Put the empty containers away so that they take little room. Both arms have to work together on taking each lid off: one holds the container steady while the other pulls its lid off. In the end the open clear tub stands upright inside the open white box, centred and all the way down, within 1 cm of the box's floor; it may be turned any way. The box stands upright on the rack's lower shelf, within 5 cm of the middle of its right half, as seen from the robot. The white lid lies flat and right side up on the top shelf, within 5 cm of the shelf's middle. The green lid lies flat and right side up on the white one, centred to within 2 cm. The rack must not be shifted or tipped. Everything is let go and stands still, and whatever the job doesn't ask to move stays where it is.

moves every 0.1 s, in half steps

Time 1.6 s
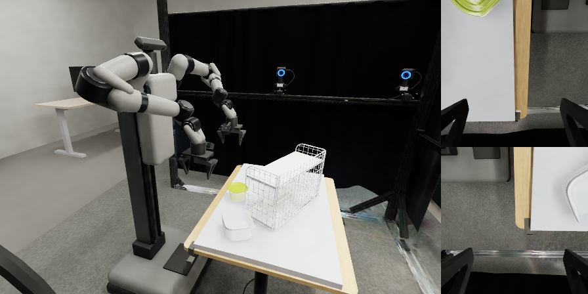C520 R477605448494600502593506465089e413516414 L513601534501600501406500534089e480515602

R501502497504506501460 L498506488496496499500
R497508491508514504460 L492514477492492501500
R498516484517528505466 L485530448480484499500
R496526472525542506486 L475542418470478498500
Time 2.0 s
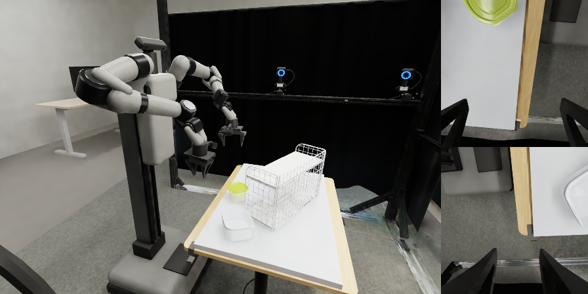C520 R479605448495599512588510454041e412517413 L514604528505600492403507524089e482521602

R498534460531552508500e486500497 L463556397462472501500e530598477
R495538462536558511500e490502497 L460566389458466502500e520618472
R504532458535560509500 L468564386458464500500
R509530461536560506500 L466566389460464500500
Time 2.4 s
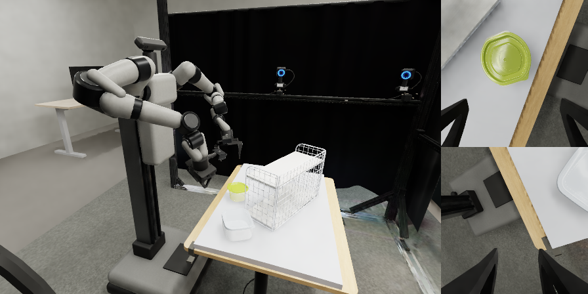C520 R482611441502592539563529428040e410519412 L510615505515592465401515497089e485545596

R498536460537560508500 L456570388458466502500
R498536460537560508500 L461568385456466503500e444646452
R502534459537560508500 L465562385456464501500
R504534458537560508500 L469558386457462498500
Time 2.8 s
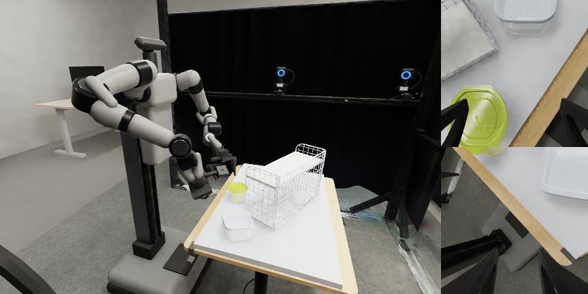C520 R485616434519578559529553420040e409523411 L505628483528578444406512469089e474573587

R503534461537560508500 L469558386457464498500
R505532460537558508500 L473560389454466497500e381608417
R505532460537558508500 L481558405460474495500e386586424
R508532463537558508500 L481560418463482498500
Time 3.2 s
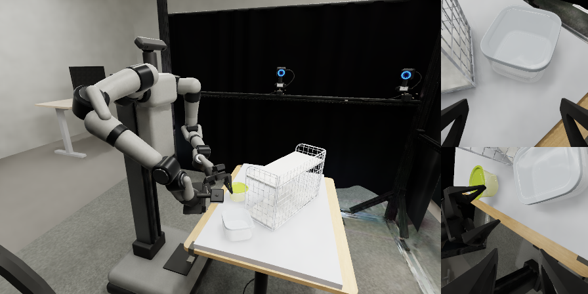C520 R487622426542563565494574433040e408529411 L502640463546557432416504447089e455591573

R510536469539556507500 L494542447475492496500
R513540470540556505500 L506524470485498495500e453522464
R514544484540544500500 L505508483490500497500e451518477
R515546499538534499500 L490506491
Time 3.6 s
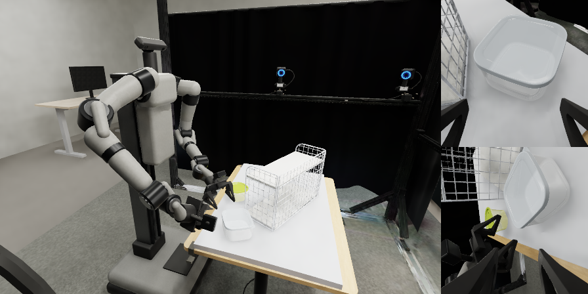C520 R491629420564546561474588461040e410539412 L504644458550549428417502444089e447596566

R515536512531520497500 L483504493
R511526517523508498500 L492500495e468508488
R503514508513504500500 L494498494e468508488
R496506501 L492500495
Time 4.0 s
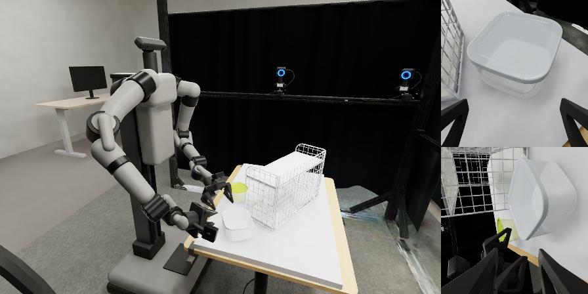C520 R495633423569537562473593474040e412547414 L503645457549549428417501444089e443597565

R491502499 L497498497
R492502496
R492502496
R492502496
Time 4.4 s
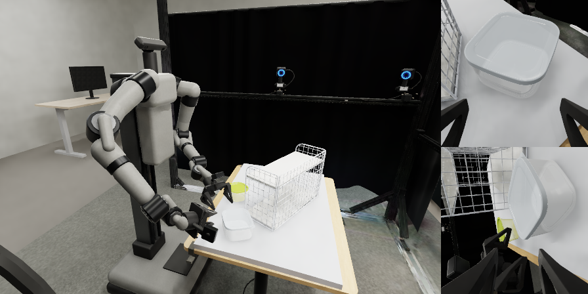C520 R494633423569537562473593475040e412547414 L503644457549549428417500444089e443597565

R495502498
R496502499
hold
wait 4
R501506502503500497500
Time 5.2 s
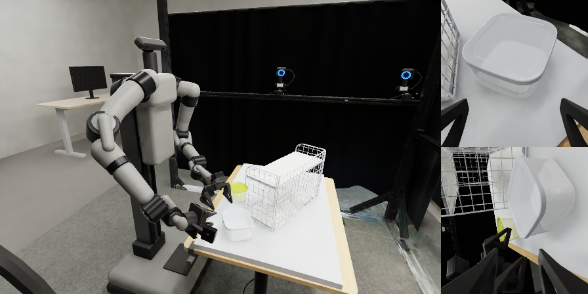C520 R494634422569536562473593475040e413548414 L502644457548549427417500445089e442597565

R504512505506498494500
R510528511514498484500
R520538520520498478500
R522548530522498479500
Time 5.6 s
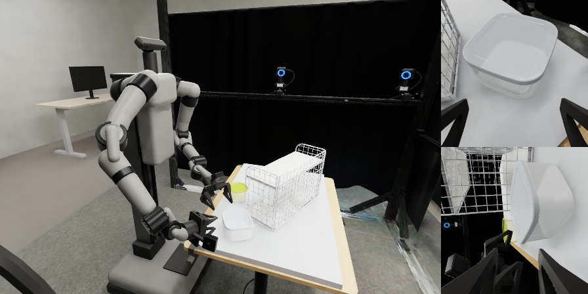C520 R495639422572523566484597483040e417557418 L502644457549549427417500445089e442597565

R526546537524498479500
R535530538517500483500
R538520541511500490500
R539506531504498492500
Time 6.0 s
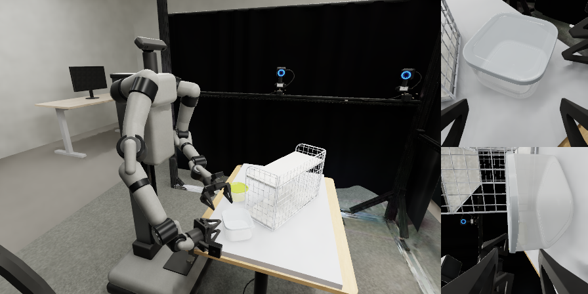C520 R500647429573509568493600494040e427568426 L502644457549549427417500445089e442597565

R534502524
R526498514
R517498505
R509500501
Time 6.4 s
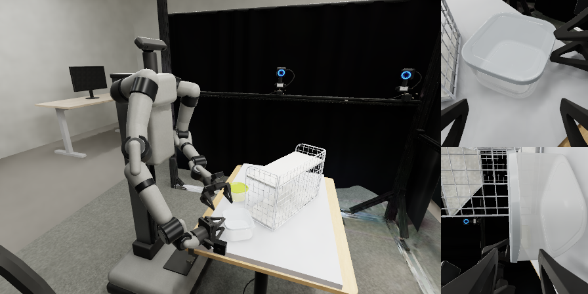C520 R503646432573507568495600495040e430569428 L502644457549549427417500445089e442597565

R508500499
R506500500
R506498500
R508496497
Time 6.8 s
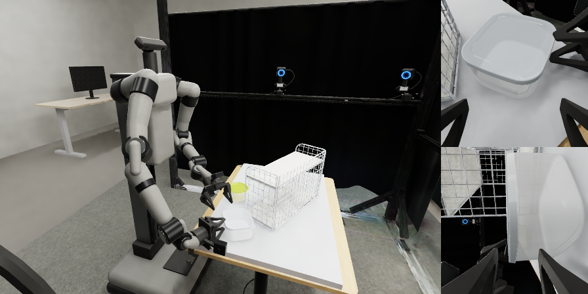C520 R503647432573508568494600495040e430569428 L502644457549549427417500445089e442597565

R508496499
R506496500
R506496498
R504496501
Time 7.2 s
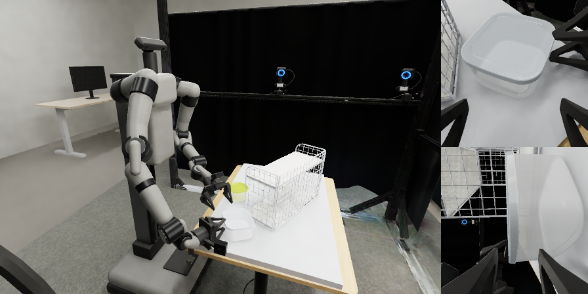C520 R504647431573508568494600494040e430569428 L502644457549549427417500445089e442597565

hold
hold
hold
hold
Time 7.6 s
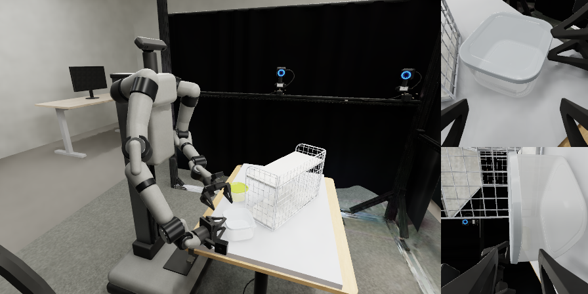C520 R504646432573507568495600495040e430569428 L502644457549549427417500445089e442597565

R503502501500500500460
R506502504500500500460
R507502508500500500476
R505504509499500503494 Le471506489
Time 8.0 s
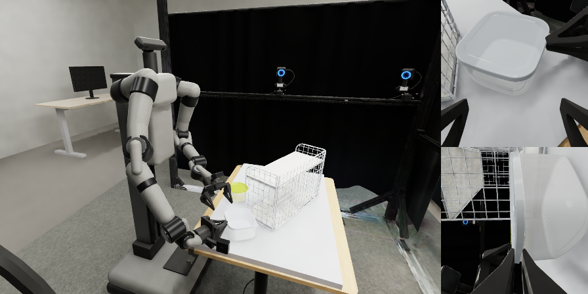C520 R506645432573507568495600494007e431569428 L503644457549549427417501445089e442597564

R503504508499500503494 Le465506485
R501504508500498500494 L493502498
R490502497 L495502498
R483504495501500502494
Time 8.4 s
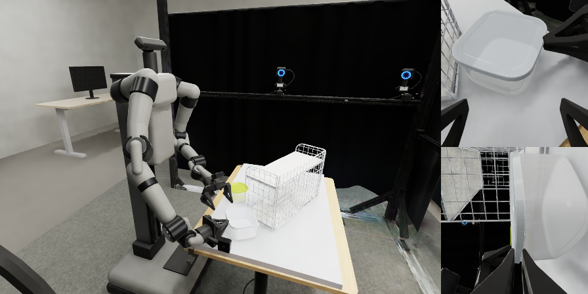C520 R506645433573508568495600494007e429569428 L503645457549549428417500444089e438598563

R487502500501510502494 Le475504490
R491500510501518502494 Le477504489
R483502517501530502494 L501502504
R476506515501540502494 L505500507
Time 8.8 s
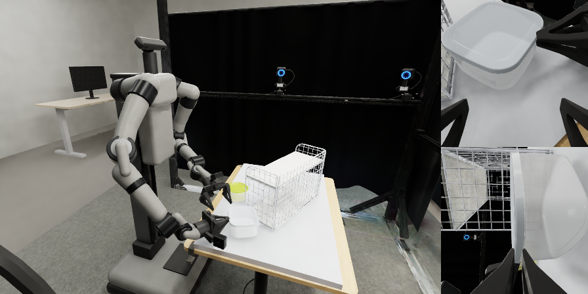C520 R507643434584506554496600495007e417569425 L502645456548549427417500445089e436598562

R464516511501538504494 L503500509
R465520510501532504494 L501500508
R479512507501518502494 L499504509
R488508507501508502494 L497506510
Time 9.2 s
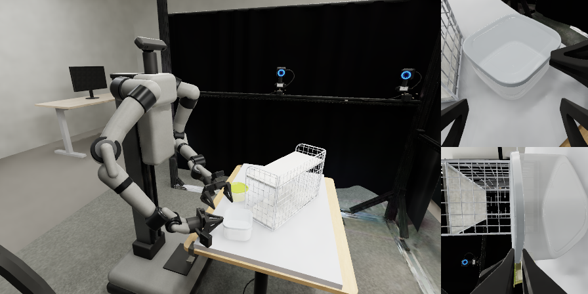C520 R502645436593507537494600497007e405569424 L503644457549548427417500444089e436598563

R494504500 L496504508
R496502501 L498504505
R497502503 L499502503
L499502503
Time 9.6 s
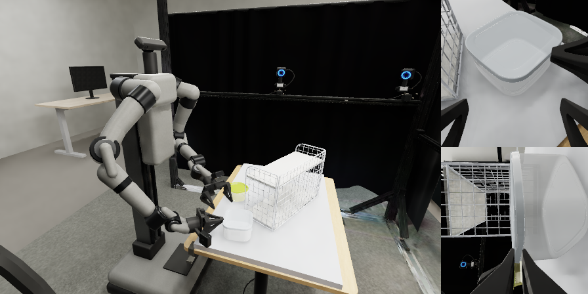C520 R502645436593507536494600497007e405569424 L502644458549548427417500444089e436598563

R499502503
hold
hold
hold
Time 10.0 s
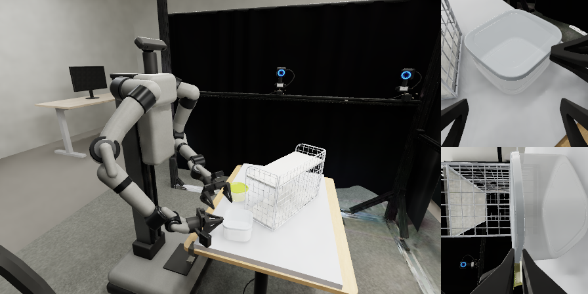C520 R502645436593507536494600497007e405569424 L502644458549548427417500444089e435598563

hold
L504506494499500498500
Re500500500 L504506494e507500495
L505512492497500497500
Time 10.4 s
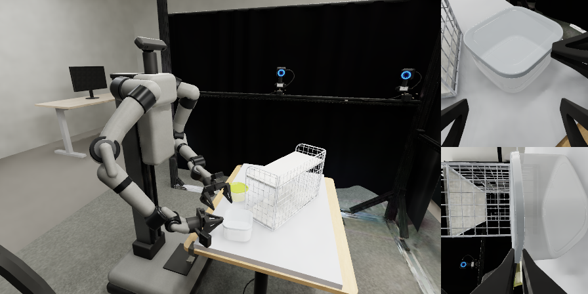C520 R502645436593507536494600497007e405569424 L502645458549548427417501445089e435598563

Re498500501 L505506492e513500495
R496502501 L516518479494498496500
Re498500501 L517512481494498496500e519502481
L520520474492496495500
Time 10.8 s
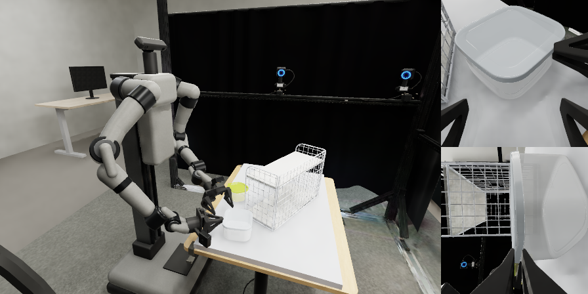C520 R502645436593507536494600497007e405569424 L504649454550543425417500445089e438598559

Re498500501 L519510481494496494500e524500479
L524520472497496497500
Re498500501 L522504477e525498476
R497500499 L524510466495498498500
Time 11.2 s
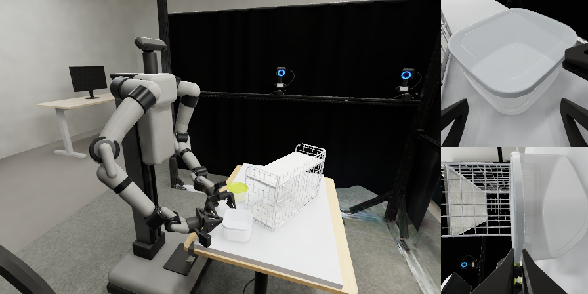C520 R502646436593507536494600497007e405569424 L508652450552540424417501444089e442598554

L531506468494498496500
R497500499 L532506470
L524494479
R497500499 L517494488
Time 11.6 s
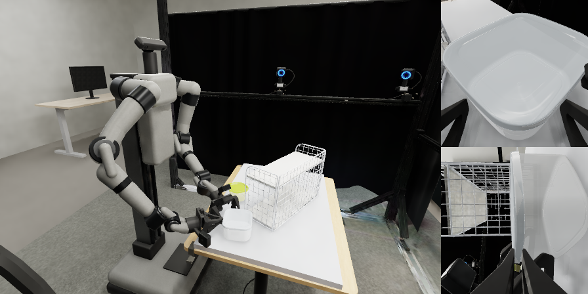C520 R502645436593507536494600497007e404569424 L512654446553539424418500443089e445598548

L511496496
L512496498e495500491
L510494498e495500491
L508496499
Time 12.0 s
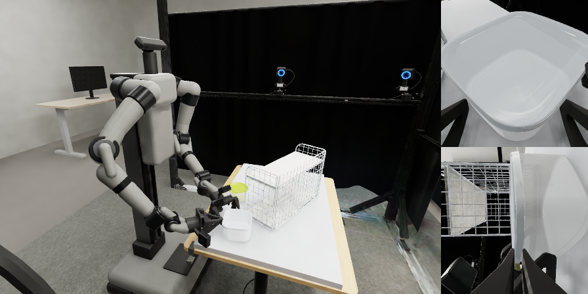C520 R502645436593507536494600497007e404569424 L512654445552539424417500444089e445598547

L508494499
L508494499
L508494499
L508494499
L506496500
L506496500
L506496500
L504496501
R498500501 L504496501499500498488
R498498501 L504496501499500498488
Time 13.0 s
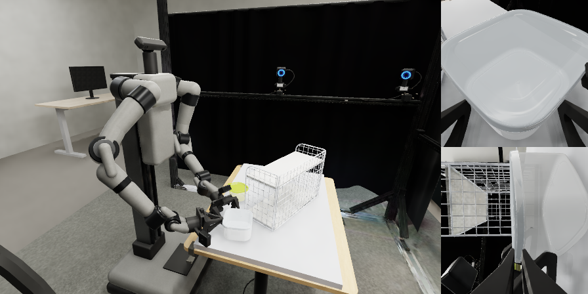C520 R502645436593506535495600497007e404568424 L512654445552539424417500444082e445598547

R494494500 L504496501499500498492
R489492500 L504498501
R485486501 L503500503
R484484504 L503502503
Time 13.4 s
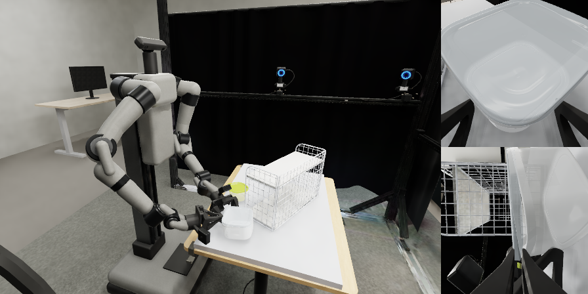C520 R501642436593506536495600497007e403566422 L513653445553538424418500443078e445598547

R484482504 L503502503
R492478496 L493504498
R502474493 L489506500
R505478492 L489506500
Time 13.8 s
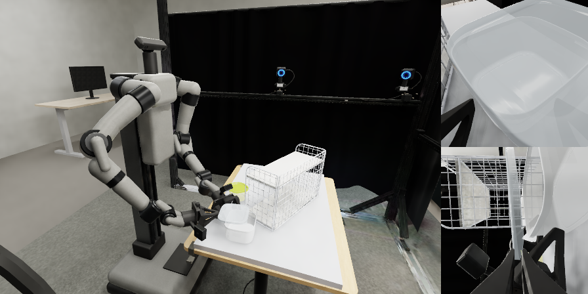C520 R498639437593508537493600497007e401562420 L514653445554537424418501443077e446598547

R509486495 L489506500
R509492495 L494504500
R511492494 L496504499
R511492494 L496502499
R509492495
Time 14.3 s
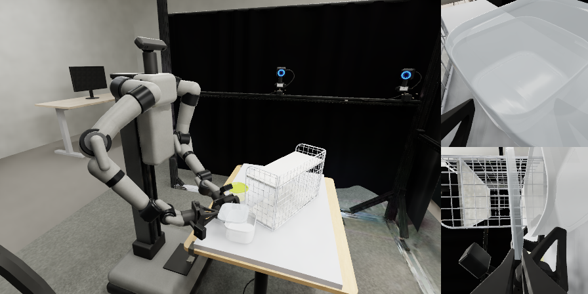C520 R498639437593508536493600497007e400561420 L514653445554538424418501443077e445598547

R509492495
R508494497
R504496501
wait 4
L496498506
L490496514
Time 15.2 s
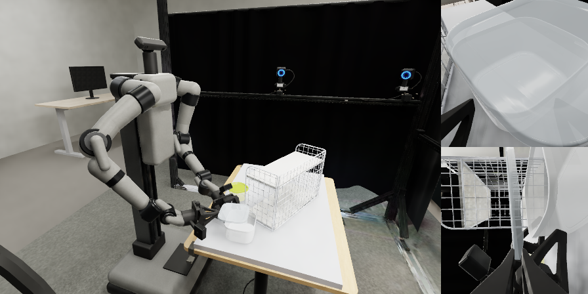C520 R498638437593508536493600497007e400561420 L514652446554537424418501443077e445598549

L481490537503502501500
L471488555507504502500
R497488503500494500494 L477482583517514500500
R494476506500488500494 L485478601528524501500
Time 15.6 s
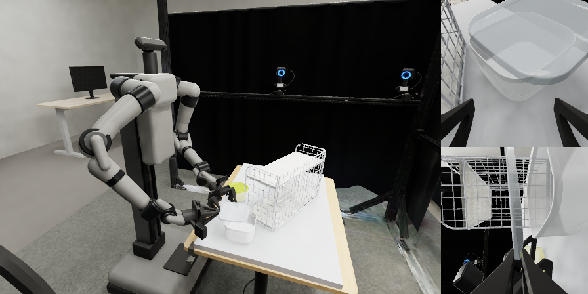C520 R498637437592507537494600497007e400559419 L509648458549543424415505448077e443597563

R486446516500474500494 L508470616540536498500
R475424526500464500494 L523460622545542496500
R475410543498456501494 L530452625547544494500
R475408556497454499494 L531456627549546495500
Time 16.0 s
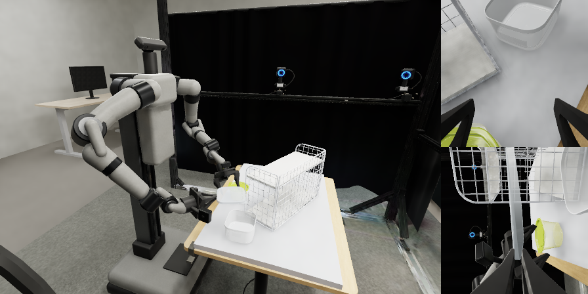C520 R495621444580508559494600495007e401548414 L512640481527566430404518479077e457584587

R482420581498454501494 L532460631552546496500
R486434596498458501494 L537454631551544494500
R490442608500460500494 L534450630549544495500
R489446612501460502494 L530452630549544495500
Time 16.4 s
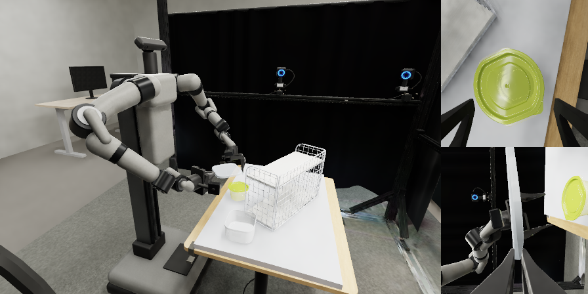C520 R493607464560508580496600493007e403542412 L517631507509587452404519518077e473558602

R502452606500468500494 L535452632551544494500
R511452600499476498494 L533448628549544495500e528356524
R533468580500498500494 L532452624547542494500e514372516
R554480561503520501494 L544456627548538491500
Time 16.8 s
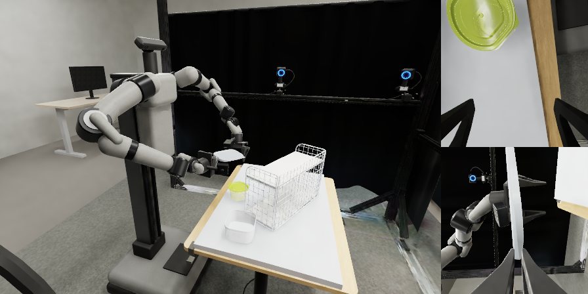C520 R498599482553509584496600492007e406546413 L522622531500598482416510553077e478534608

R580496539502542499494 L537482603538530495500
R591506529502556499494 L519504576529522498500
R590512527504560501494 L505520545517510500500
R590510531504560501494 L501522521507504502500
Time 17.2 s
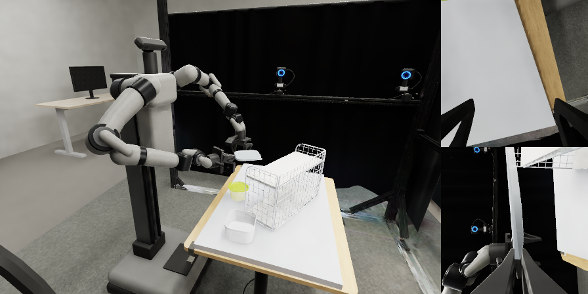C520 R518600486583509555494600493007e409560420 L526622544502600499424502565077e477528609

R594508530504560499494 L501516508
R595504534504560499494 L499508503
R597510529504560499494 Le504490494
R597510529504560499494 Le504488494
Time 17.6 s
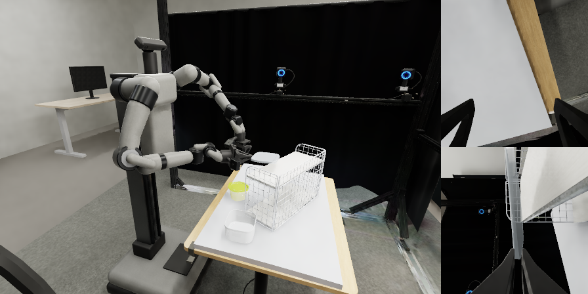C520 R538602489599508513493600498007e419581439 L524625546499600501424499565077e478529608

R591508529502554499494 L510494498
R583506530502548499494 L511494496
R564510524501532497494 L499500496
R548516521501518497494
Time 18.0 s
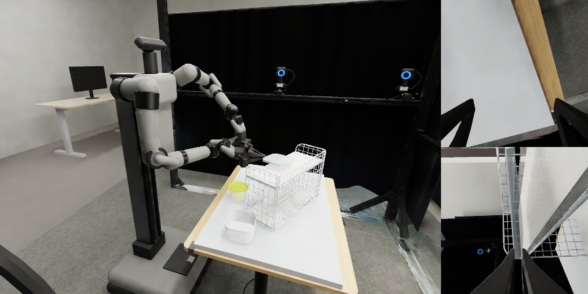C520 R553604495598508484492600502007e434589462 L526624545501600501424500565077e478528608

R531522510499510498494e534496535
R523524505e523494517 L497504503
R514514503 L497502503
R508508505
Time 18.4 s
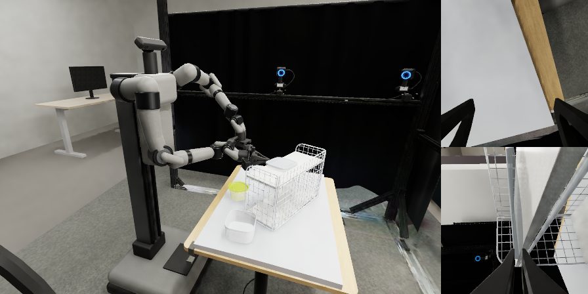C520 R556608495598508480492600502007e438589466 L526624546501600500424500565077e478528608

R505506502
R503506501
R501504502
R501504504
R501504504
R501504504
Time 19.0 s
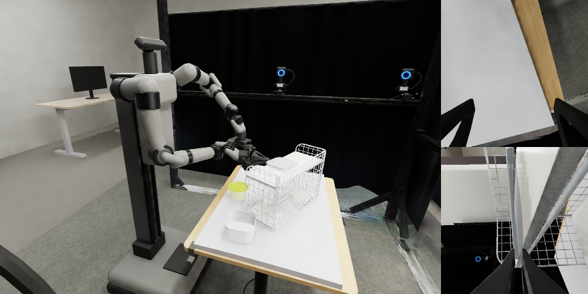C520 R557608495598508480492600502007e438589467 L526624546501600500424500565077e478528608

R501504502
R500504500
hold
hold
hold
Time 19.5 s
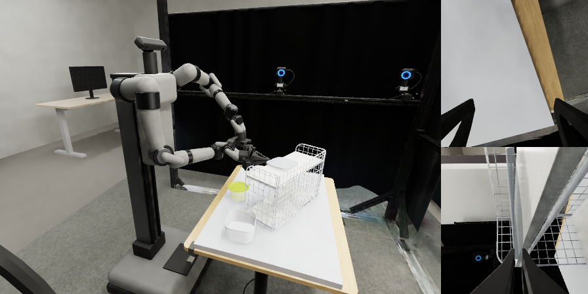C520 R557608495598507480493600502007e439589467 L526624546501600500424500565077e478528608

R500502500501500502527 L500500500500500500460
R498502501501500502527 L500500500500500500460
R500500500500500500520 L500502500500500500474
L500500500500500500495
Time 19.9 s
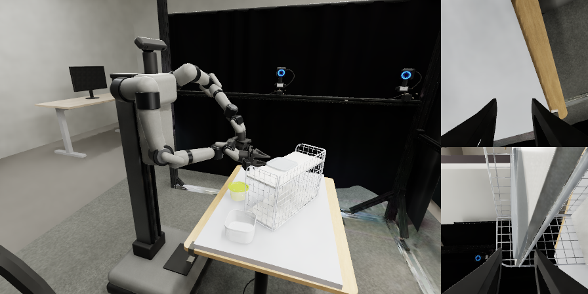C520 R557609495598508480493600502032e438589467 L526624546501600500424500565034e478528608

hold
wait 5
R496500501
R490500502
R475502496500496500500
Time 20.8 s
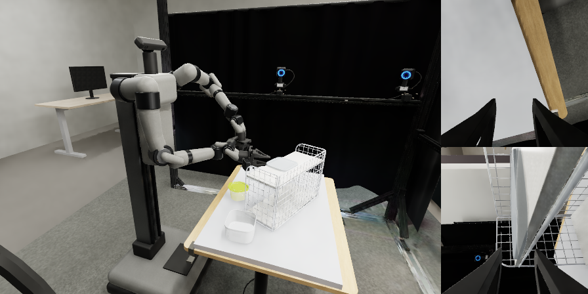C520 R556608495598507481493600502032e437589465 L526624546501600500424500565035e478528608

R462504488499492498500
R440514469500482500500 L495502487
R423520451501474502500 L492504477
R412518426498468501500 L481506447
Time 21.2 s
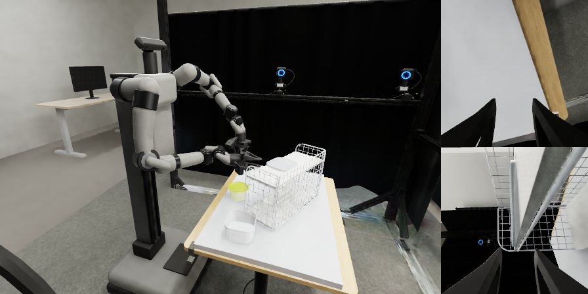C520 R544609489600507497493600502032e425587451 L525625543501600501423501564035e479530606

R409520414497464503500 L472508423
R416518413496466501500 L459508392
R423516428496468501500 L458510383e535560445
R444512452498478501500 L457514381e536560436
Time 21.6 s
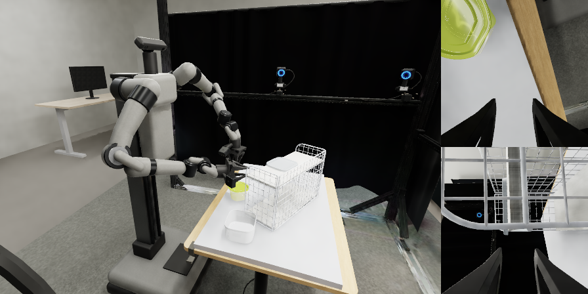C520 R529613473598508520492600498032e410575430 L516628524499600501424499565035e484541599

R464504470498486501500 L473512389
R485498493500494500500 L485522416
R496494501e491504503 L477536436
R501496502 L487536471
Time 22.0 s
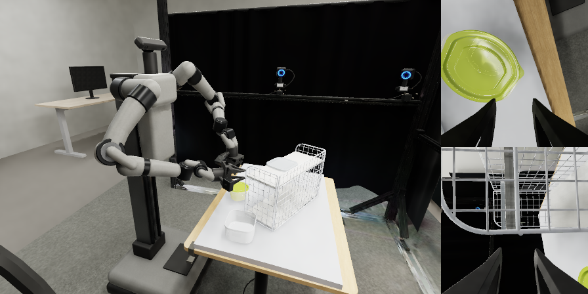C520 R526613470597508523492600497032e407571426 L513633508501600499424501565035e488551588

R498496507 L492530490
R498498507 L499514498
R498496507 L499506498
R499498504
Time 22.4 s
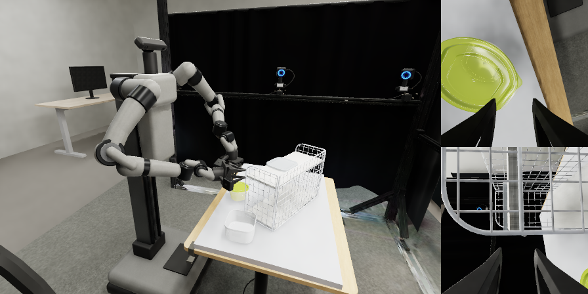C520 R526612470597507523493600497032e407572427 L512636508500600500424500565035e488554587

hold
hold
hold
hold
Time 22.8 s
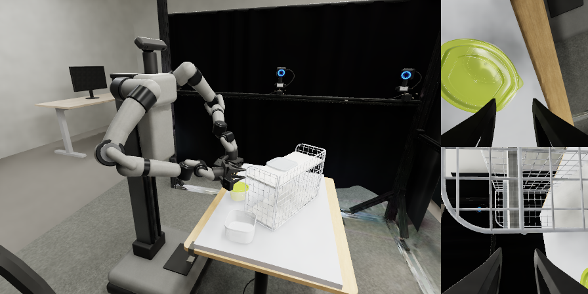C520 R526613470597507523493600497032e407572427 L512636508501600500424500565035e488554587

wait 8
L500504500
L500510500500502500500
L501520502500504500500
L502528499499506498500
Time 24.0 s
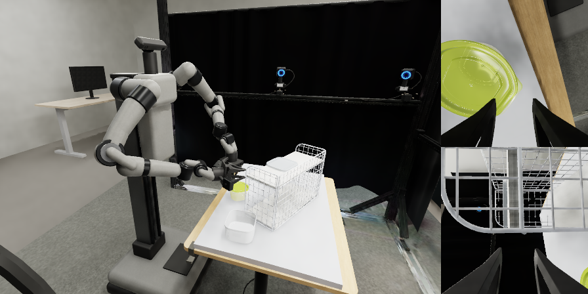C520 R526613471597507523493600497032e407572427 L512639508500600501425500566035e488555586

L500532500497506499500
L499532498
L499526498
Re492508507 L505518496500502500500
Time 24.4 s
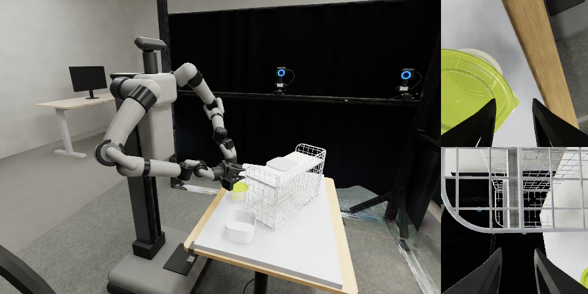C520 R526613471597508524493600497032e407572427 L512645509500600501427500568035e487558585

Re492510507 L506508494
L502508499
hold
R501496497
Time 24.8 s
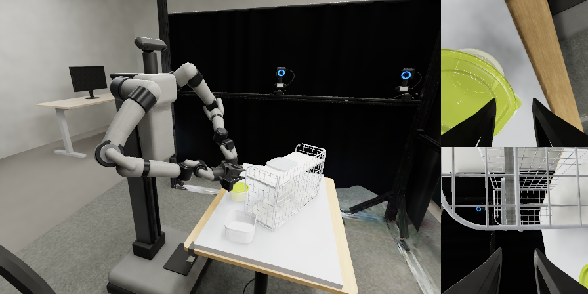C520 R526613471597508524493600498032e406573428 L512646508500600501427500569035e487559585

R501496497
hold
hold
hold
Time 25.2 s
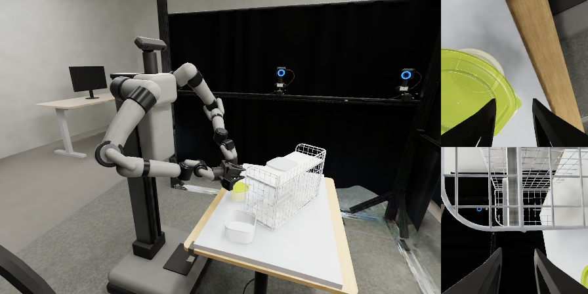C520 R526613471597508524493600498032e406573428 L512646508500600500427500569035e487559585

hold
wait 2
R496504508495498498540 L500502500500500500464
R494506513488494496540 L500502500500500500464
R486514526471488491540 L497498503500500500478
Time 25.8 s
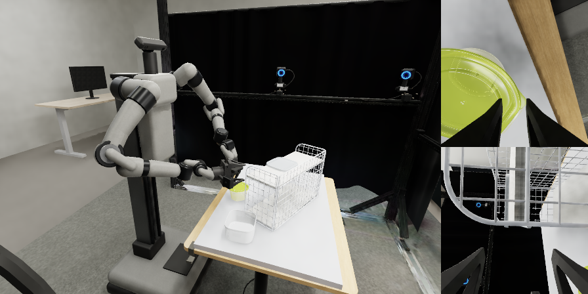C520 R525612473596506527496599490072e406573428 L513646508501600500427501569023e487558585

R478522540457482486524 L497494503500500500478
R475528547446480481511 L503492514500506500478
R476524547439478477500 L508492527500512500490
R475528554438476480500 L520502561502522499490
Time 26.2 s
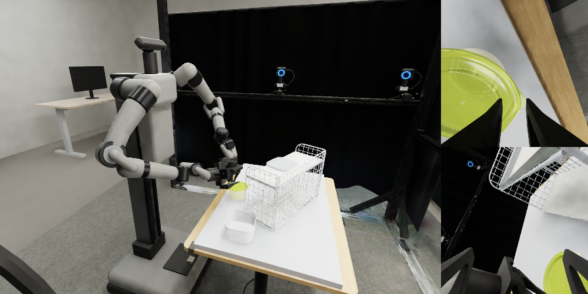C520 R518618486591508541514587452088e407574429 L513646511501600499433501574023e486556587

R474532552437476478500 L528512583502530499490
R474542552439476477500 L535510602502534499490
R475552554439476477500 L537506614506534500490
R475560556439476477500 L534494619508532499490
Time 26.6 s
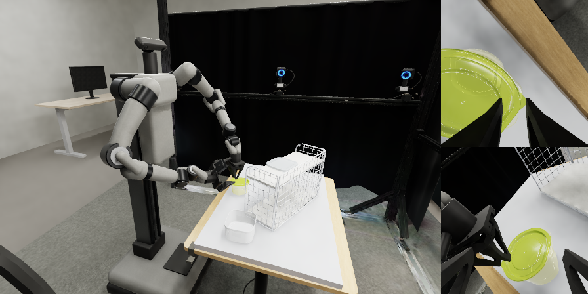C520 R512628498584516552537553424088e411576432 L519646526501600497456503590023e485546595

R475564556439476477500 L532482607506530500490
R481568558441476479500 L527484582506522498490
R483568559444476480500 L527488556503516497490
R499560558457482486500 L520492525499510496490
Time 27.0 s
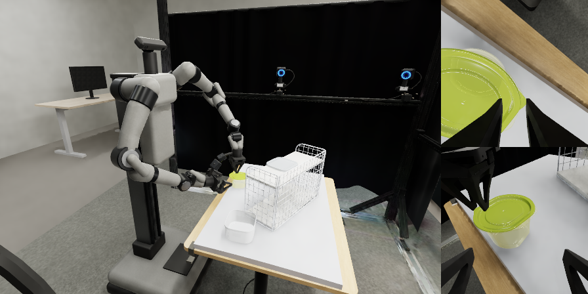C520 R507642510578526557556512418088e416581438 L521646541499600500470500595023e484539600

R515552552469488490500e518536551 L516496509
R522532537483494493500e509532543 L511496502
R516522528 L509494501
R507514514 L508492499
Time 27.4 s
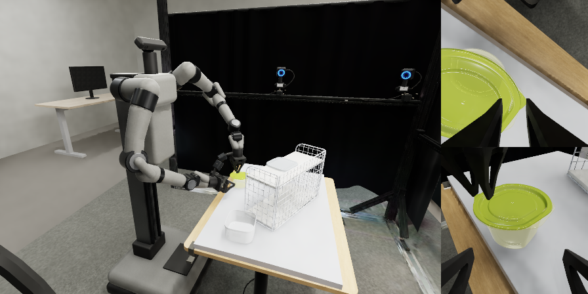C520 R511648517578529556558500419088e419586445 L522646541500600499471500596023e484539600

R499510504 L508492499
R498506501 L508494499
R498506501 L508494499
R498506501 L506494500
R498504501 L506494500
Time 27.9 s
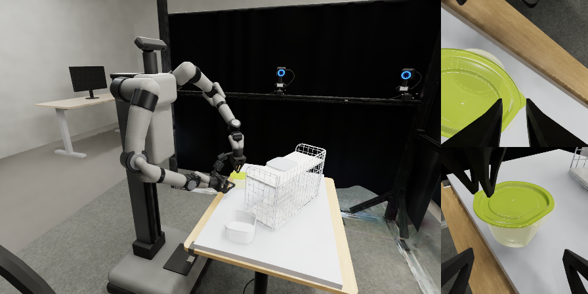C520 R511648517577530556559500419088e419586446 L522646542500600500471500596023e484539600

L506496500
L504498499
hold
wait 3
R506506504502498499500
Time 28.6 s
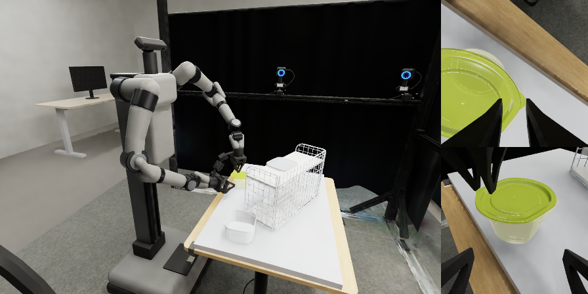C520 R511649517577530557559500420088e420587447 L523645542500600500471501596023e484539600

R512510510
R528514520502500495500
R536514536505500492500
R543514544506500494500e521528565
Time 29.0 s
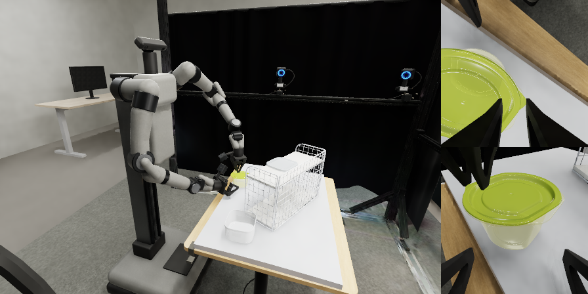C520 R517654520577528557560499420088e423589453 L523645542500600500471501596023e484539600

R547506547506500494500e526522565
R543498542505500496500
R537496538
R527494522
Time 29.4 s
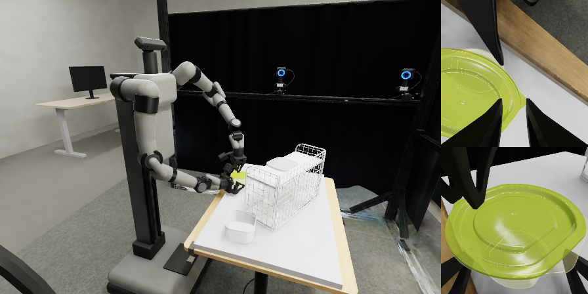C520 R525655527578526558560500420088e428592463 L523645542501600500471501596023e484539600

R516496514
R508498505
hold
R503496501
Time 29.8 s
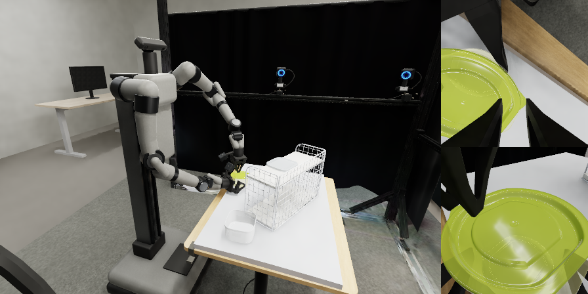C520 R526655528578526558560500420088e430592464 L523645542501600500471501596023e484539600

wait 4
R500498500499500498495
R500498500499500498495
R502498499500502500490
R502498499500502500490
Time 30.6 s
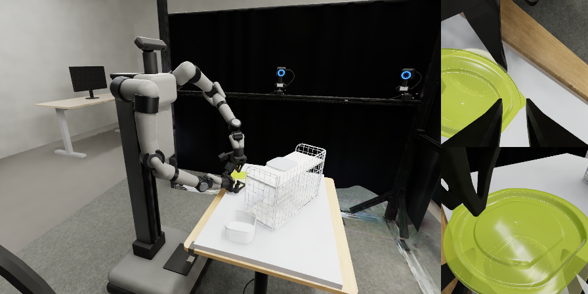C520 R526655529577526558560500420083e430592464 L523645541501600499471501596023e484539600

R500500500500500500490
R498500501500500500490
R500500500500500500495
R500502500500500500495
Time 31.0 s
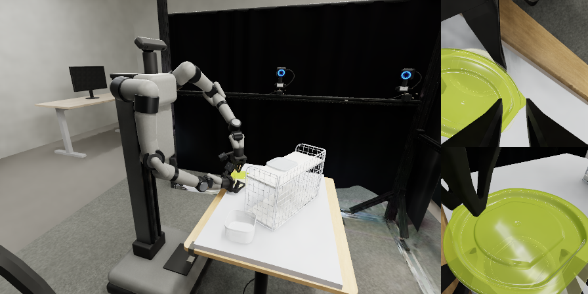C520 R526655529577526558560500420082e430592464 L523645541501600499471501596023e484539600

R500502500500500500495 L498498501503502501490
R500498500500500500505 L498496501505502502490
L498490501510500503490
L498488501511500502490
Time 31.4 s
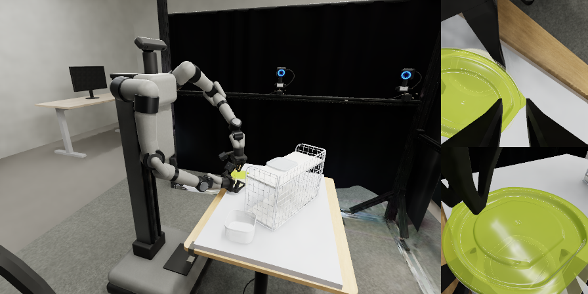C520 R526654529577525558560500420082e430592465 L523644542500600503472497596023e484538600

L503480503506500500490
L503476503500498500490
L505474502494498500490
R497508497 L508474504490500497490
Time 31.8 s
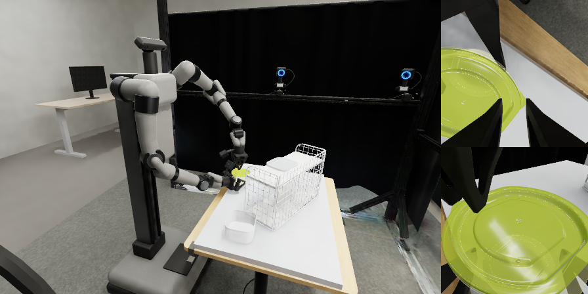C520 R527652530578523559561500420082e430592465 L524641543500600503471497596023e484536600

R495512493 L508478504491500499490
R494516489 L509482501
R495514491 L509490501
R498510494 L510494503
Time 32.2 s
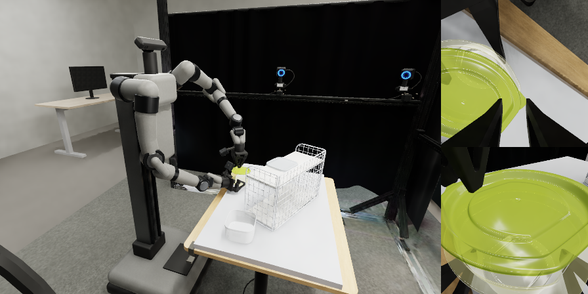C520 R526654529577525558560500420082e430592465 L524639543500600500472500596023e484534601

L508496504
R501496504 L504498501
R501496504 L504496501
R501494504 L504498501
R501496502
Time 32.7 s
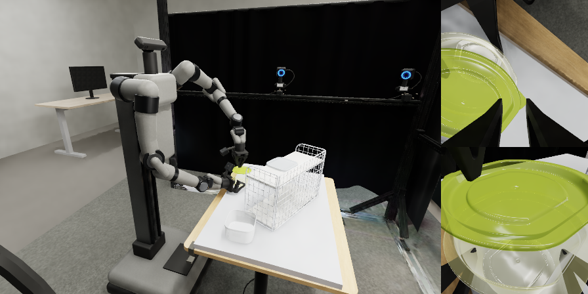C520 R526654529577525558560500420082e430592464 L525638543500600500471500596023e483534602

hold
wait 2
R503498501502500499514 L505494502
R503498501502500499509 L511488507
R495500498500500500506 L523470505
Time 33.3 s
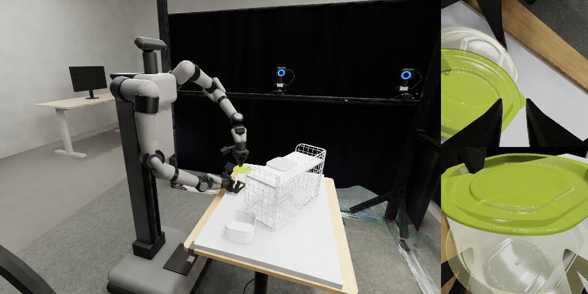C520 R526654529577525558560500420088e429592464 L526636543500600499471501596023e484532602

R489498493 L533456503
R475496479 L544434486
R459502470 L546422473
R452492462489498506500 L544412452
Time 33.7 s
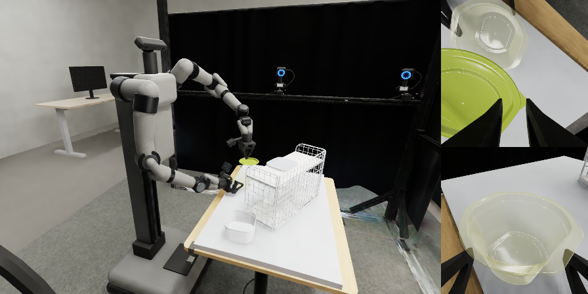C520 R521653525577526558560499420088e426591458 L535622540501600500470501595023e485528600

R450478461481496511500 L541410436
R461450457467492514500 L541414430
R470438451454490519500 L544418433
R483438436445482513500e508434416 L553438428
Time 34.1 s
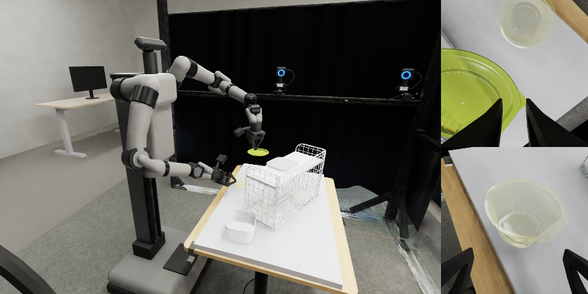C520 R512643519569550553566487426088e423581441 L545605527501600499470501595023e491527594

R488450430441474506500e515434431 L558452420
R491476416440466498500 L564474411
R495490410442460493500 L565486404
R501494402442458491500 L562494412e542512391
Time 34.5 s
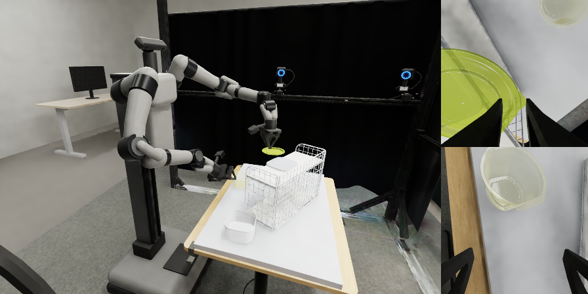C520 R509639503557569544581461456088e428566428 L559599511500600499469501595023e500532578

R503488403443458489500 L553494417e533498390
R504486405443458489500 L538490442
R502490404442458491500 L518494455
R503490401441458489500 L504500482
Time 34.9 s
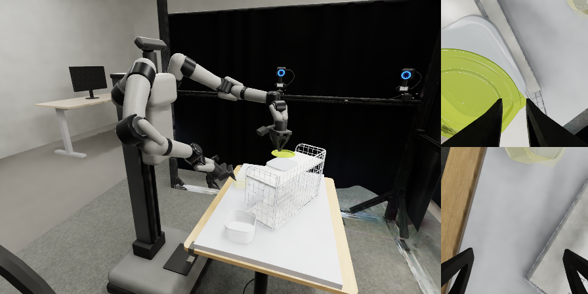C520 R508636487551580531584446501088e432549422 L566598500501600498470502595023e504531564

R505492396441460489500 L500504500e502482487
R503492397441460489500 L497504503e501478491
R505488401443460489500
R503488397442462487500 L498500494
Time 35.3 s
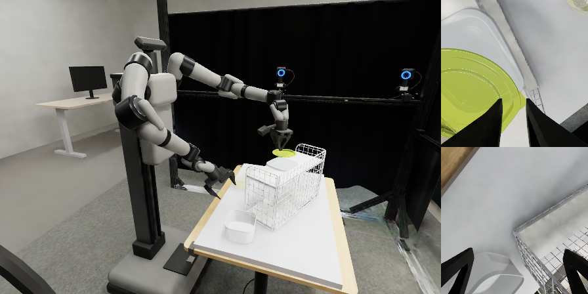C520 R507635468553584511572449547088e434535420 L567597501501600499470501595023e504529562

R503488395440462486500 L494506496
R501490396440462488500 L495506498
R505488396440462486500 L499506503e500484494
R507486395441464485500 L499504503e499482492
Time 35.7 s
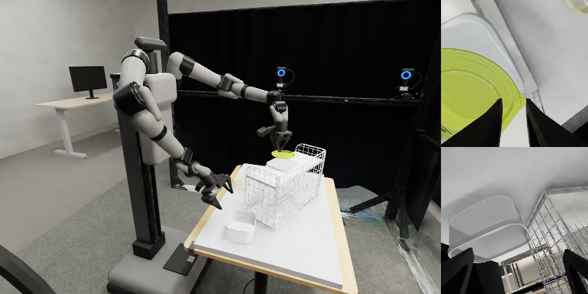C520 R506634448560579492549470582088e434526420 L566599501500600501470499596023e504528561

R505488401442464487500e496480501 L501496497
R508496416451470488500 L504490494
R504506428460476489500 L501498497
R501514451473486495500
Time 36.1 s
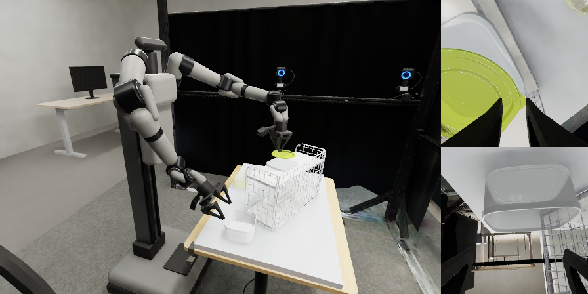C520 R506635432569570481530496595088e434525421 L567598501501600500471500596023e504527561

R507514478486492497500
R509508495495496498500e497514497
R503504497e492510496 Le501490496
R497504492 Le499490496
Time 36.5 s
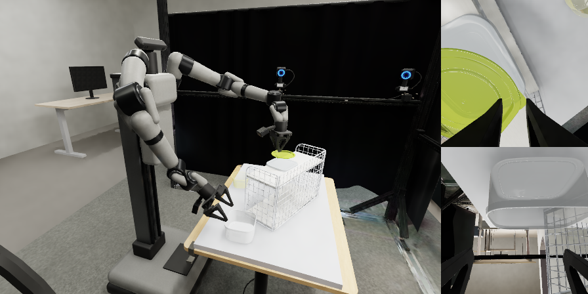C520 R508635431572567481528498596088e434527421 L566598501500600500470500596023e504526560

R494504496
R496504499
R496504499
R497504499
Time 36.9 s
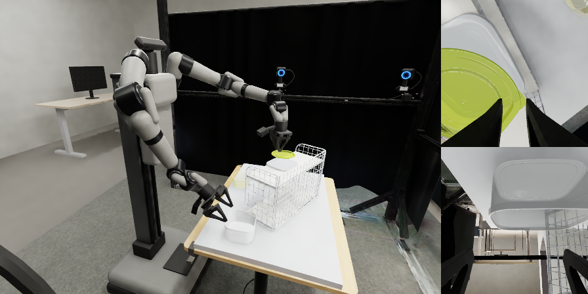C520 R508635430571567480528499596088e434527421 L567598501500600500470500596023e504526560

hold
hold
hold
hold
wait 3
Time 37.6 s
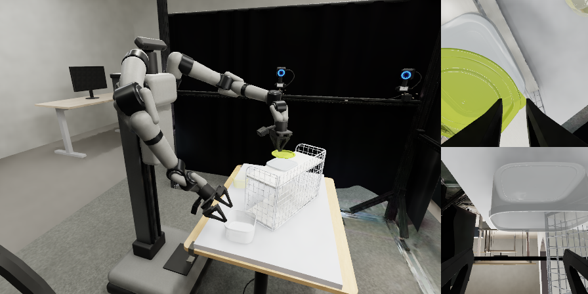C520 R507635430571568480528499596088e434527420 L567598501501600500470500596023e504526560

R501504491498500501460 L499504498
R503508484500500500460 L499510496
R506520470500500500460 L497524497
R513528459500498500475 L496534495
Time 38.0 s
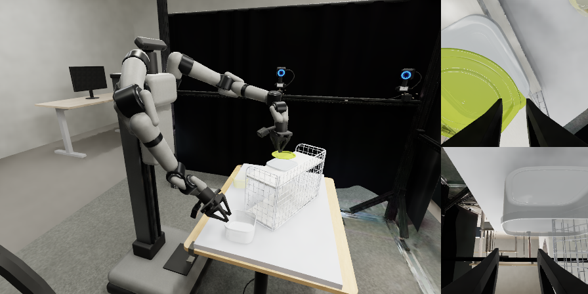C520 R508638425571568479528501596034e434529421 L567600499501600499471501596023e504527559

R514538463500498500491 L496540499
R517542477 L496536499
R512540493 L498524501
R510534503 L501514502
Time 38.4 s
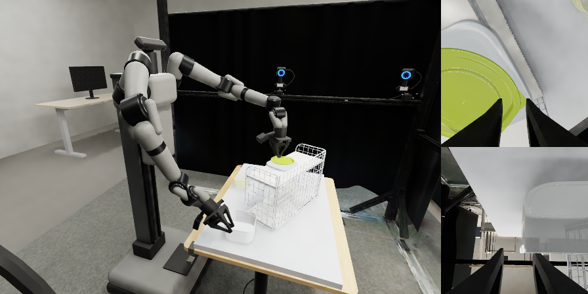C520 R510646420571568479527501596028e437535422 L566605499500600499471501596023e504529558

R508522505 L501508502
R508512504 L501504502
R505504502
hold
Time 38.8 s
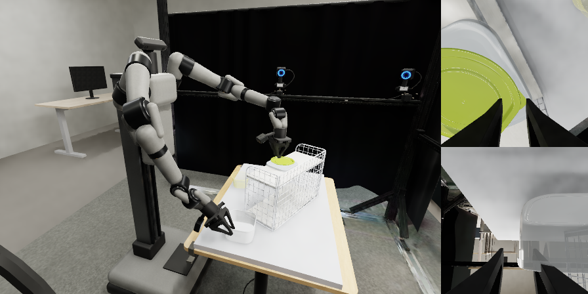C520 R511648420571568479527501596028e438538423 L566606499500600499471501596023e504529558

hold
hold
hold
hold
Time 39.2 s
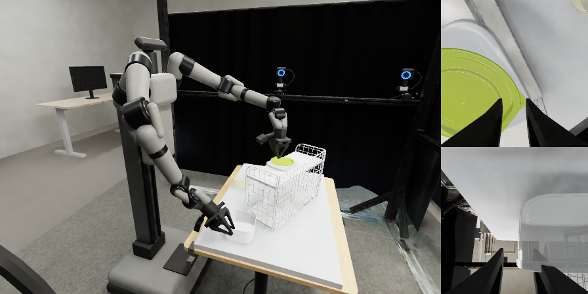C520 R511648421571568480527501596028e438538423 L566606499500600500471500596023e504530558

hold
hold
R502500499500500500471 L500500500500500500514
R502500499500500500471 L500500500500500500512
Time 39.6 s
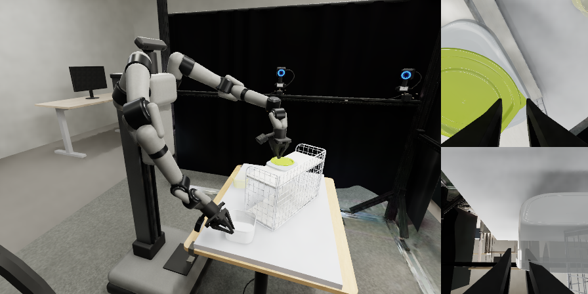C520 R511648421571568480527500596008e438538423 L566606499500600500471500596028e504530558

R500500500500500500487 L500500500500500500510
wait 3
R500496500 L500496500
R499492498 L500490500
R493482511500496500499 L488482509500496500500
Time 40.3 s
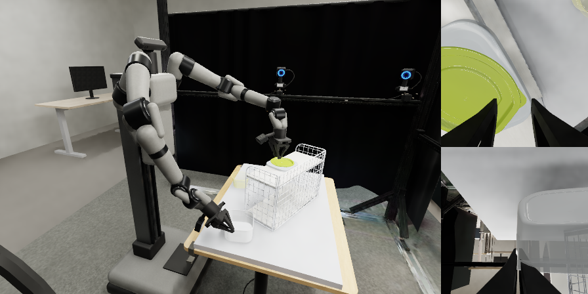C520 R511647421571568480527500596001e438537423 L565606499500600499470501596033e504529559

R488472526500492500499 L478474514500492500500
R475464554500482500499 L454482538502478499500
R465462574499474498499 L436494559504466499500
R457460594499468496499 L417514570502460499500
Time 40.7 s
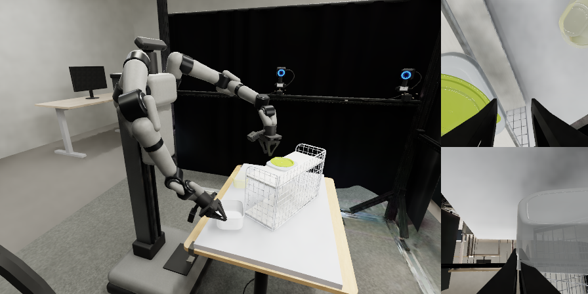C520 R503643434571570492512499599001e435531421 L553604504500600499455501589033e500524572

R454458602499466496499 L413526576499454498500
R463462605501470496499e478478491 L411538579500448500500
R476466598500478494499e478490491 L415544577502446499500
R501484587499498498499 L416552573502444499500
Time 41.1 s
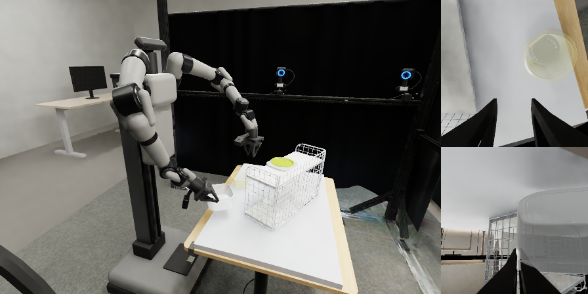C520 R497636454574567504494500600001e433528420 L535612518503600500426502567033e494521586

R520498584500512500499 L409562571501444502500
R548510585500524500499 L414568569499448504500
R571512585504536499499e541574526 L419572565501450504500
R568514577504536501499e539576531 L438574552501462504500
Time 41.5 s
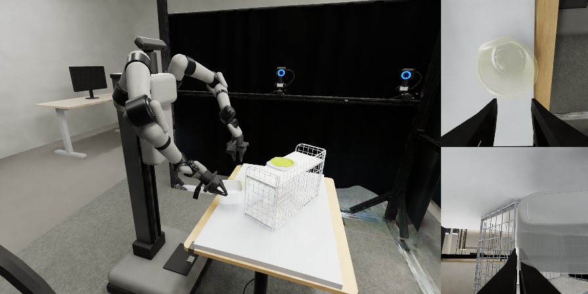C520 R508637468574567488515500599001e440537424 L520626530503600500407503536033e489526593

R548520570503532503499 L449576535501476504500
R528516547501520502499 L473558520501486502500
R518510527500512500499 L490540508501494502500
R511502507500506500499 L505516502
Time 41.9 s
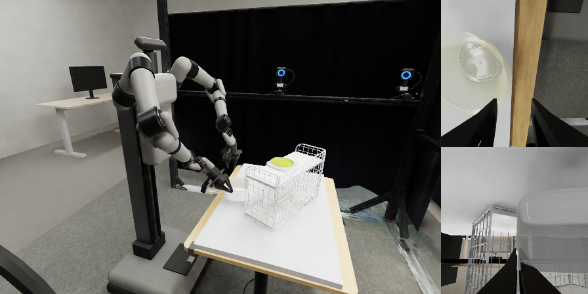C520 R513640477570568480527500596001e445546430 L513637534500600501404500528033e488534594

R509498497 L506502498
L504498499
L504498499
L504498499
R504498499
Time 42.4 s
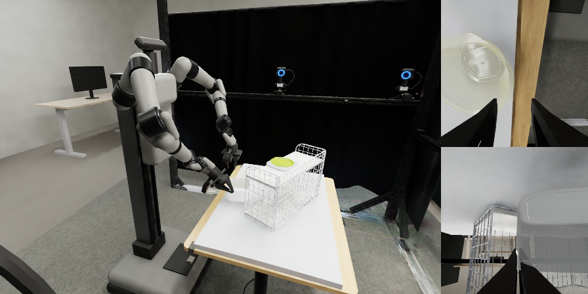C520 R514640477570568480528500596001e445547430 L514637534501600501404500528033e488534594

hold
hold
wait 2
L502506499
L501512497500496500500
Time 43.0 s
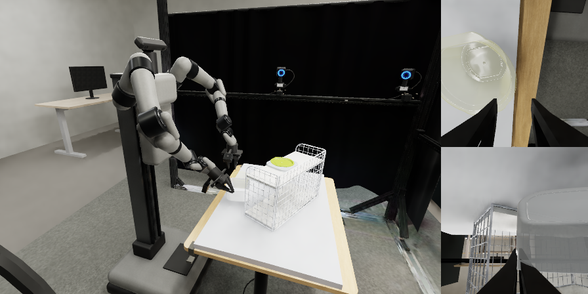C520 R514640477570568480528500596001e445547430 L515637534501600501404501527033e488535594

L499526492500494500500
L493540492501492502500
L490542495499494504500
L490538497
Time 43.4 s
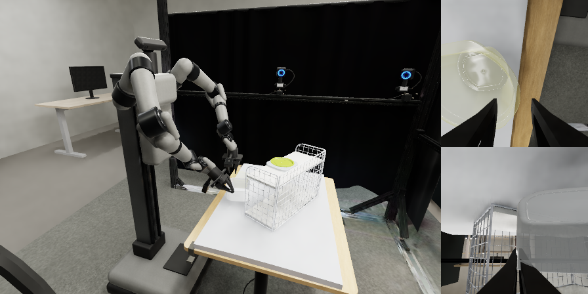C520 R514640477570568480528500596001e445547430 L515644532501600501403501523033e489540592

L495526498
L497516497
L499506496
hold
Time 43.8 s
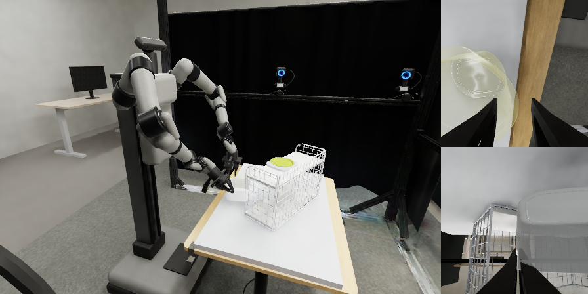C520 R514640477570568480528500596001e445547430 L514647532500600500403500523033e489542591

hold
hold
L498502501500500500467
L498502501500500500467
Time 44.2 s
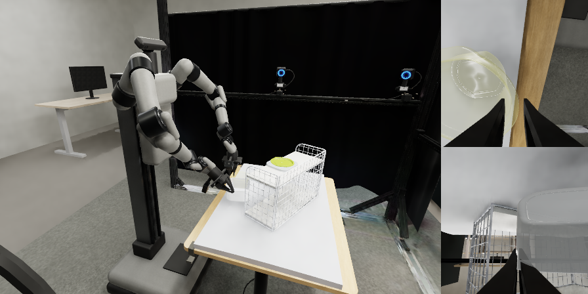C520 R514640477570568480528500596001e445547430 L514647532500600500403500523013e489542591

L498500501500500500482
L498500501502500499492
L500500500500500500493
L497500499500500500493
hold
L498494501
L498488501
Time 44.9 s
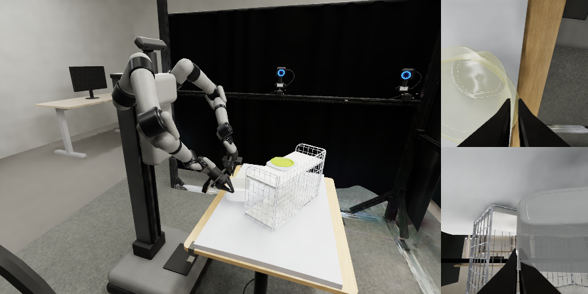C520 R514640477570568480528500596001e445547430 L514647532501600500403501523007e489541591

L501460497500506500493
L503432490500514500493
L509404490502524499493
L512390487502532499493
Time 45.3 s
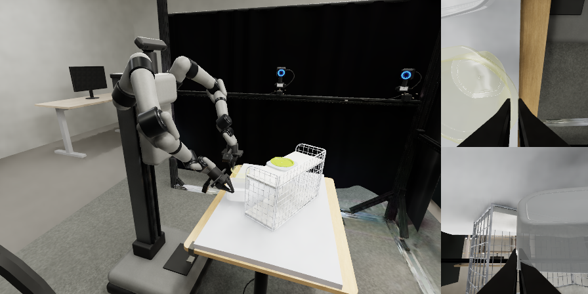C520 R514640477570568480528500596001e445547430 L514633529500600500406500535007e490532592

L517402477500542500493
L521424475501550497493
L516458473502558499493
L513484470503564501493
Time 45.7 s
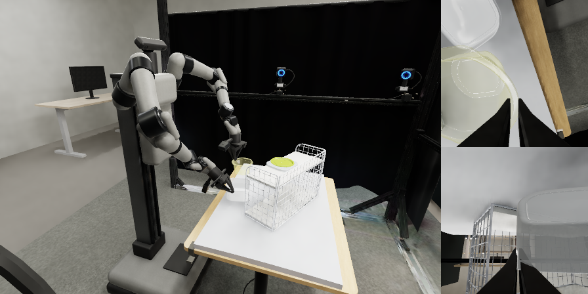C520 R514640477570568480528500596001e445547430 L518620522501600498427502569007e490520591

L518498472504564499493
L512502464502568499493
L514500461503568501493
L516500462504568501493
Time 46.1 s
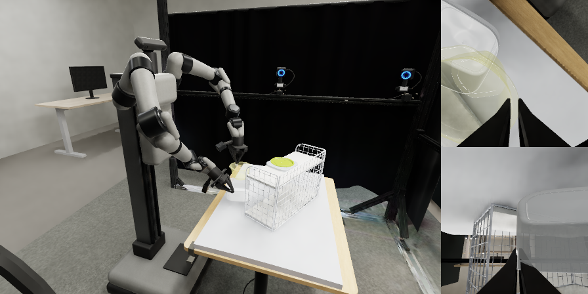C520 R514640477570568480528500596001e445547430 L520621515500600499469501595007e493520586

L521496458501568497493
L520496456501568497493
L518500462502560499493
L516498462501554497494
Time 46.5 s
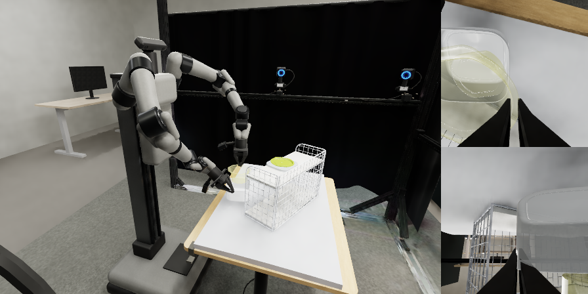C520 R514640477570568480528500596001e445547430 L524621508500600501515499599007e497523578

L509498471499536498494
L506496481498522501494
L505496492500510500494
L505496496
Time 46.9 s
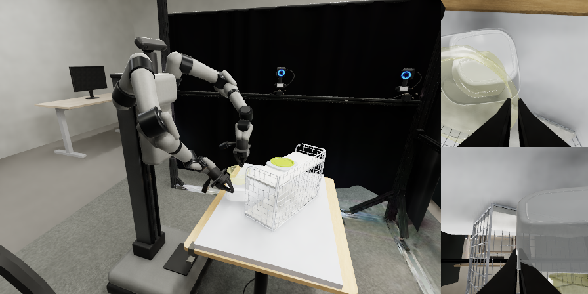C520 R514640477570568480528500596001e445547430 L524621505500600500529500596007e499524574

L501498497
hold
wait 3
L501504497
L499510498
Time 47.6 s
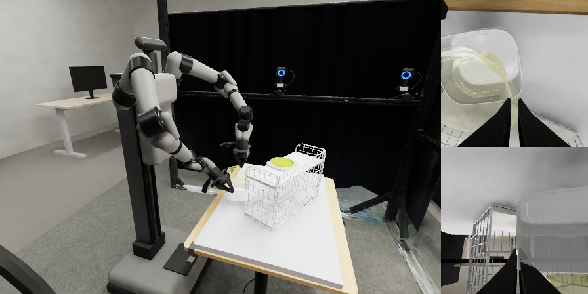C520 R514640477570568480528500596001e445547430 L524621504500600500530500596007e499524573

L498528501
L497542503
L494552500
L492552496
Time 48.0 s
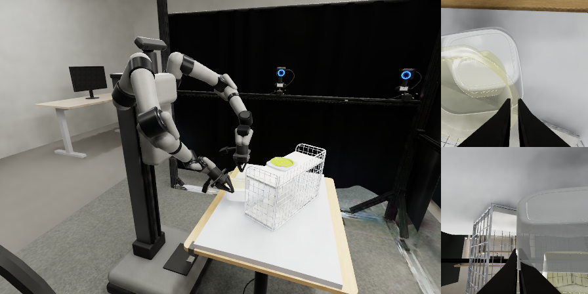C520 R514640477570568480528500596001e445547430 L525628504501600501530499595007e500529571

L494546496
L495540493
L496530495
L496524495
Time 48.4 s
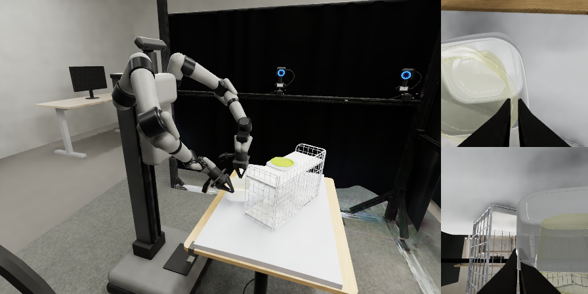C520 R514640477570568480528500596001e445547430 L524635503501600501530499595007e500533569

L499516498
L501512497
L501506497
hold
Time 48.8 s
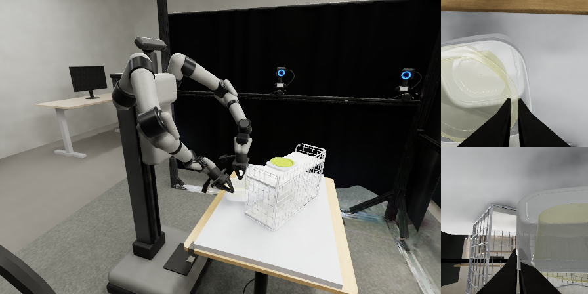C520 R514640477570568480528500596001e445547430 L524637503500600501530499595007e500535568

hold
hold
L502502499497500499516
L501502502498500501516
L499500503500500500512
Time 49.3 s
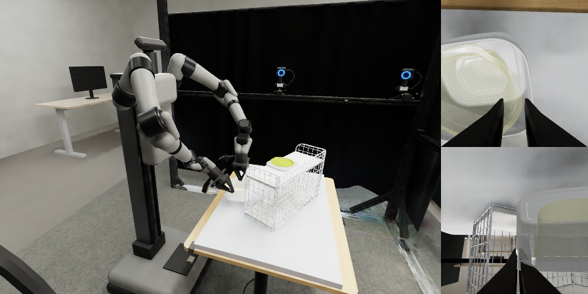C520 R514640477570568480528500596001e445547430 L524637502501600500530500595020e500535568

hold
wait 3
L501494502
L500488500
L501472504
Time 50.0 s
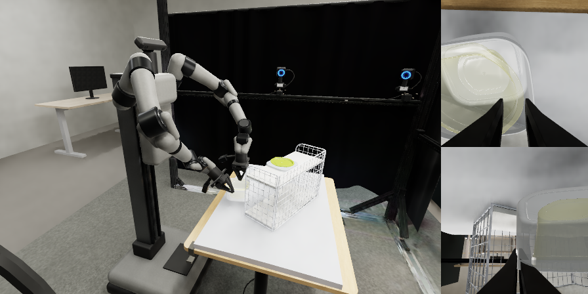C520 R514640477570568480528500596001e446547430 L524636502501600499530501595021e500534569

L507456508
R505500496500508500499 L523440528
R512500493500514500499 L532432542
R531498487500530500499 L551430560
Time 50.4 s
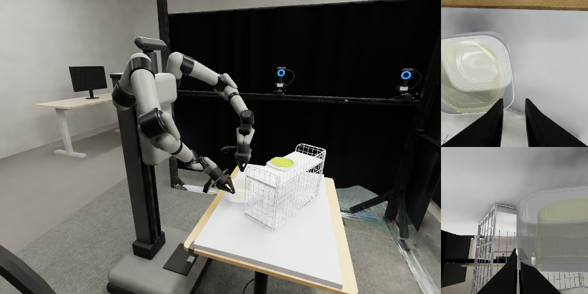C520 R516641475568568473536501593001e446548431 L528625507500600500531500595021e499526573

R546498479500542500499 L562432571
R557496482501550497499 L567444580
R559500481502554499499 L573454584
R559502487502552499499 L567462580
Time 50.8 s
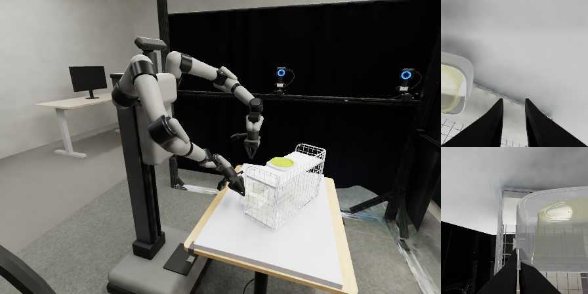C520 R528640469554568450567501574001e452555439 L540614522500600500531500595021e498519578

R561500491502550499499 L557466571
R554504496502544499499 L538476546
R551504499502538499499 L526486531
R533510499503526501499 L509494514
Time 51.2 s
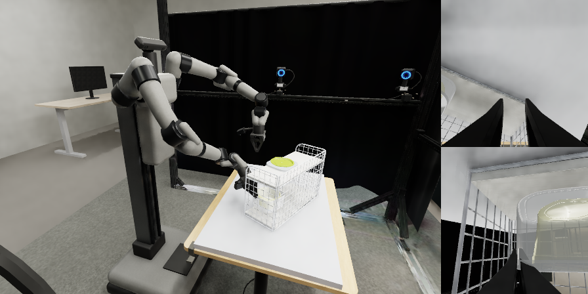C520 R540640465537567436587500550001e458561450 L547610530501600500530500595021e497518580

R523510500502514499499 L504496505
R512514498
R507514495
R506508500e507494508
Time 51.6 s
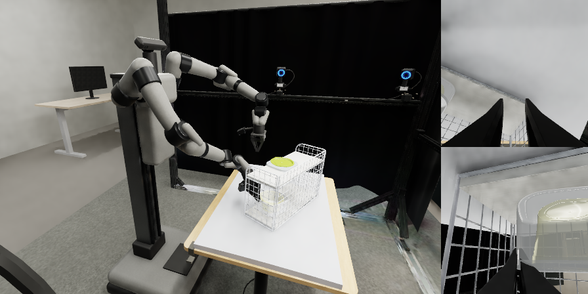C520 R541643463532568434589501545001e460563455 L548610530501600500530500595021e497518580

R505502502e508492505
R506498504
R505496502
R505496502
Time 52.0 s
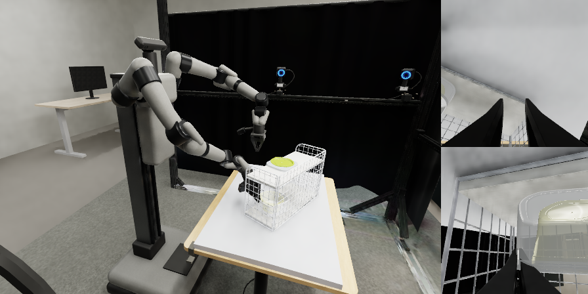C520 R541644463532568434589501545001e461562455 L548610531501600500530500595021e497518580

R505496502
R505496502
R505496502
R503498501
hold
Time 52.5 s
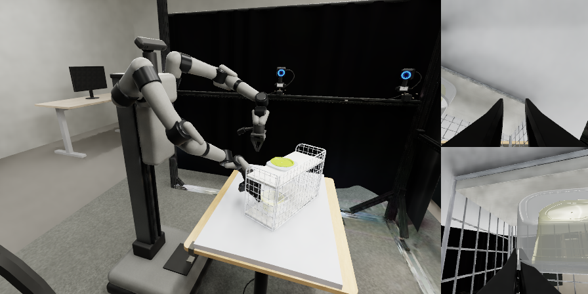C520 R542644463533568435589500545001e461562455 L548610531501600500530500595021e497518580

hold
hold
R500498500500502500514
R500498500500502500508
hold
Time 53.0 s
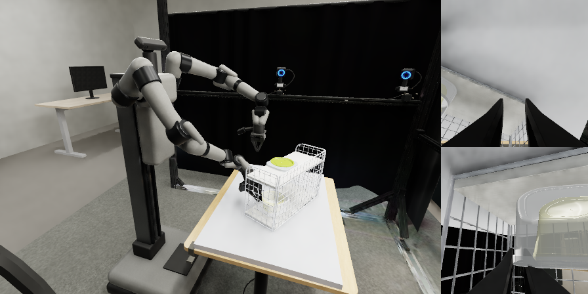C520 R542643464533568435589500545009e461562456 L548610531501600500530500595021e497518580

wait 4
R500498500
R498496501
R499488503
R497480503
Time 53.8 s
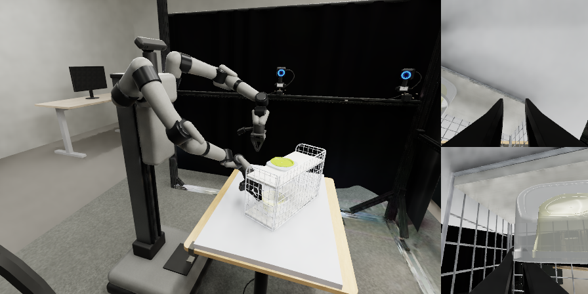C520 R542642464533568435589500545008e461561455 L548610531501600500530500595021e497518580

R493472515
R488470521
R479470542
R472472557
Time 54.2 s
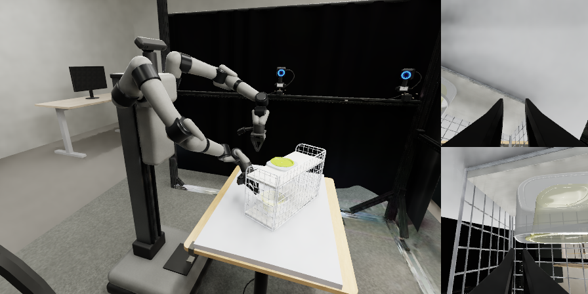C520 R539637470532568434590500544008e462559454 L548610531501600500530500595021e497518580

R462470577e516478515
R462466588e522472526
R468462594
R470466587
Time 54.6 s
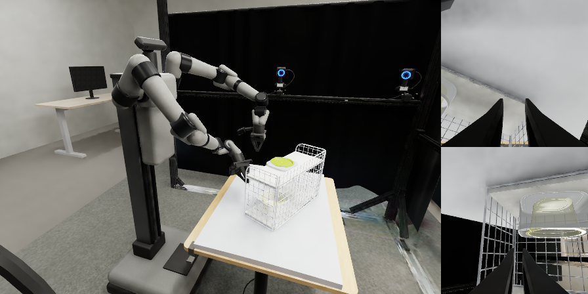C520 R530632486532568434590500544008e465555459 L548610531501600500530500595021e497518580

R479476559
R492478537
R502486510
hold
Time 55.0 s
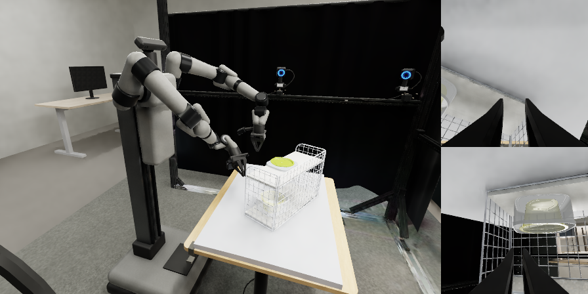C520 R528628493534568435589499546008e469549465 L548610531501600500530500595021e497518580

hold
R497502497
R497502497
hold
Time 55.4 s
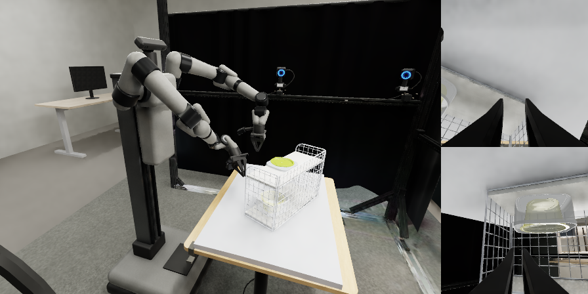C520 R528628493534568435589499546008e469549465 L548610531501600500530500595021e497518580

hold
hold
hold
hold
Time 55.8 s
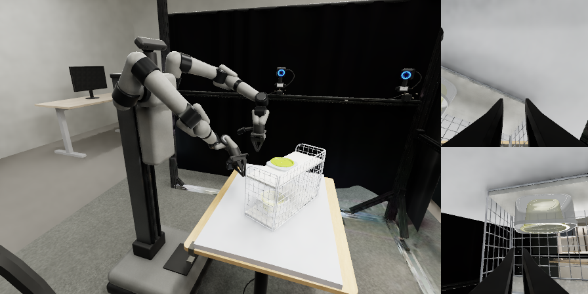C520 R528628493534568435589499546008e469549465 L548610531501600500530500595021e497518580

hold
hold
hold
hold
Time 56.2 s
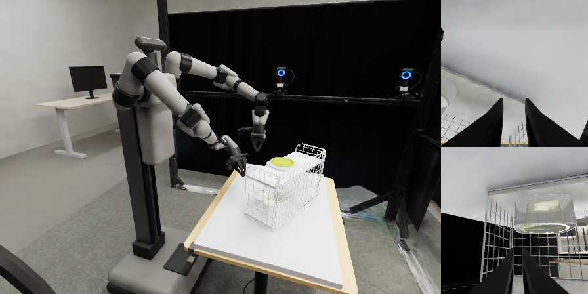C520 R528628493534568435589499546008e469549465 L548610531501600500530500595021e497518580

done
